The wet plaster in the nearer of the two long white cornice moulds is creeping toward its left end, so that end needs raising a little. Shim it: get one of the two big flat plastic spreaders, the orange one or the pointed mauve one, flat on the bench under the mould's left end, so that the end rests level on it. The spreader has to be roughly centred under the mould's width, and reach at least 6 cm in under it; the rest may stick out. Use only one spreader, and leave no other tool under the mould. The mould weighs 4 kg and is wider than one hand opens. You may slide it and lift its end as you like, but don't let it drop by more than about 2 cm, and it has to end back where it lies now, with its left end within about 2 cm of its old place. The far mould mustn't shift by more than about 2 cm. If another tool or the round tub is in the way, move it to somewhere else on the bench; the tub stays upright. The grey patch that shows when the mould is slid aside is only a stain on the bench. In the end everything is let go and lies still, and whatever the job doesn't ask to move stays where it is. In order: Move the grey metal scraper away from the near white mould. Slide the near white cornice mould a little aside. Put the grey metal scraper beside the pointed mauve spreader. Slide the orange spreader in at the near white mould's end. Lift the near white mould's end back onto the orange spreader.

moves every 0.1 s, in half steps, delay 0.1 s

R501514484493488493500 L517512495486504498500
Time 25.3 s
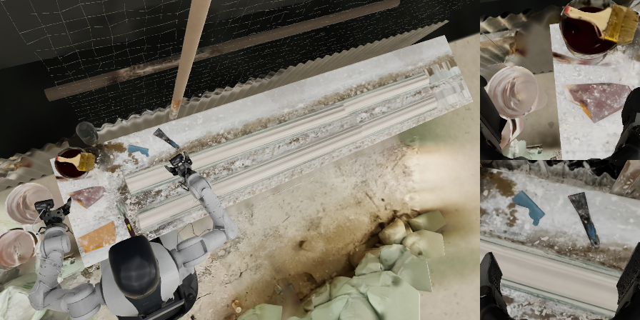C571 R535934320450555567579499561121e608938224 L399930263478557579597502526121e395941153

R504528466486476487500 L536522490472506497500
R511534463484472485493 L542520493470508499492e410396525
R511534463484472485492e532454502 L536518492469510501492
R509534463485474483491e537442507 L530520491469508501491
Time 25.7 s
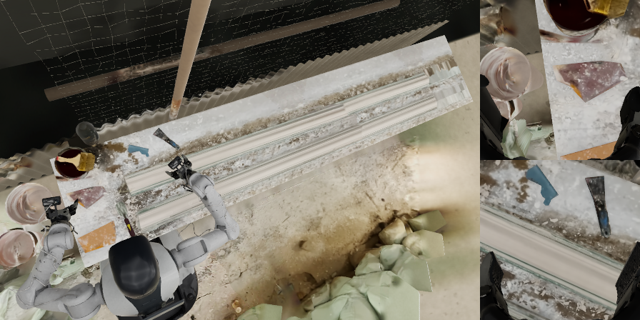C571 R535939313444565551567499575117e611934224 L407935261485572568598502520116e385929158

R511536463485474481495 L532520491469508501495
R509538461483472483494 L532520490469508501493e465396547
R509536461483472483500e526434515 L532518491469506501495
R509534463485472483494e527420517 L530518493469506501493
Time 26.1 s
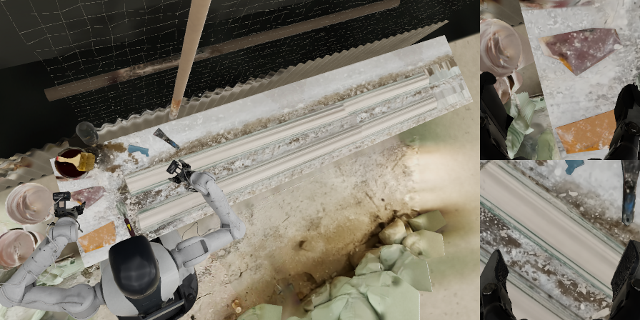C571 R536946304443576531550501587109e616924226 L416941258490586550599503513107e376909166

R511538461483472483495 L536518494470508499495
R509540461481472482493 L538520493472508499493
R509536463483472483495 L542522491470508499495
R511534463485472483494 L547526488468506498492e519442564
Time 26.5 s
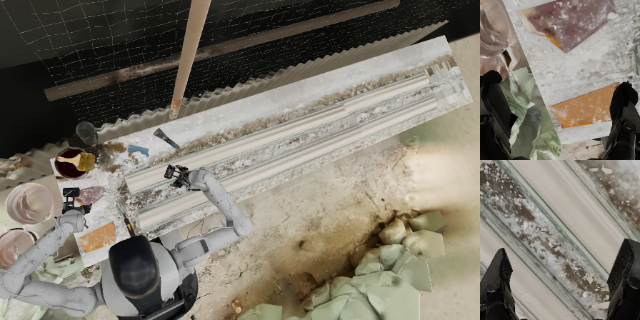C571 R536953296448585509530508595101e620910231 L424946255495596529600503507098e376896178

R513534462485472481500e480314543 L549528486470504499495
R504526468486474485494e469304547 L551530485472500499491
R512526468487472483500e458290551 L556534482472498497494
R515524470487474483500e457292549 L543524487480500498500
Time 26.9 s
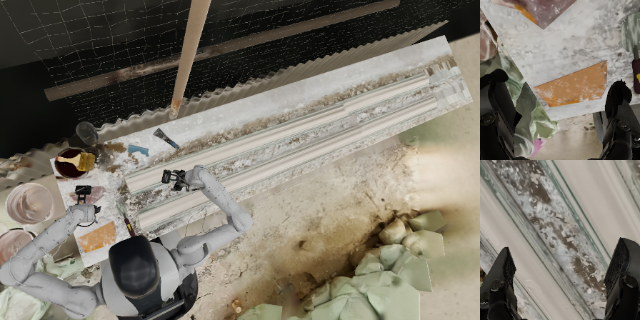C571 R537959289455589494515515598095e619902236 L435953251498600507600502505089e381889190

R516526468487472483500e446286553 L544524483486498498494
R514526466485470483500e437282560 L553530479486494498494
R514524468487472483500e430284561 L553532477484494497500e528492537
R516526466487470481492e422286563 L553532475488490498495e536428537
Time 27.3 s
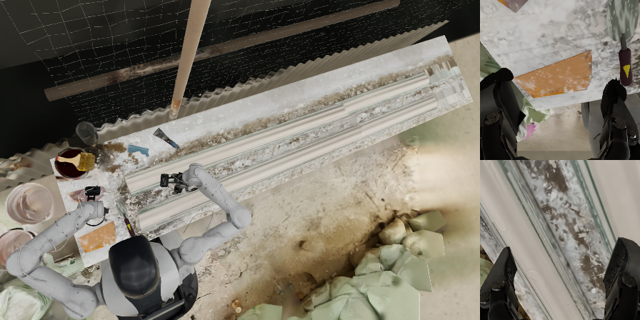C571 R537963283463591481503521598094e616898241 L446958247500600495600500507082e387887198

R520528467485470481492e413290566 L549530478494486501500
R526526470487472479495e412304561 L538528480497486506500e556390536
R538526470486472475495e409322557 L539532476499484508500e565408536
R558526474487474471500e412354547 L543534475501484506500
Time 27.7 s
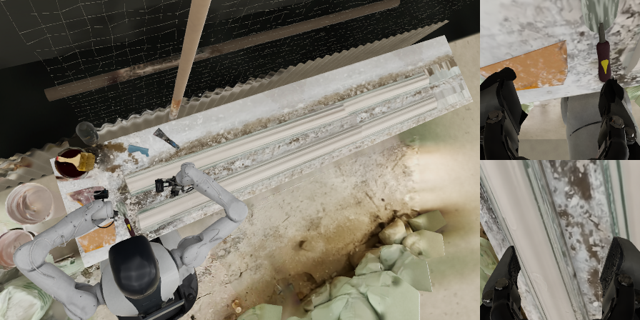C571 R533968276470590468487529595086e609886249 L458964242504599490598498517078e395873205

R564522485491478472500e429404532 L539530476501488506500
R537520488494482479500 L543530473499486504493e548478527
R507522475490482488500 L547528474500486502493
R503520474490482490500 L543526475500490502495
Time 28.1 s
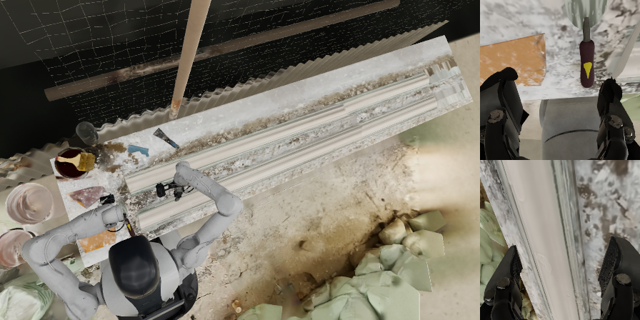C571 R541973272490590458477539589083e597870256 L467970238503599490596500529073e405866211

R503512484493490495500 L527518483498494500500e530492515
R502510488495492495493 L523514486498494500500e532484512
R502512488495490495493 L520514491502492502500
R500512488495490495495e490514512 L522514490502494502500
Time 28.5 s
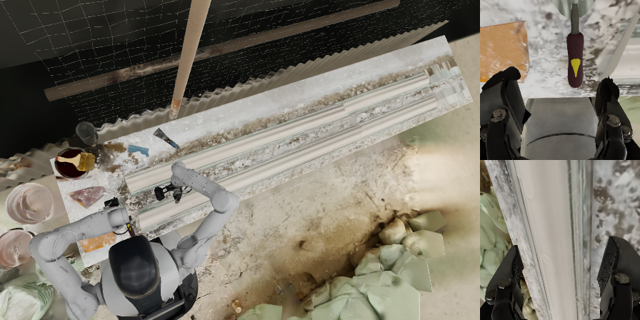C571 R542975268498588453472545585079e592871260 L474974234504599490593500536070e412865215

R502510490497492495500e494516509 L521512487500496500500e535480510
R499506492496494497500 L518508489498498498500e541468507
R499504494 L507506495500498502500
R499504496498496498500 L507506497
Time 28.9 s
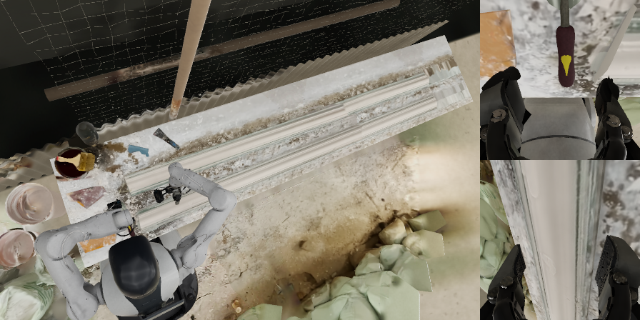C571 R542977266503587451468548582076e589872262 L478976232505599490592500539070e418862217

R501506494 L509506497502496500500e536474502
R501506494496496497500 L509506495e544466502
R501504494 L502504498501498504500
Re504512503 L503504496
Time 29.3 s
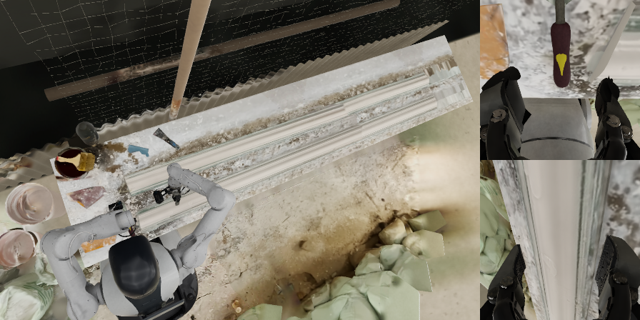C571 R542978265506586449467549580076e588873263 L480978231505599490591500541070e424859217

Re508512499
Le514486499
Le514486499
L497498504
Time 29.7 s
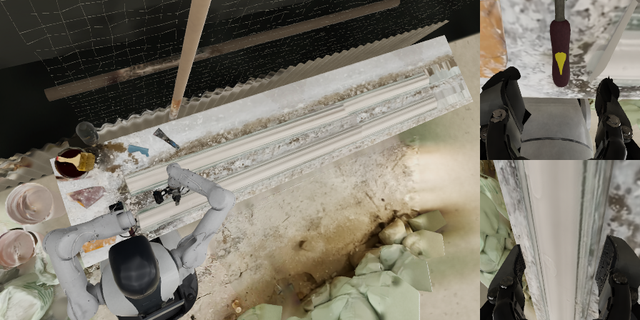C571 R542978265506586449467550580076e589874263 L480978230504599490591500542070e426858217

hold
hold
hold
hold
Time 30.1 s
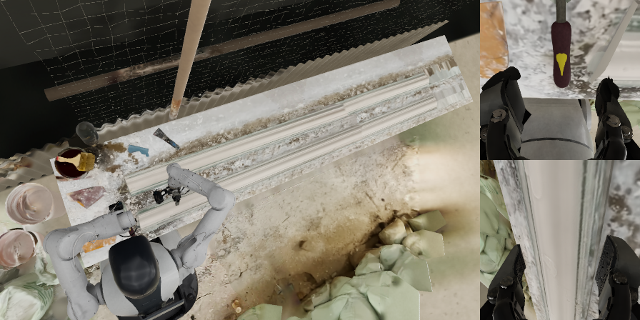C571 R542978265506586449467550580076e589874263 L480978231504599490591500542070e427857217

hold
hold
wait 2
R500512500500498500500 L500524498500500500489
R500524502 L500548498500500500489
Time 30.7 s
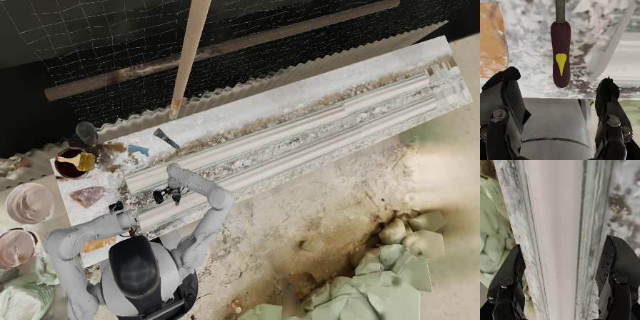C571 R542978265506586449467550580076e589874263 L480978231504599490591500542068e427858218

R500530500 L499562494498500500487
R500530502 L501562494498500500492
R498530502 L501548494500500500491e516532515
R498530502 L501536496500500500495
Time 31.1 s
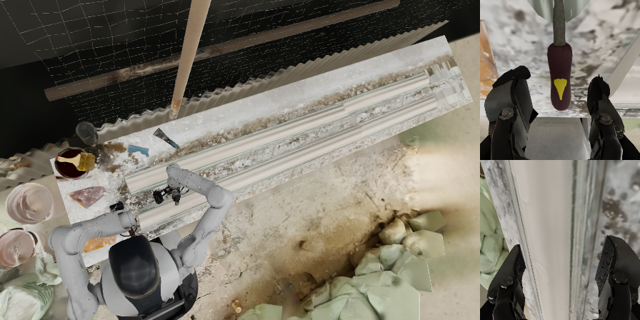C571 R542984265506586449466550580076e588878264 L480989231505599490591500542053e429865221

R501524496e506528503 L498520498500500502475
R503518492e510524500 L498508498500500500477
R504510491 L500502498500502500460
R502502490 L500500498498500500472
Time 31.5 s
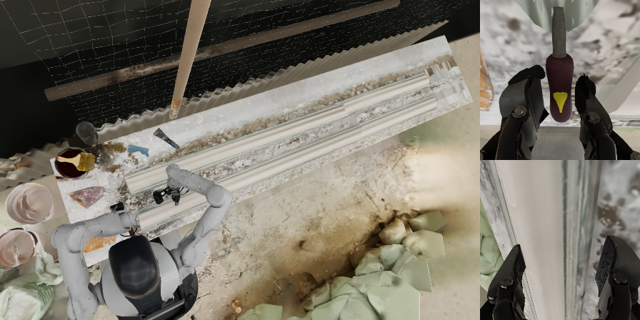C571 R543988265507586449467550580076e589883265 L480993230504599491591500542027e431867222

R502500490 L498488498498500500477
R503500492 L500478500500500500477
R503500494 L500474500500500500477
L502484500
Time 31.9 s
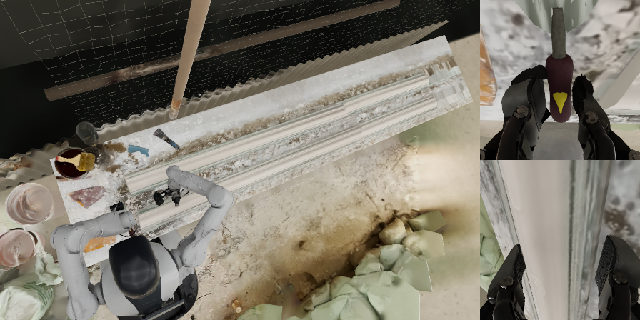C571 R543989263506586449466550580076e590883264 L480990230504599490591501542024e430865222

R502500498 L500486500
R503500496 L500486500
R505500497 L500484500
R503500496 L500484498
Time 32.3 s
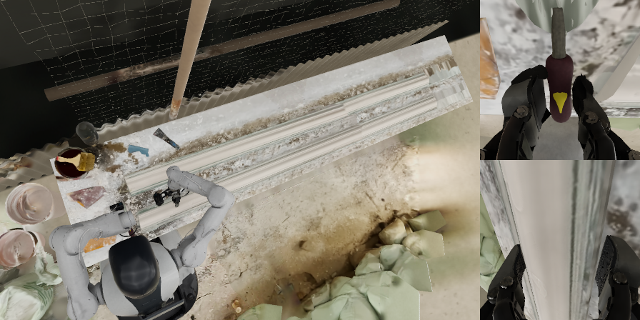C571 R543989263506586449466550580076e590883264 L480988230504599490591501542024e430863221

L500486498
R503500496 L500486500
L500490500e509484495
L502494500e509488497
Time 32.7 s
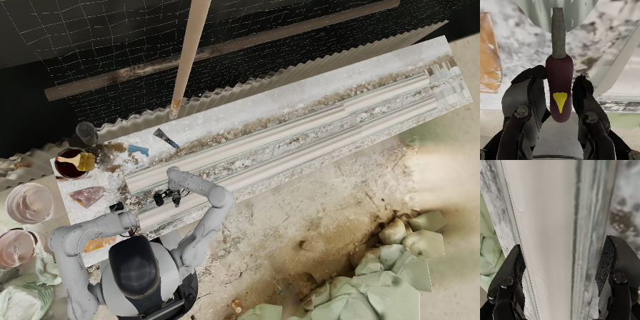C571 R543989262506586449466550580076e590883264 L480985230504599490591500542024e429861220

hold
hold
hold
R503500494 L484500501500516500490
R506500489 L467502504500534500490
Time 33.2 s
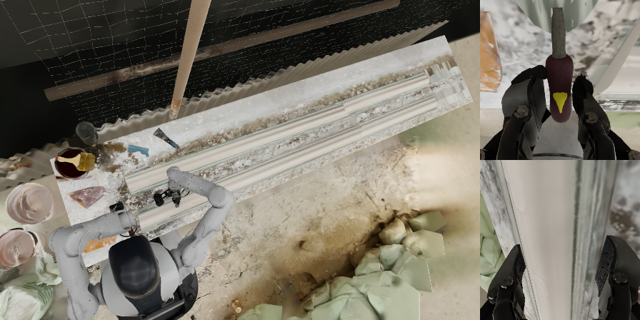C571 R543989262506586450466549580076e591883264 L480985230504599490592500539024e430860220

R507500485 L456502506500536500490
R507500481 L456500506500534500490
R510502477 L456500508500534500490
R511502473 L456500508500536500490
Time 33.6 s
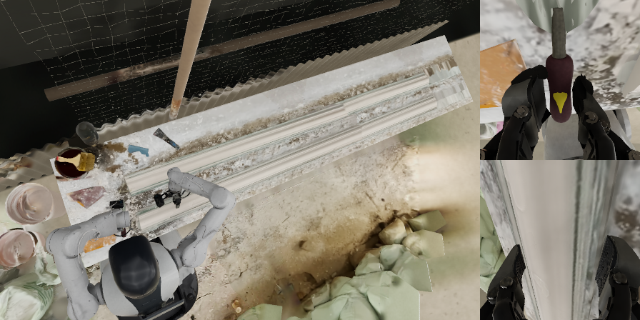C571 R544988261506587451466548581077e592883263 L472985231501599489599500513024e429858218

R511502473 L456500508500536500490
R511502473 L456500508500536502490
R511502473 L456502508500536502490e489494494
R511502472 L456502508502536500490e485496493
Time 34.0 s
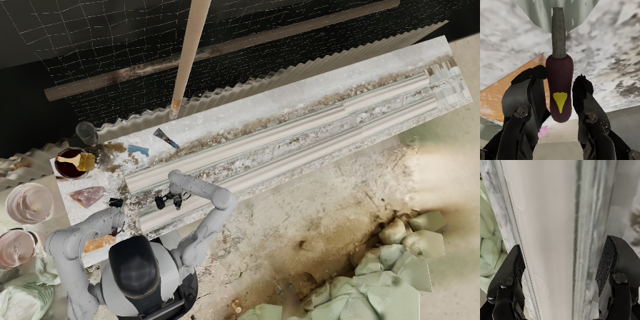C571 R545988259506587451466548581077e594883261 L464986233498599489599500484024e429855217

R500500500500500500500 L500500500500500500490
R500500500 L500500500500500500490
L501502504501512496490
L491500503
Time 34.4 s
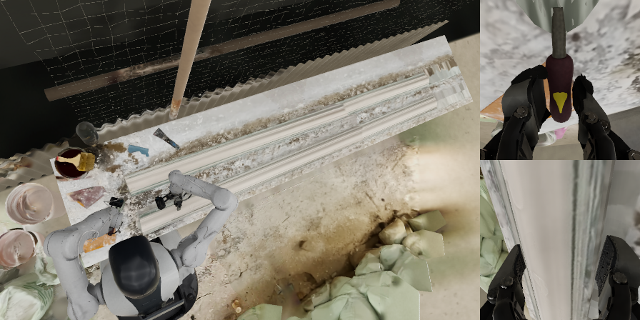C571 R546988258506587451466548581076e595883261 L461986233498599490597500474024e428855217

L497498504
L497500504
hold
hold
hold
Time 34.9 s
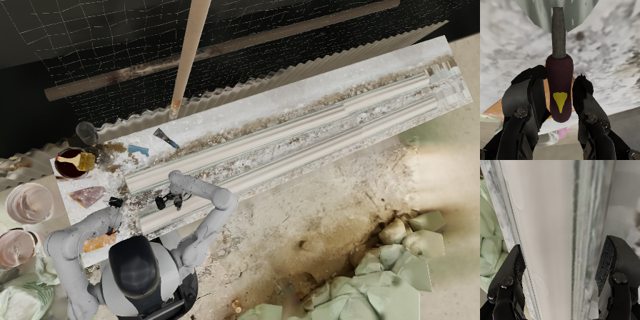C571 R545988258506587451466548581076e595883261 L460986234497599490596500474024e428855217

hold
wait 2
R501500496 L483500503500516500540
R501500492 L464500506500532500540
R504500491 L454500508502536502540
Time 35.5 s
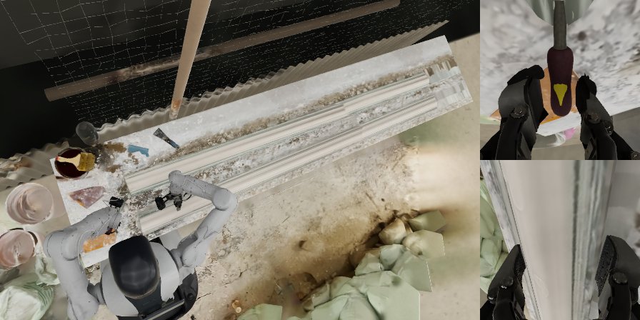C571 R545988257506587451466548581076e595883261 L458986234497599490594499465040e428855216

R504500489496498499500 L454500506502536502540
R507500483 L455500504500536502540
R508502479 L453500504500538502537e485496493
R509502475 L452500506500538502521e481498493
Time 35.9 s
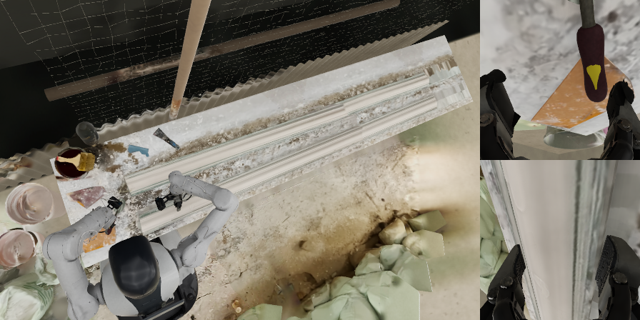C571 R545988257506587451466548581076e596883261 L449986236494600492580500440100e428853215

R511502472 L457500502498536502508
R512502470 L457502502500536502500
R511502472 L456500508500536500500
R511502473 L454504506500536502500
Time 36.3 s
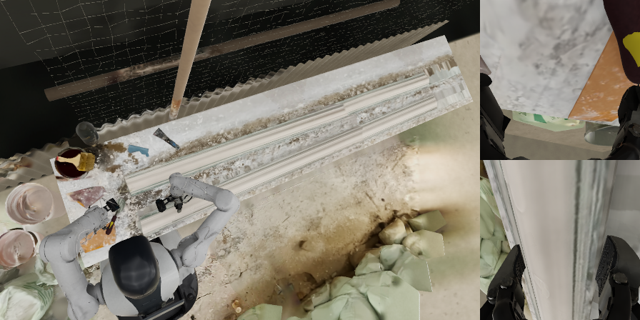C571 R546988255506587451466548581077e598883259 L440987237491599494560500420114e425852214

R513502472 L452508510502536502500
R513502472 L460520505500522500500e473518501
R513502470 L471532503500506500500e470532507
R513502472 L488530498
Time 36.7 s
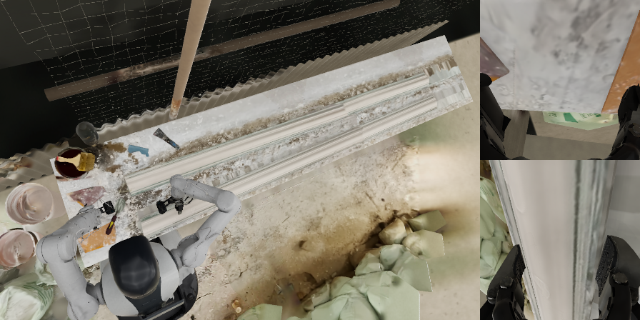C571 R547988252505587451466547581077e599884258 L432989239490599497542501409114e423853214

R513502472 L498518498
R513502474 L500506500500500500460
R513502472 L500502500500500500460
R513502472 L500478500500500500460
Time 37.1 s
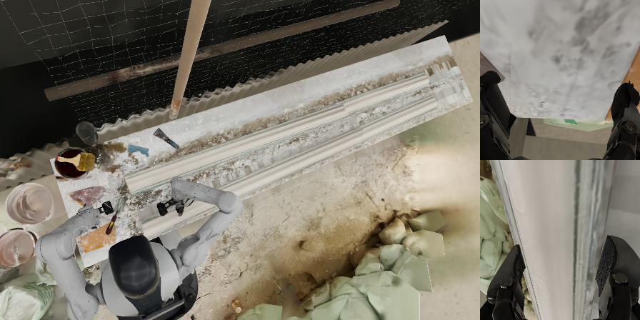C571 R548988250505587451466547581077e601884257 L431992239490599496542501409092e421856215

R513502472 L500454500500500500470
R513502472 L501446484502502498500
R513502472 L504454464503502496507
R513502472 L505476440501502494531e464470461
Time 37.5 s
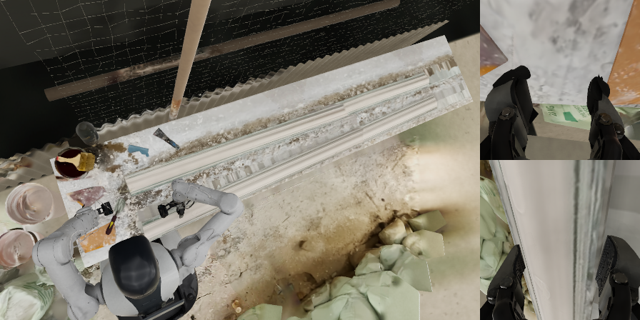C571 R549988247505587451466547581077e603885255 L431985236491600497542501409056e420850210

R513502472 L502492429503502492527e456484464
R511502473 L507498440501500492513
R510502475 L504498442501502494520
R510502475 L503498440503502494519
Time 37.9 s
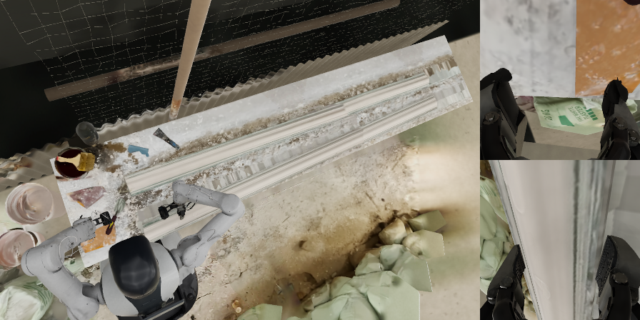C571 R550988245506587451466547581077e605885254 L431983225495600499540501408088e413846204

R510502475 L503500440501500494511
R510502475 L504502452501500496514e477500484
R510502477 L503504460500500498512e480504488
R510502477 L504504464498500500507
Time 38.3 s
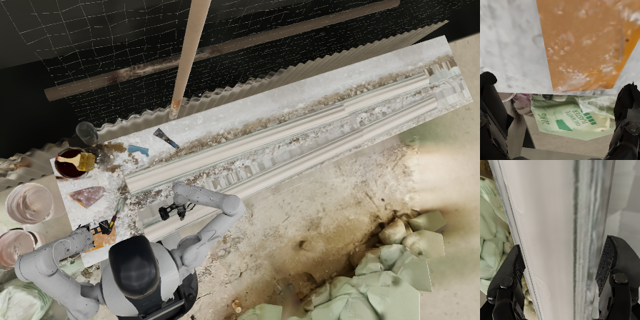C571 R551988244505587452466547581077e606885253 L432983215498600501540501408110e410845201

R510502479 L503504470
R510502479 L502504476
R510502479 L502504478
R509502481 L503502482500500498500
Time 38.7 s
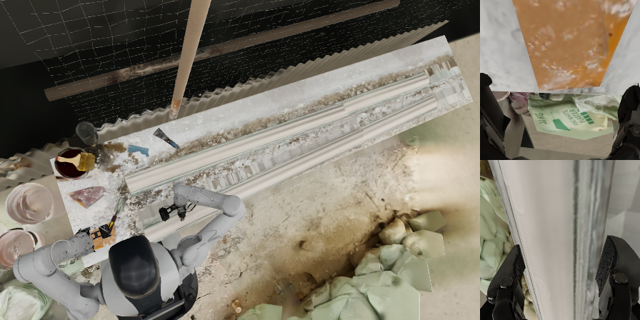C571 R551988243505587452466547581077e606886252 L432984210498600500540501408114e409845200

R509502481 L503502484
R507502481 L502502488
R510502477 L501500492
R513502474 L503500496
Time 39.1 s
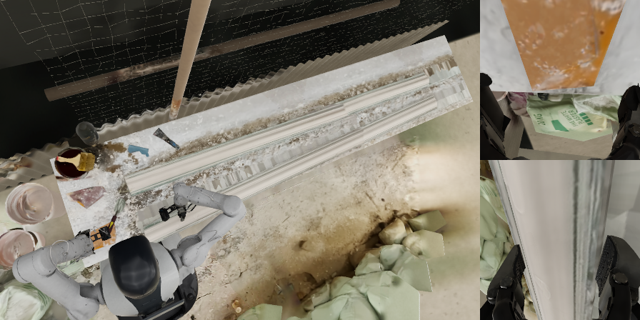C571 R551988243505587452466547581077e607886252 L432984208499600501540501408114e408845200

R511502473
R500500500500500500500 L500500500
R500500500
hold
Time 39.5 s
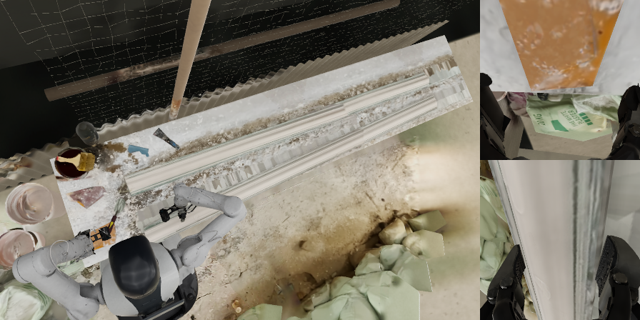C571 R552988242505587452466547581076e608886251 L432984207499600501540501408114e408846200

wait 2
R503500496 L516498515498484502493
R503500494 L531496530497468504493
R503500492496500497500 L539496544500466502487
R505500493 L540496540498466502490
R506500491 L540496540498466502486
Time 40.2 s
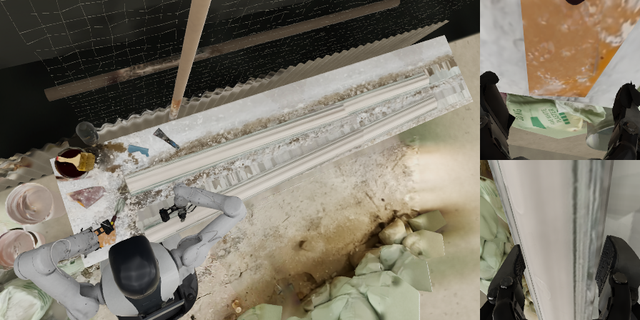C571 R552988242505587451466547581076e608886251 L438983213497600498560500420102e408848202

R506500489 L542496540498466502491e495528517
R508502487496498499500 L542496540498466502486e495530519
R508502487 L544496540498464502490
R509502485494500497500 L541496542498464502486
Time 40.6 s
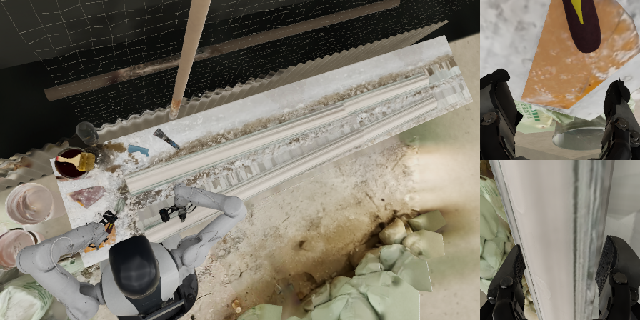C571 R552988241506587451466547581076e608886251 L446982220496600495579500439085e408853206

R509502485494500497500 L542496540496466501491
R509502485494498497500 L540498540496466501486
R509502485 L541500542497464504490
R508502487 L538524537498474502486e510552532
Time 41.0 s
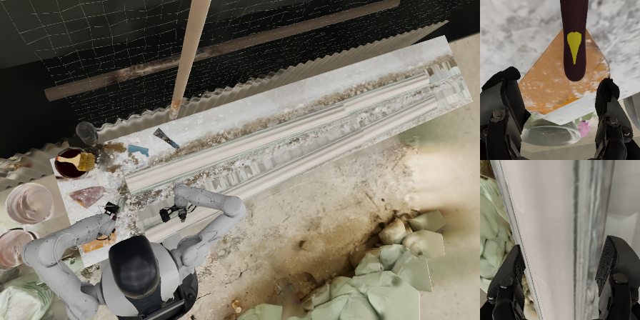C571 R552988241506587451466548581077e607886251 L453981228496599491593500462068e410858211

R508502487 L535542531500488500490e510560532
R508502487 L522536514498494500494
R508504487 L515532509498498500491
R508504487 L507534505500500500492
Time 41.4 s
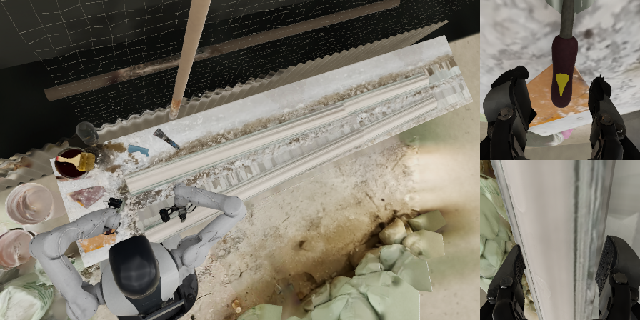C571 R552988241506587451466548580077e607886252 L459988233496599490596500471055e412866216

R508502487 L504528501500500500495
R506502487 L502514498500500500477
R506504487 L502504502500500500478
R508504487 L500500500500500500487
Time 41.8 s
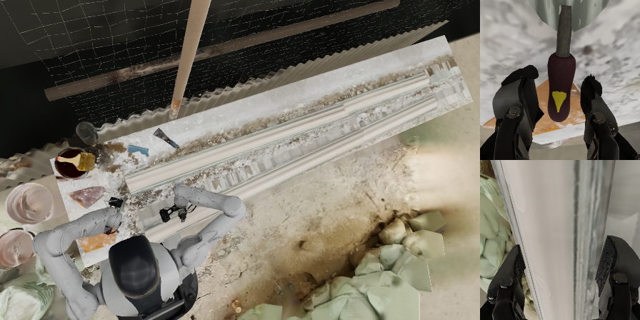C571 R552988241506587451466548580077e607886252 L459992234497599490596500472035e413870217

R508502487
R506502487
R506502487
R508502487
R508502487 L500500500500500500473
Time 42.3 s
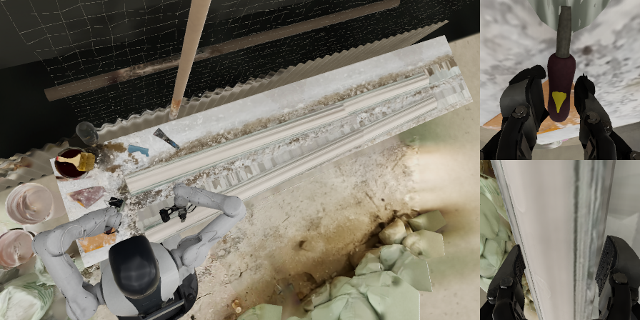C571 R552988241506587451466548580077e607886252 L459992234497599490596500472028e413870217

R506502487 L500500500500500500473
R506502487 L500500500500500500477
R508502487 L500500500500500500477
R508502487 L500500500500500500477
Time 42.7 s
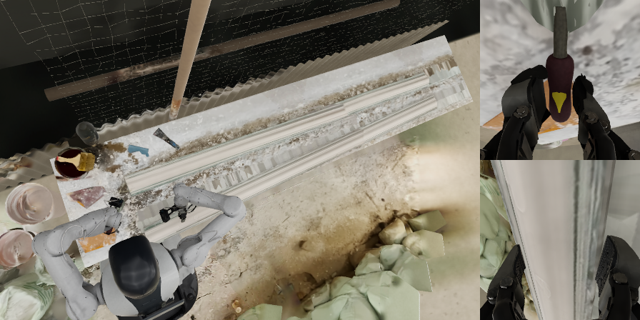C571 R552988241506587450466548580077e607886252 L459992234497599490596500472024e413870217

R506502487 L500490500
R506502487 L500482500
R508502487 L502478502
R508502487 L502486502
R506502487e495492505 L502490502
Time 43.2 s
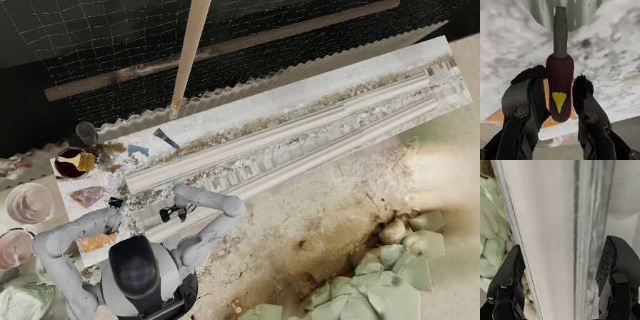C571 R552988241506587450466548580077e607886252 L459989234497599490596500471024e413868217

R506502487e493490505 L500488500
R508502487 L500486500
R508502487 L502484500
R506504487 L502484500
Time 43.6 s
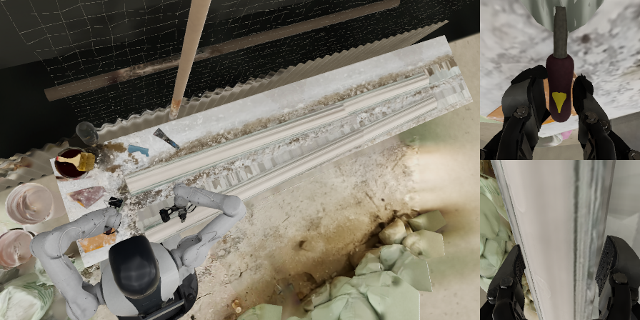C571 R552988241506587450466549580077e606885252 L459987234496599490596500471024e413867216

R506504489 L502490502e491502496
R506502489 L500496500e492506499
R506502487
R506502489
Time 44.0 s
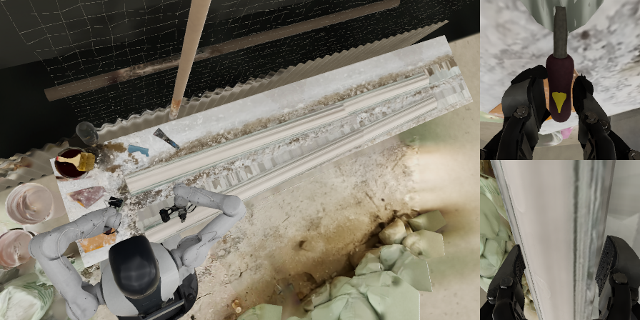C571 R552988241506587450466549580077e606885252 L459986234496599490596501471024e412866215

R506502489
R506502487
R506502489
R506502489
R506502489
R506502487
R506502487
R506502489
R506502489
R506502489
R508502487 L487500504500514500490
R509502485 L475502506500526500490
R509502483 L464502508500528502490
R509502483 L464502508500528502490
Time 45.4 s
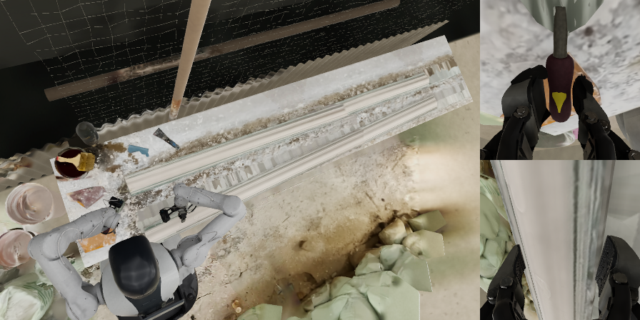C571 R552988241506587450466549580077e606885252 L457986234496599490592499460024e412865215

R506502491 L462500509502528502490
R503502496 L462500509502528502490
R502502500 L464500508500528502490e489496492
R499502506 L464502506500528502490e485498491
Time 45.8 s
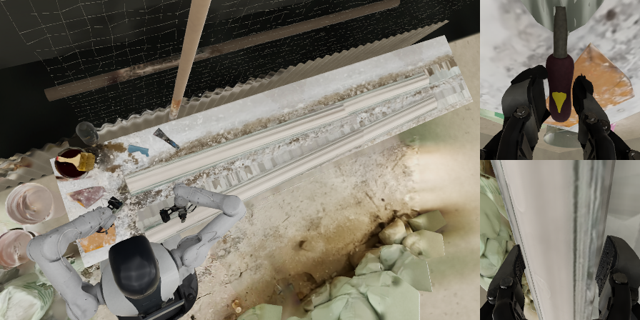C571 R552988241507586450466550580077e607884252 L450986235494599491581500441024e412862213

R500482520506500503495 L466502506500526500490
R504464533515500509495 L464502506500526502490
R513468539525500517489 L462500509502526502490
R522478536531498520491 L464500510502528500490
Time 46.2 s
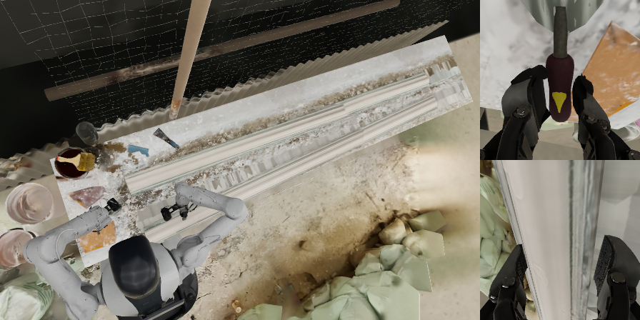C571 R554984245505589455463543582071e611887246 L443987236492599492567500425024e410861212

R519482532533500522487 L464500508500528500490
R506482534535504522491 L464502506500528502490
R509488520520504516495 L476500508502514502490
R517492509518500511493e520402469 L474506508502512500490e485506493
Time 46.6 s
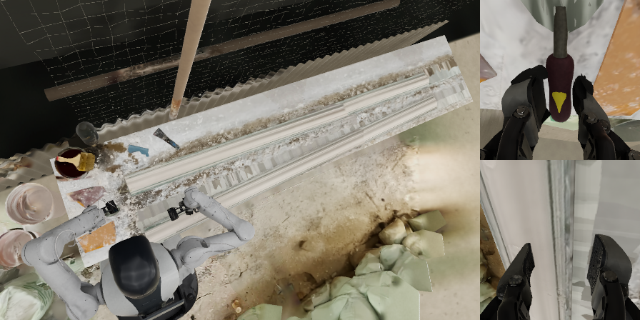C571 R558981252493597476459519589057e624907220 L437987237491599494551499414024e409860211

R515494509514496513494e515364495 L481506507502512500490e485508495
R527492511522490516500e516352468 L477510504500512500490
R530490512533486522500e512366433 L479518506500510500490
R537488511541484523500e508380398 L477526506
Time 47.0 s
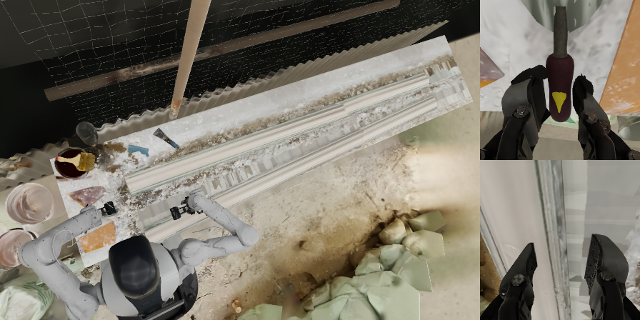C571 R560980255485598486462507592052e627898213 L433989238491599496542500409024e407861210

R546484504543484522494e499392378 L486522501
R547484498543486520494e488402374 L494514501
R544486492541488520500e477414380 L498506502500502502521
R539490487537492521500e470430393 L497502504500502502521
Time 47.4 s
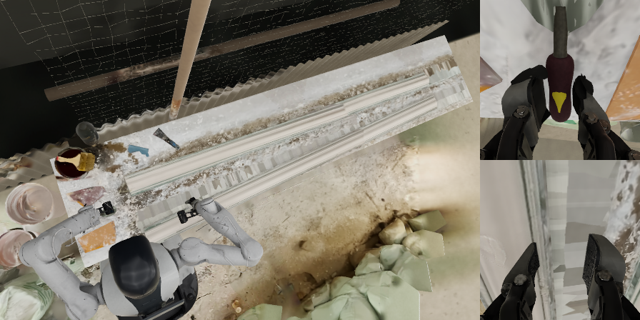C571 R565978258470595512457476587047e627883196 L431992238491599495542500409025e406863210

R536498482531498520500 L497478504500500500524
R531500485529500517500 L498456502500500500511
R529500483527502517500 L497448491502502500518
R528500481527500519500 L498452475504502499514e471468460
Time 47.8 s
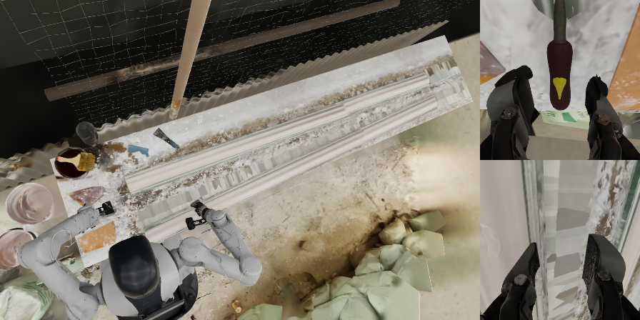C571 R570976257455583534460447575046e621873179 L431987238491599495542499409053e405860208

R529500473527500517500 L499472451503502494524e457482454
R530500467529502517500e482492466 L503490436503502492518
R520502477516502511500e491494484 L502500454503502496510
R522504457512500510500 L500500453501502494518
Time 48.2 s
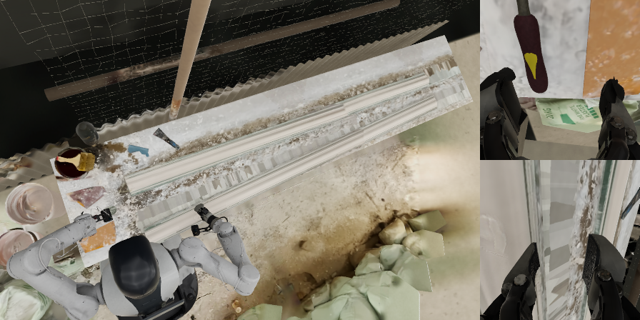C571 R575975253445567550468428561046e617871170 L432983228494600497540500408079e399856200

R520492443528498515500 L498498441503502492517
R522502455517502509500 L498498453501500496511
R518504456512502510500 L501502460500500498515e478506476
R516494444522500514500 L499504457503502496513e472510473
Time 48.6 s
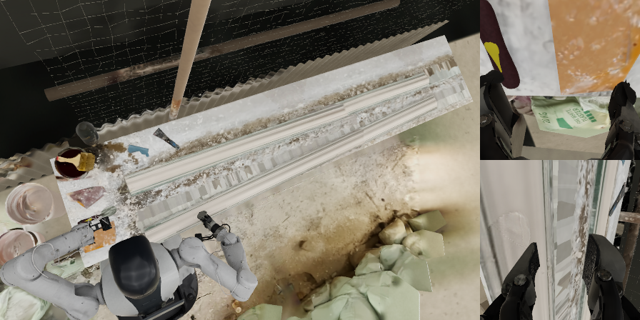C571 R578974244439554557473417550046e614872164 L432983219498600499539500408099e394855195

R522502443516502511500e488512478 L503506452501502496508
R520506443518502511500e490528476 L501512460500500498506
R517508436524500514500 L501518460500500500505
R517512448518500511500 L502516466
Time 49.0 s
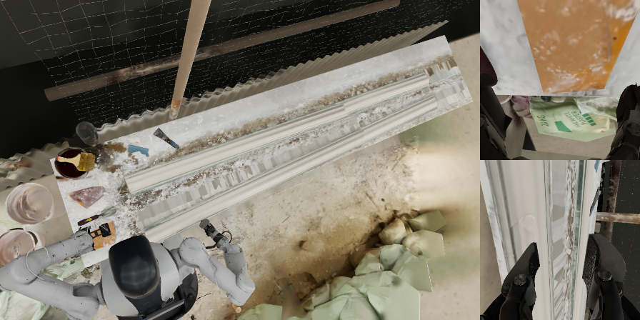C571 R581972232434538564482408535046e611877159 L432984211499600500538501408112e391856191

R513534470513500508500e484572463 L502508480
R507548481513500508500e478592462 L499502496
R506546489515502509500
R505526497509502506500
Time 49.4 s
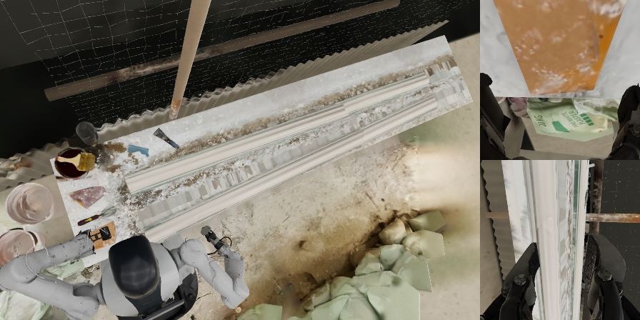C571 R583979225431526567488404525046e608890152 L433986208499600500538500408114e390858192

R502526498e477548480
R500526500504500501500e470552474
R505524507506502501500
R503520505
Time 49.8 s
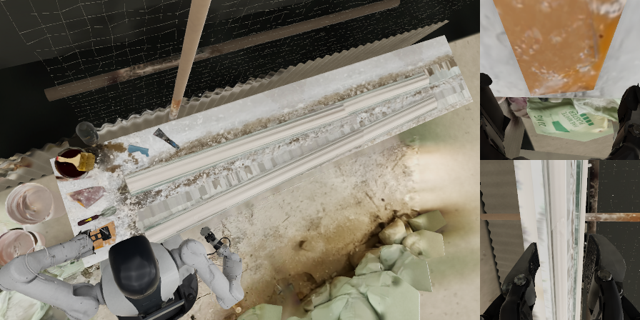C571 R583984224430523568490403522046e605900149 L433986207499600500538500408114e390858192

R500516502502500502500e473540483
R500514500e463544477
R505512507506504501500
R503512505
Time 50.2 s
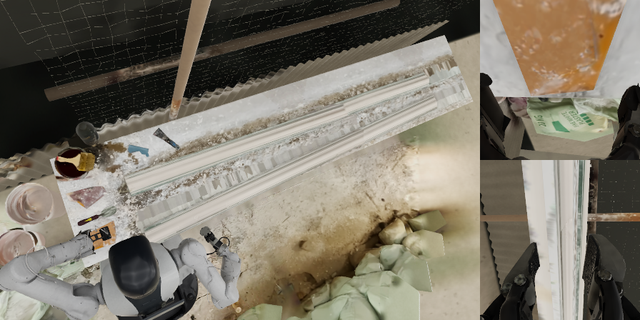C571 R583987224430521568491403521046e601907147 L433986207499600500538500408114e390858192

R502512502
R500510500e475528490
R500506500e477524490
R505500505
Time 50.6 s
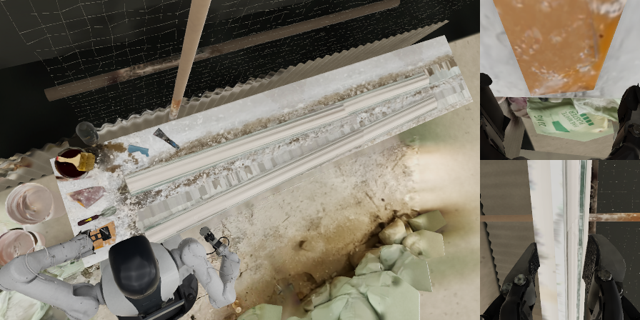C571 R583989224430520568492402520046e598911146 L433986207499600500538500408114e390858192

R504500503
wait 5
L500514500
L500526500
L501528496
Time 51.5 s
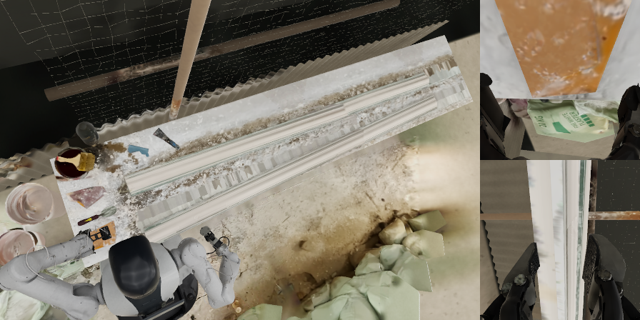C571 R583989224430520569492402520046e597912145 L433987208499600500539501408114e390859192

L501522496
L500518498
L500516498
L500514498
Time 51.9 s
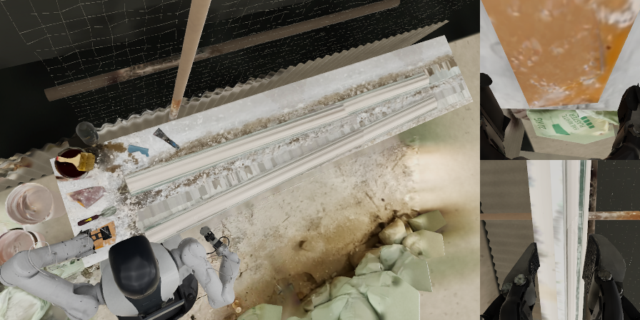C571 R583989224430520569492402520046e597912145 L433991208499600500539500408114e391862195

L500514498
L500514498
L501514496
L500508498500498500470
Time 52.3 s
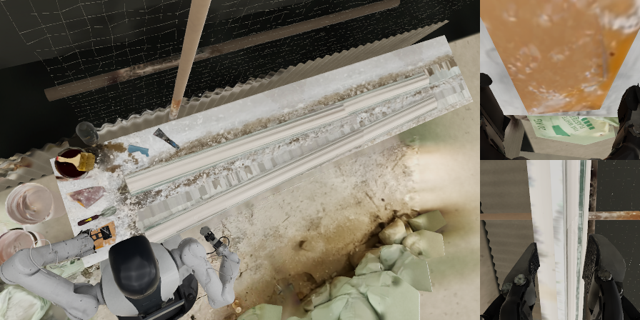C571 R583989224430520569492402520046e597912145 L433994208499600500539500408114e391864197

L500504498500498500470
L500502498498500500481
L498502500500500500492
L498502502500500500493
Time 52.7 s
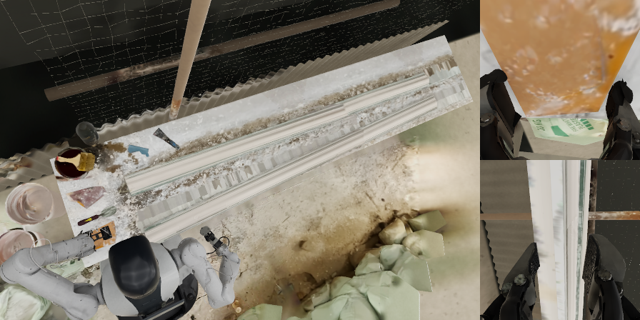C571 R583989224430520569492402520046e597912145 L433994208500600500539500408092e391865197

L498502502500500500493
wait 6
L509500506500500500490
L518498511
L535498520500498500490
L545500522
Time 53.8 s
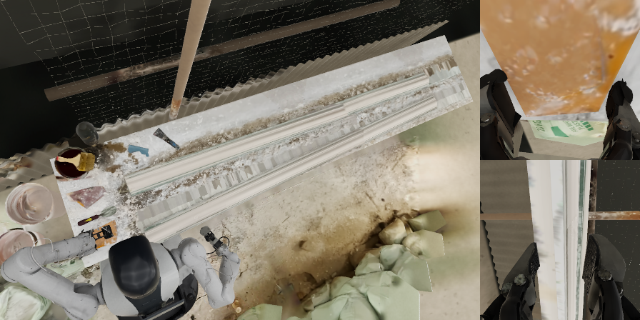C571 R583989224430520569492402520046e597912145 L435994209500600500540500408092e392865199

L556500528500496500490
L562502529
L563502532500496498490
L563502532e523536532
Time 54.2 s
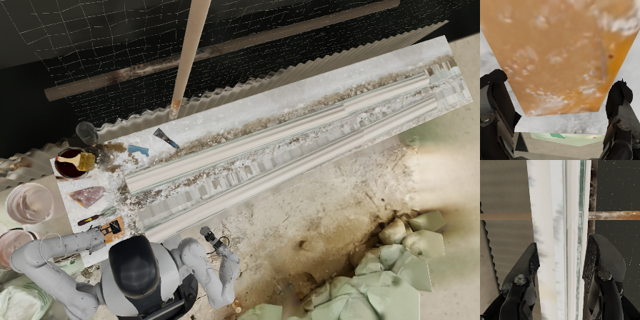C571 R583989224430520569492402520046e597912145 L446994215499600500543500410092e397869206

L563500532500496500490e523538531
L568502530
L566502530500496498490
L564500530
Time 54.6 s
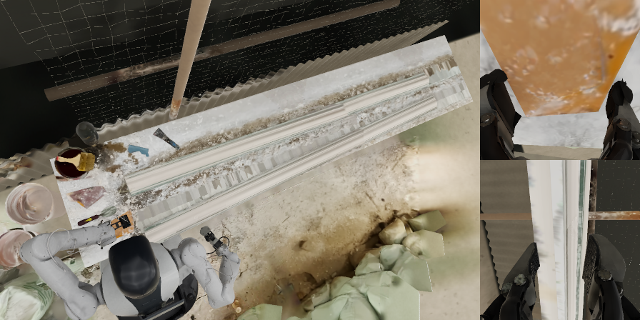C571 R583989224430520569492402520046e597912145 L458994222499600500546500411092e403875212

L563500525500498500490
L561502523
L561502521e533532522
L555500520e529532519
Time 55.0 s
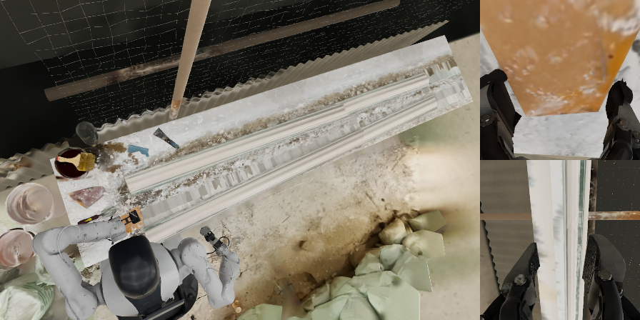C571 R583989224430520569492402520046e597912145 L470994227499600500548501412092e410879218

L539500511
L533502508498498498490
L529502507
L533502508
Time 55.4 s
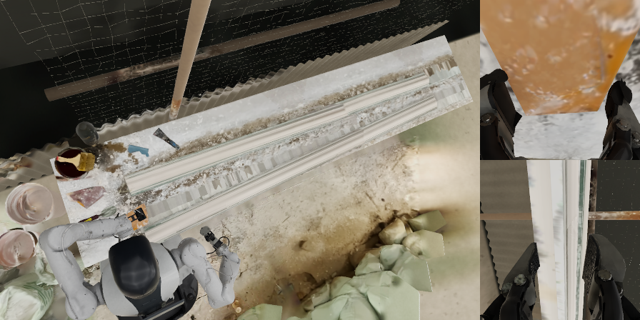C571 R583989224430520569492402520046e597912145 L476994230499600500549501413090e414883220

L500500500500500500490
L500500500
hold
L510500500
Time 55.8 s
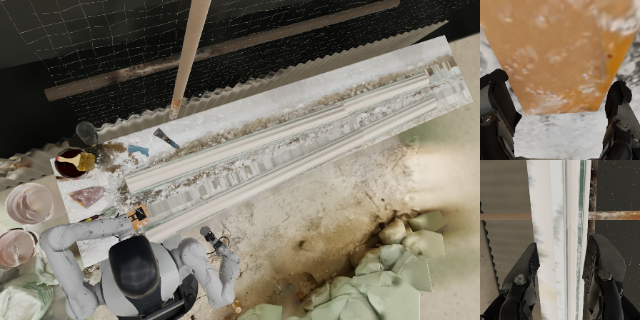C571 R583989224430520569492402520046e597912145 L476994231499600501549501413090e415883220

L505500497
L503500496
L512502502
L523502506498500500490
L528502511
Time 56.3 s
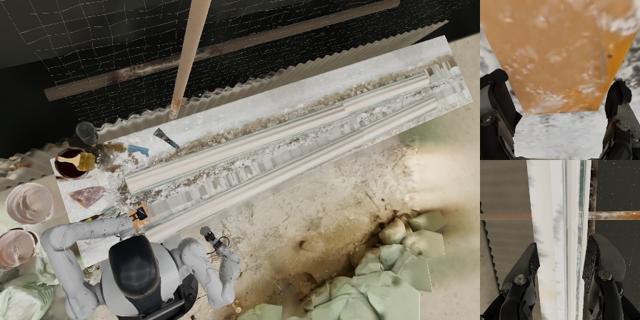C571 R583989224430520569492402520046e597912145 L478994231498600500549501413090e416883221

L530502512499500496490
L500500500500500500500
L500500500500500500500
L485500491
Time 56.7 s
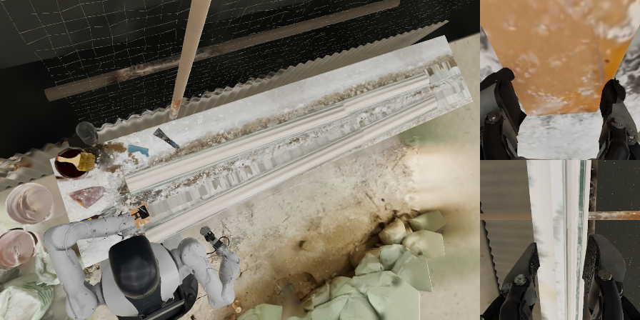C571 R583989224430520569492402520046e597912145 L479993232498600500549501413080e417883222

L491500496
L494500497
hold
hold
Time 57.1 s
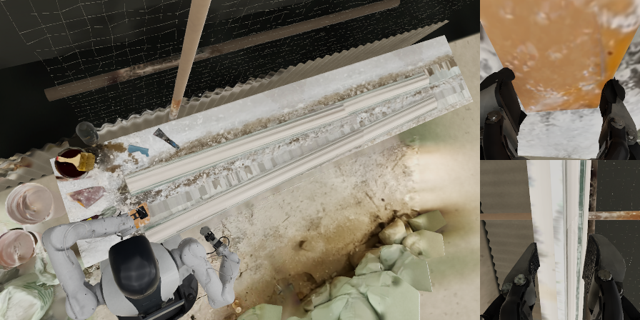C571 R583989224430520569492402520046e597912145 L478993232498600499550501413080e417883221

L498500498500500500529
L498500498500500500529
L498500500500500500518
hold
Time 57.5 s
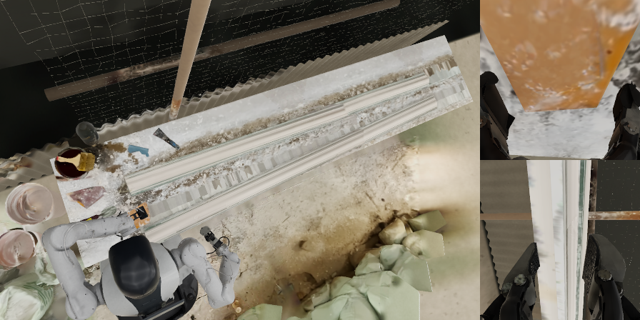C571 R583989224430520569492402520046e597912145 L478993231498600499550500413107e417883221

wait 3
L500504500
L500508500500502498500
L498510498
L497510495500500498500
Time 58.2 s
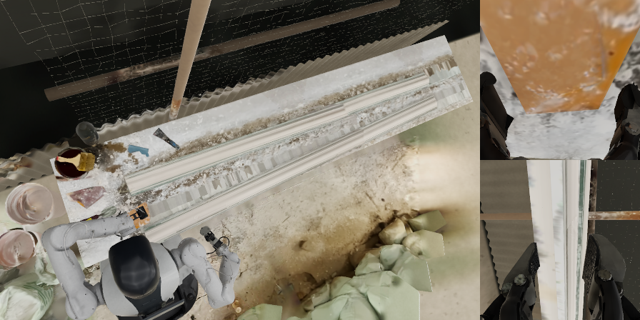C571 R583989224430520569492402520046e597912145 L478994232498600500549501413108e416883221

L498506498500500498479
L501502496498500498479
L502500498498500500487
L500502498500500500494
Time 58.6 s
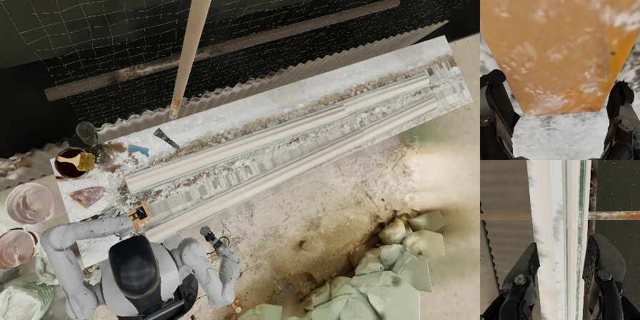C571 R583989224430520569492402520046e597912145 L477995231499600500549500413094e415884221

L500502498500500500494
L503502496500500500494
L503502496500500500504
L500502498
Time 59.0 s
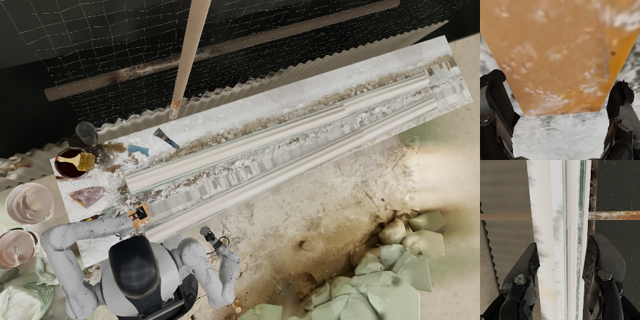C571 R583989224430520569492402520046e597912145 L477995232499600500549501413094e415884221

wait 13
L505498497
L509494497
L514496499
L518496503
L520498504
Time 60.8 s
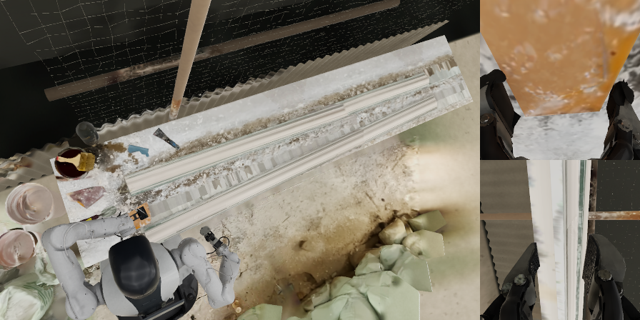C571 R583989224430520569492402520046e597912145 L479994231499600500549500413093e417884221

L520498504
L516502503
L513504504
L508504501500500500516
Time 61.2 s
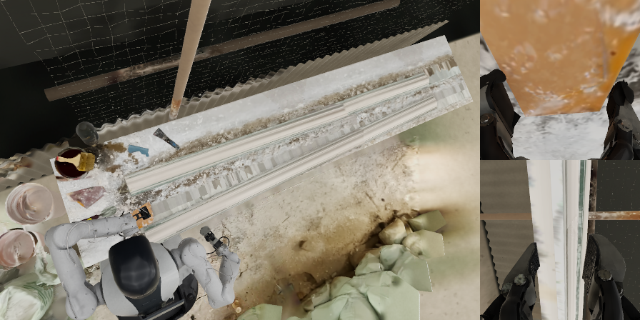C571 R583989224430520569492402520046e597912145 L482995232499600500549500413093e419885222

L504500501500500500516
L502500500500500500511
hold
hold
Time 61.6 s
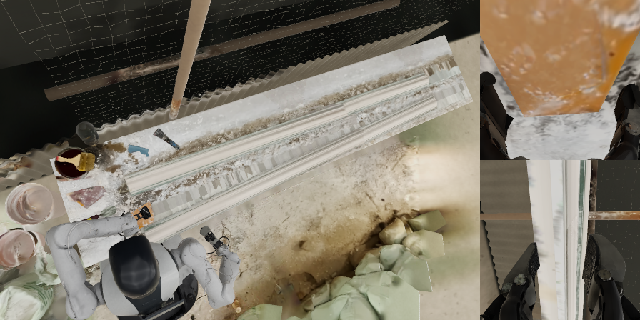C571 R583989224430520569492402520046e597912145 L483995232499600500549500413108e419885223

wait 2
L502468502
L503438505
L523414520502504498494
L537408529502506498494e504470499
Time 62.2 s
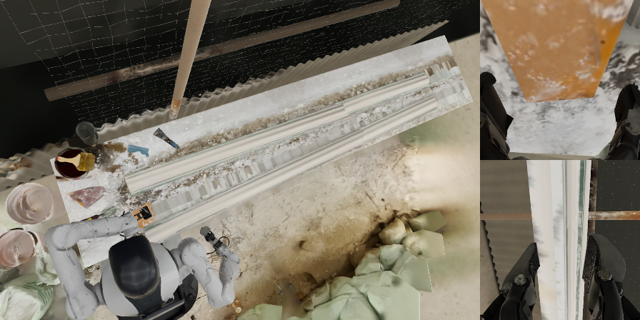C571 R583989224430520569492402520046e597912145 L484987232499600499549500413107e419881222

L549404535502508498490e514474500
L553406536500508498493
L552404538502508498490
L552404538504508499493
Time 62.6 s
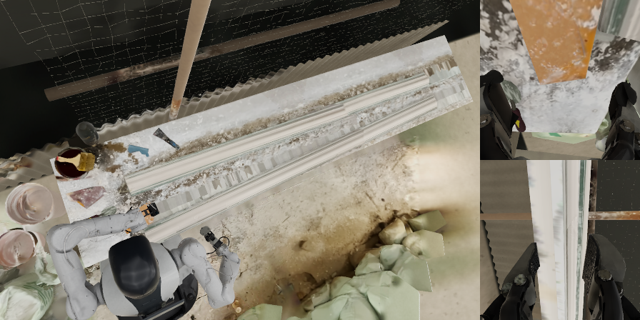C571 R583989224430520569492402520046e597912145 L493968238499600498544499410096e422875222

L532442526
L510482512
hold
hold
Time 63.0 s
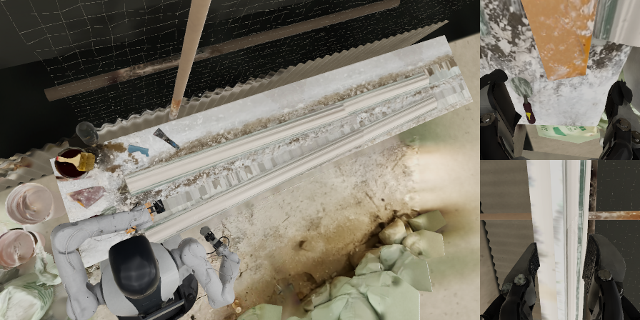C571 R583989224430520569492402520046e597913146 L498959242500600500541500409091e426871222

hold
R493504517504500501500 L497506504494500499493
R483508536508500503500 L498514510491500494493
R480506541506498503500 L498518514491498492490
R483504538 L498518514491498492493e498504500
R486500534e484526499 L498518512489498492489e502502500
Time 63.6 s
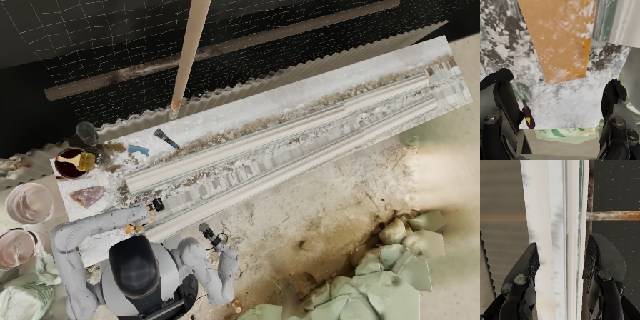C571 R581991230430517570493402517046e597917147 L498961243504600494541493409081e425873223

R484498532e480526498 L495518515491498494492
R492500523504502501460 L498518514491498494489
R496506509502502500460 L498520512489498492493
R500508500500500500468 L498520512489498492490
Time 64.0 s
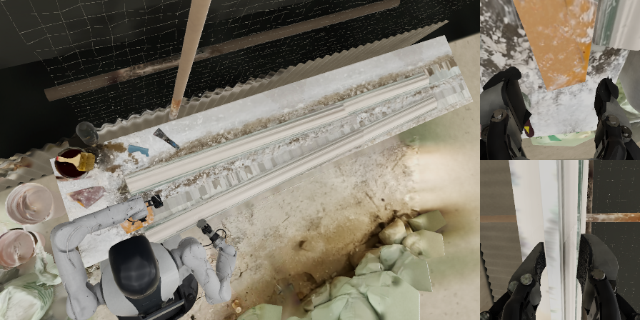C571 R579991235430517569493402517028e595920147 L498965245509599487540485410068e425875223

R500500502502500500478 L498520514491498492493
R499492504500500500478 L498518514491498494489e506512503
R499484506500500500478e489498492 L498518514489498494492e508510503
R497476506e488496490 L498518514491500492489
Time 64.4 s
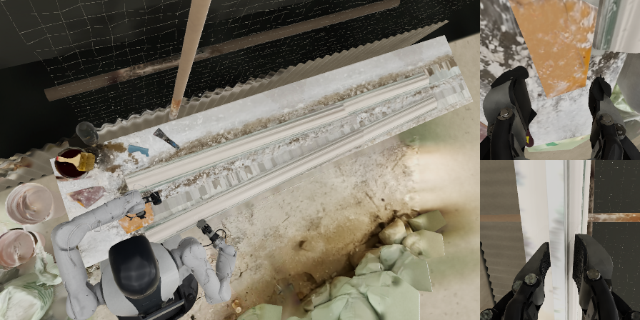C571 R579992235430518569492402517023e595920147 L497968248514597480540476412055e425880224

R497470508 L498520514491498492493
R496466509 L498520512489498492489
R496466511 L498520512489498494492
R496460511 L500518512489498494489
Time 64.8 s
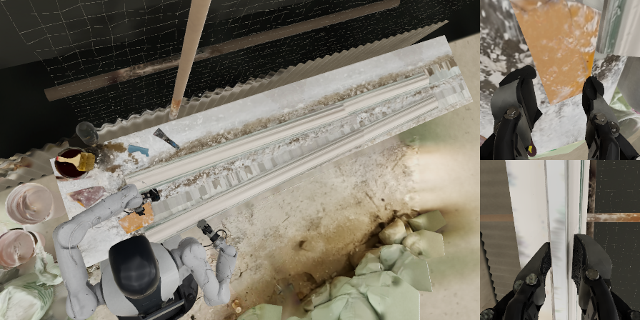C571 R579989235430519569492402519021e593919145 L497972250519594473538467414042e425884224

R496454511506500503490 L500518512491500492493
R496452511506500503482 L500520512491500492490e513514504
R496452511506500501483 L498520510489498494493e517514505
R492460523506500501484 L498520514491498494489
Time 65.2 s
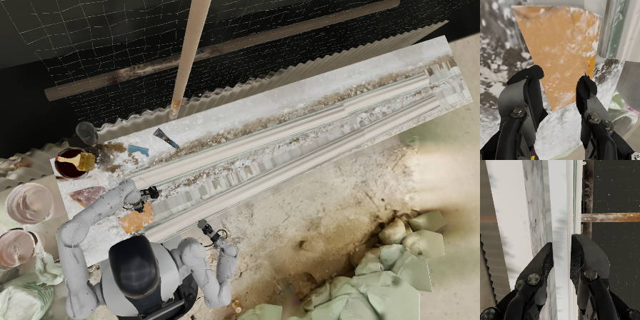C571 R578983235430519569492402519017e593915144 L497975253524591466536459416030e428888225

R488466532508500501485 L498520514491498494492
R482474545508500501490 L498520512489498494489
R478478555508500501490 L500520512489500492493
R475476563510500502490 L500520512491498492491
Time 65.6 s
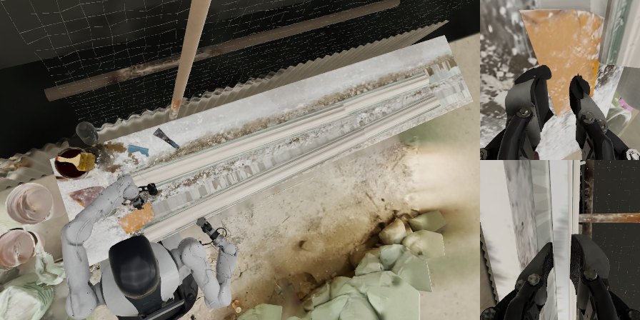C571 R576982239430520569492402520017e594914144 L496979255529587460534452420016e431893226

R475476563510500502490e521514520 L500520510491498492494e528522501
R477476563508500503490e524514523 L500518512489500492489e534524502
R477476563508500503490 L494522513491500496493
R480480557510500502490 L502536502494498497500
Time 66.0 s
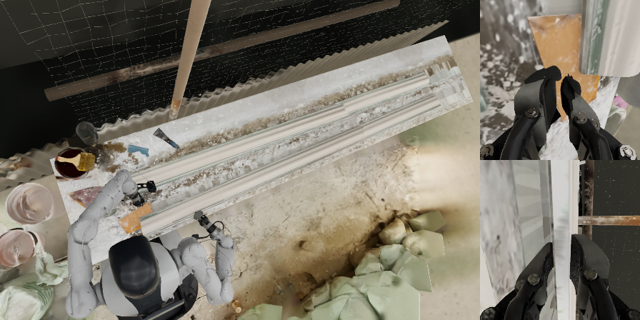C571 R572982249430520568492402521016e597917147 L496982257533582454531444423001e437899226

R483482548510500502490 L506544491
R490482533508502503490 L506532489
R496490520508502503490 L504526489
R500500512508502503490 L506526489
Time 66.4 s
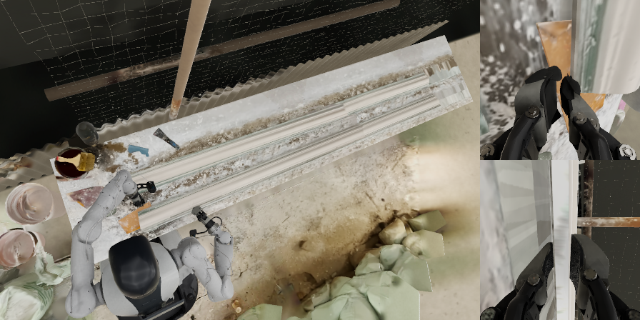C571 R569982254430520568492402520016e598921150 L497989256535581453531442424000e440904225

R500498510506502501490 L504520489
R500500510496500497490 L504508489
R501504508487500494490 L504502489
R501504508481500491490e528466505 L502500490
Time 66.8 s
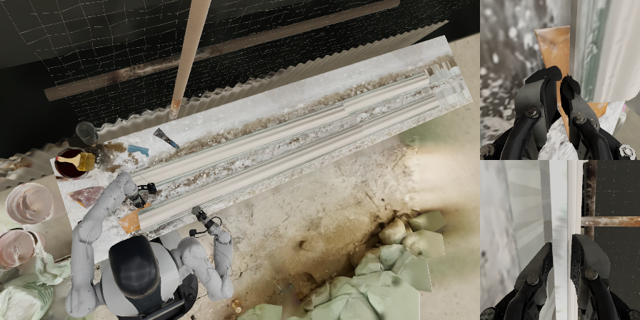C571 R569985254430523568491403523019e599921151 L498992254535581452531442425000e440905225

R499502508479500490482e529464507 L501500494
R499496508489500494480
R499494508489500494479
R499498508481500491478
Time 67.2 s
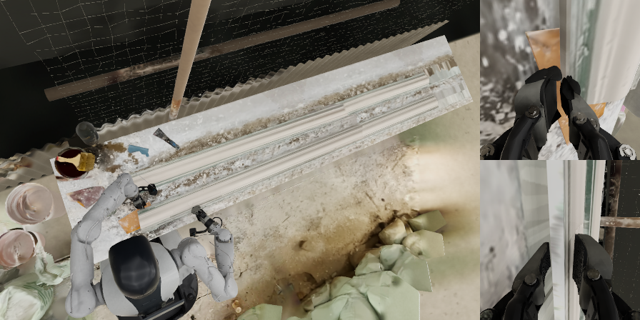C571 R570988254433537564485408537024e603916151 L499992253535581452531442424000e439905225

R496494509491498494477
R494490511493498495476
R496492511487498494476
R496490511492498497475
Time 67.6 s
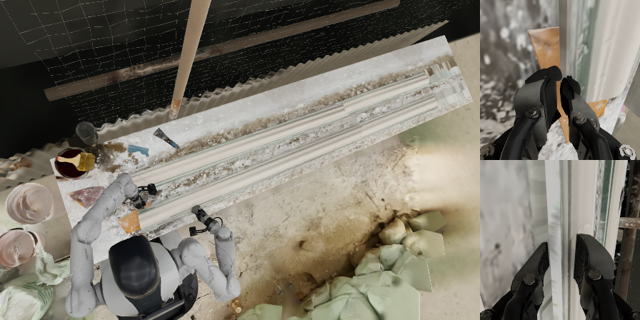C571 R570990254435548559480415548026e605913152 L498992253534581453531443424000e439905225

R496490509 L501500496
R496490509 L503500496
R496490509 L503500496
R496490509 L503500496
R496490509 L503500496
R496490509 L503500496
R496490509 L503500496
R496490509 L503500496
R496490509 L503500496
R496490509 L503500496
R496490509 L503500496
R496490509 L503500496
R496490511491500494514 L503500496
R494492513477500490507 L503500496
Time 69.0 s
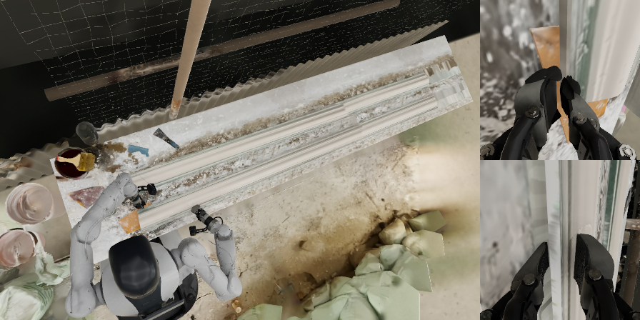C571 R570990254436552556478417552027e607911154 L498992254535581453532443424000e438905225

R494488509481498491516 L503500496
R497488504489498492511 L503500494
R500488498494500497514 L503500494
R503490492500500500508 L503500496
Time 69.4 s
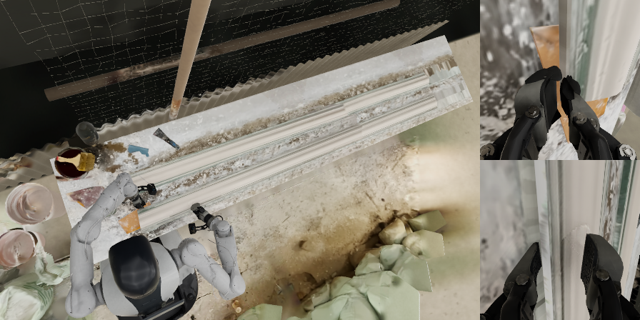C571 R570988255439562549474426562044e610908155 L498992254534581453532443424000e438904225

R507492481 L499494504
R512498470e498468489 L496488511
R520486469e498460487 L493462515500500500514
R524476470 L489438518502498500508
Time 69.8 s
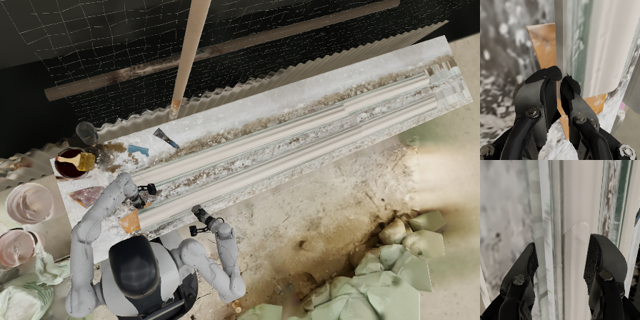C571 R571987251439562549474425561050e609903153 L498990253534580451530441425002e438904225

R520480481 L486444520504498501505
R522466488500500498516 L465442504504498501534
R528448491500500498516 L448432487502498500536
R531436499500500498537 L434422482502498500540
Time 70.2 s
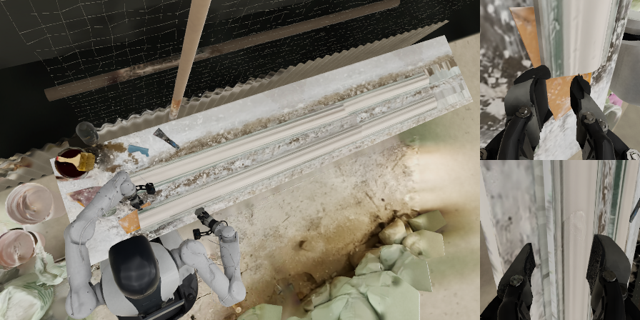C571 R576980247439562549474426562060e607897151 L494978253534580451530442425028e431896225

R529430507498500498529e500446502 L435422476502498500540
R521444508500498498540e503454505 L459452489504498501537e460440485
R514466502500498498531 L483482503504498501521e496460497
R508476503500500500520 L493498507502500502507
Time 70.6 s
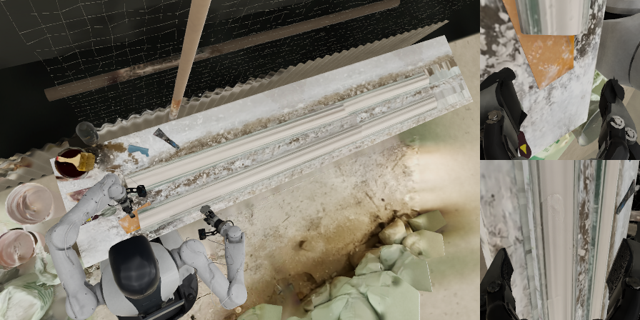C571 R581968248439562549474426562108e606888150 L485967249535580452531442425082e419884222

R506482501500500500506 L494500509
R504486501 L496498509
R504488501 L497498508e508484501
R504488503 L497498508e510480502
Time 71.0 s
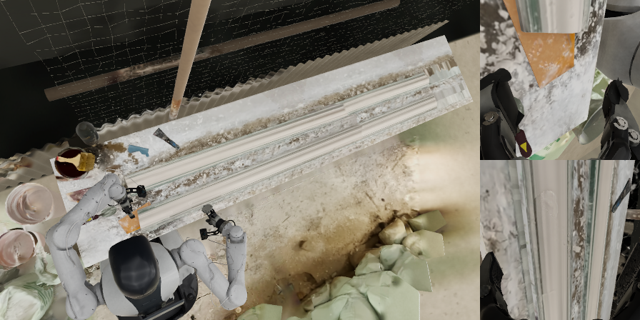C571 R582965249439562549474426562120e606886150 L484967249535580452531442425085e420883222

R504488503 L497500506
R504488501
R502490500
R502496500
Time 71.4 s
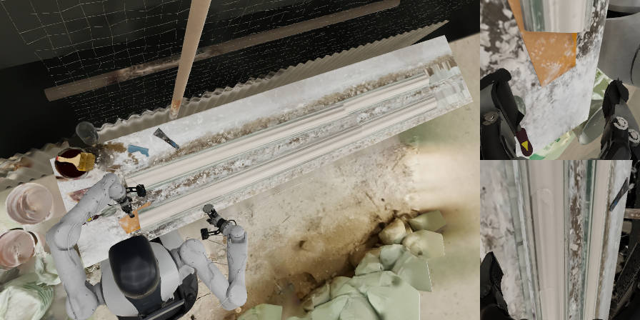C571 R583963249439562549474426562120e605886149 L484967250534581452531442424085e421881223

hold
hold
hold
hold
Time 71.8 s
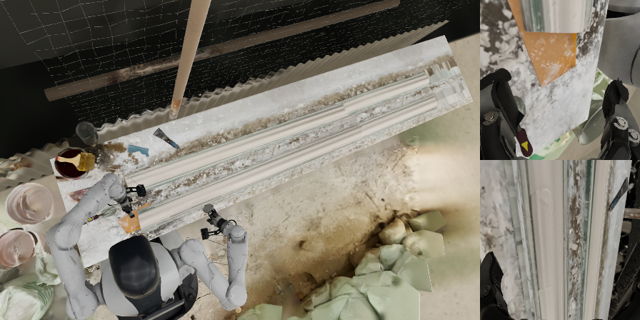C571 R583962249439562549474426562120e605885149 L484967250534581452531442425085e421881223

hold
hold
hold
hold
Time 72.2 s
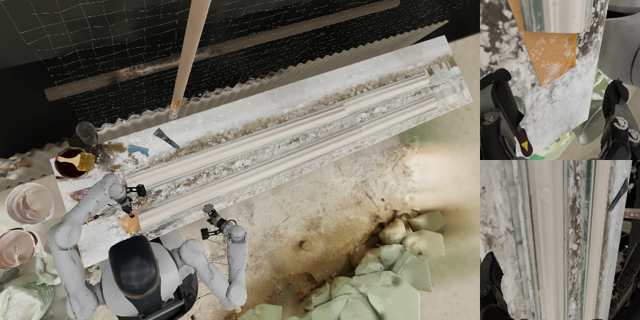C571 R583962249439562549474426562120e605885149 L484967250534581452531442425085e421880223

hold
hold
hold
hold
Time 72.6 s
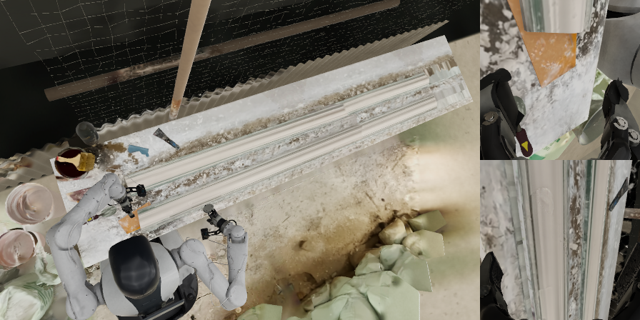C571 R583962249439562549474426562120e605885149 L484967250534581452531442425085e421880223

hold
hold
hold
hold
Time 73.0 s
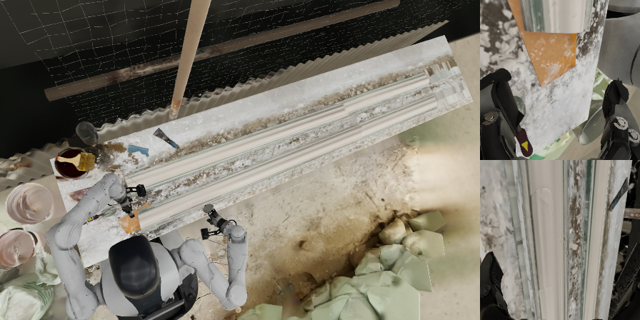C571 R583962249439562549474426562120e605885149 L484967250534581452531442425085e421880223

done
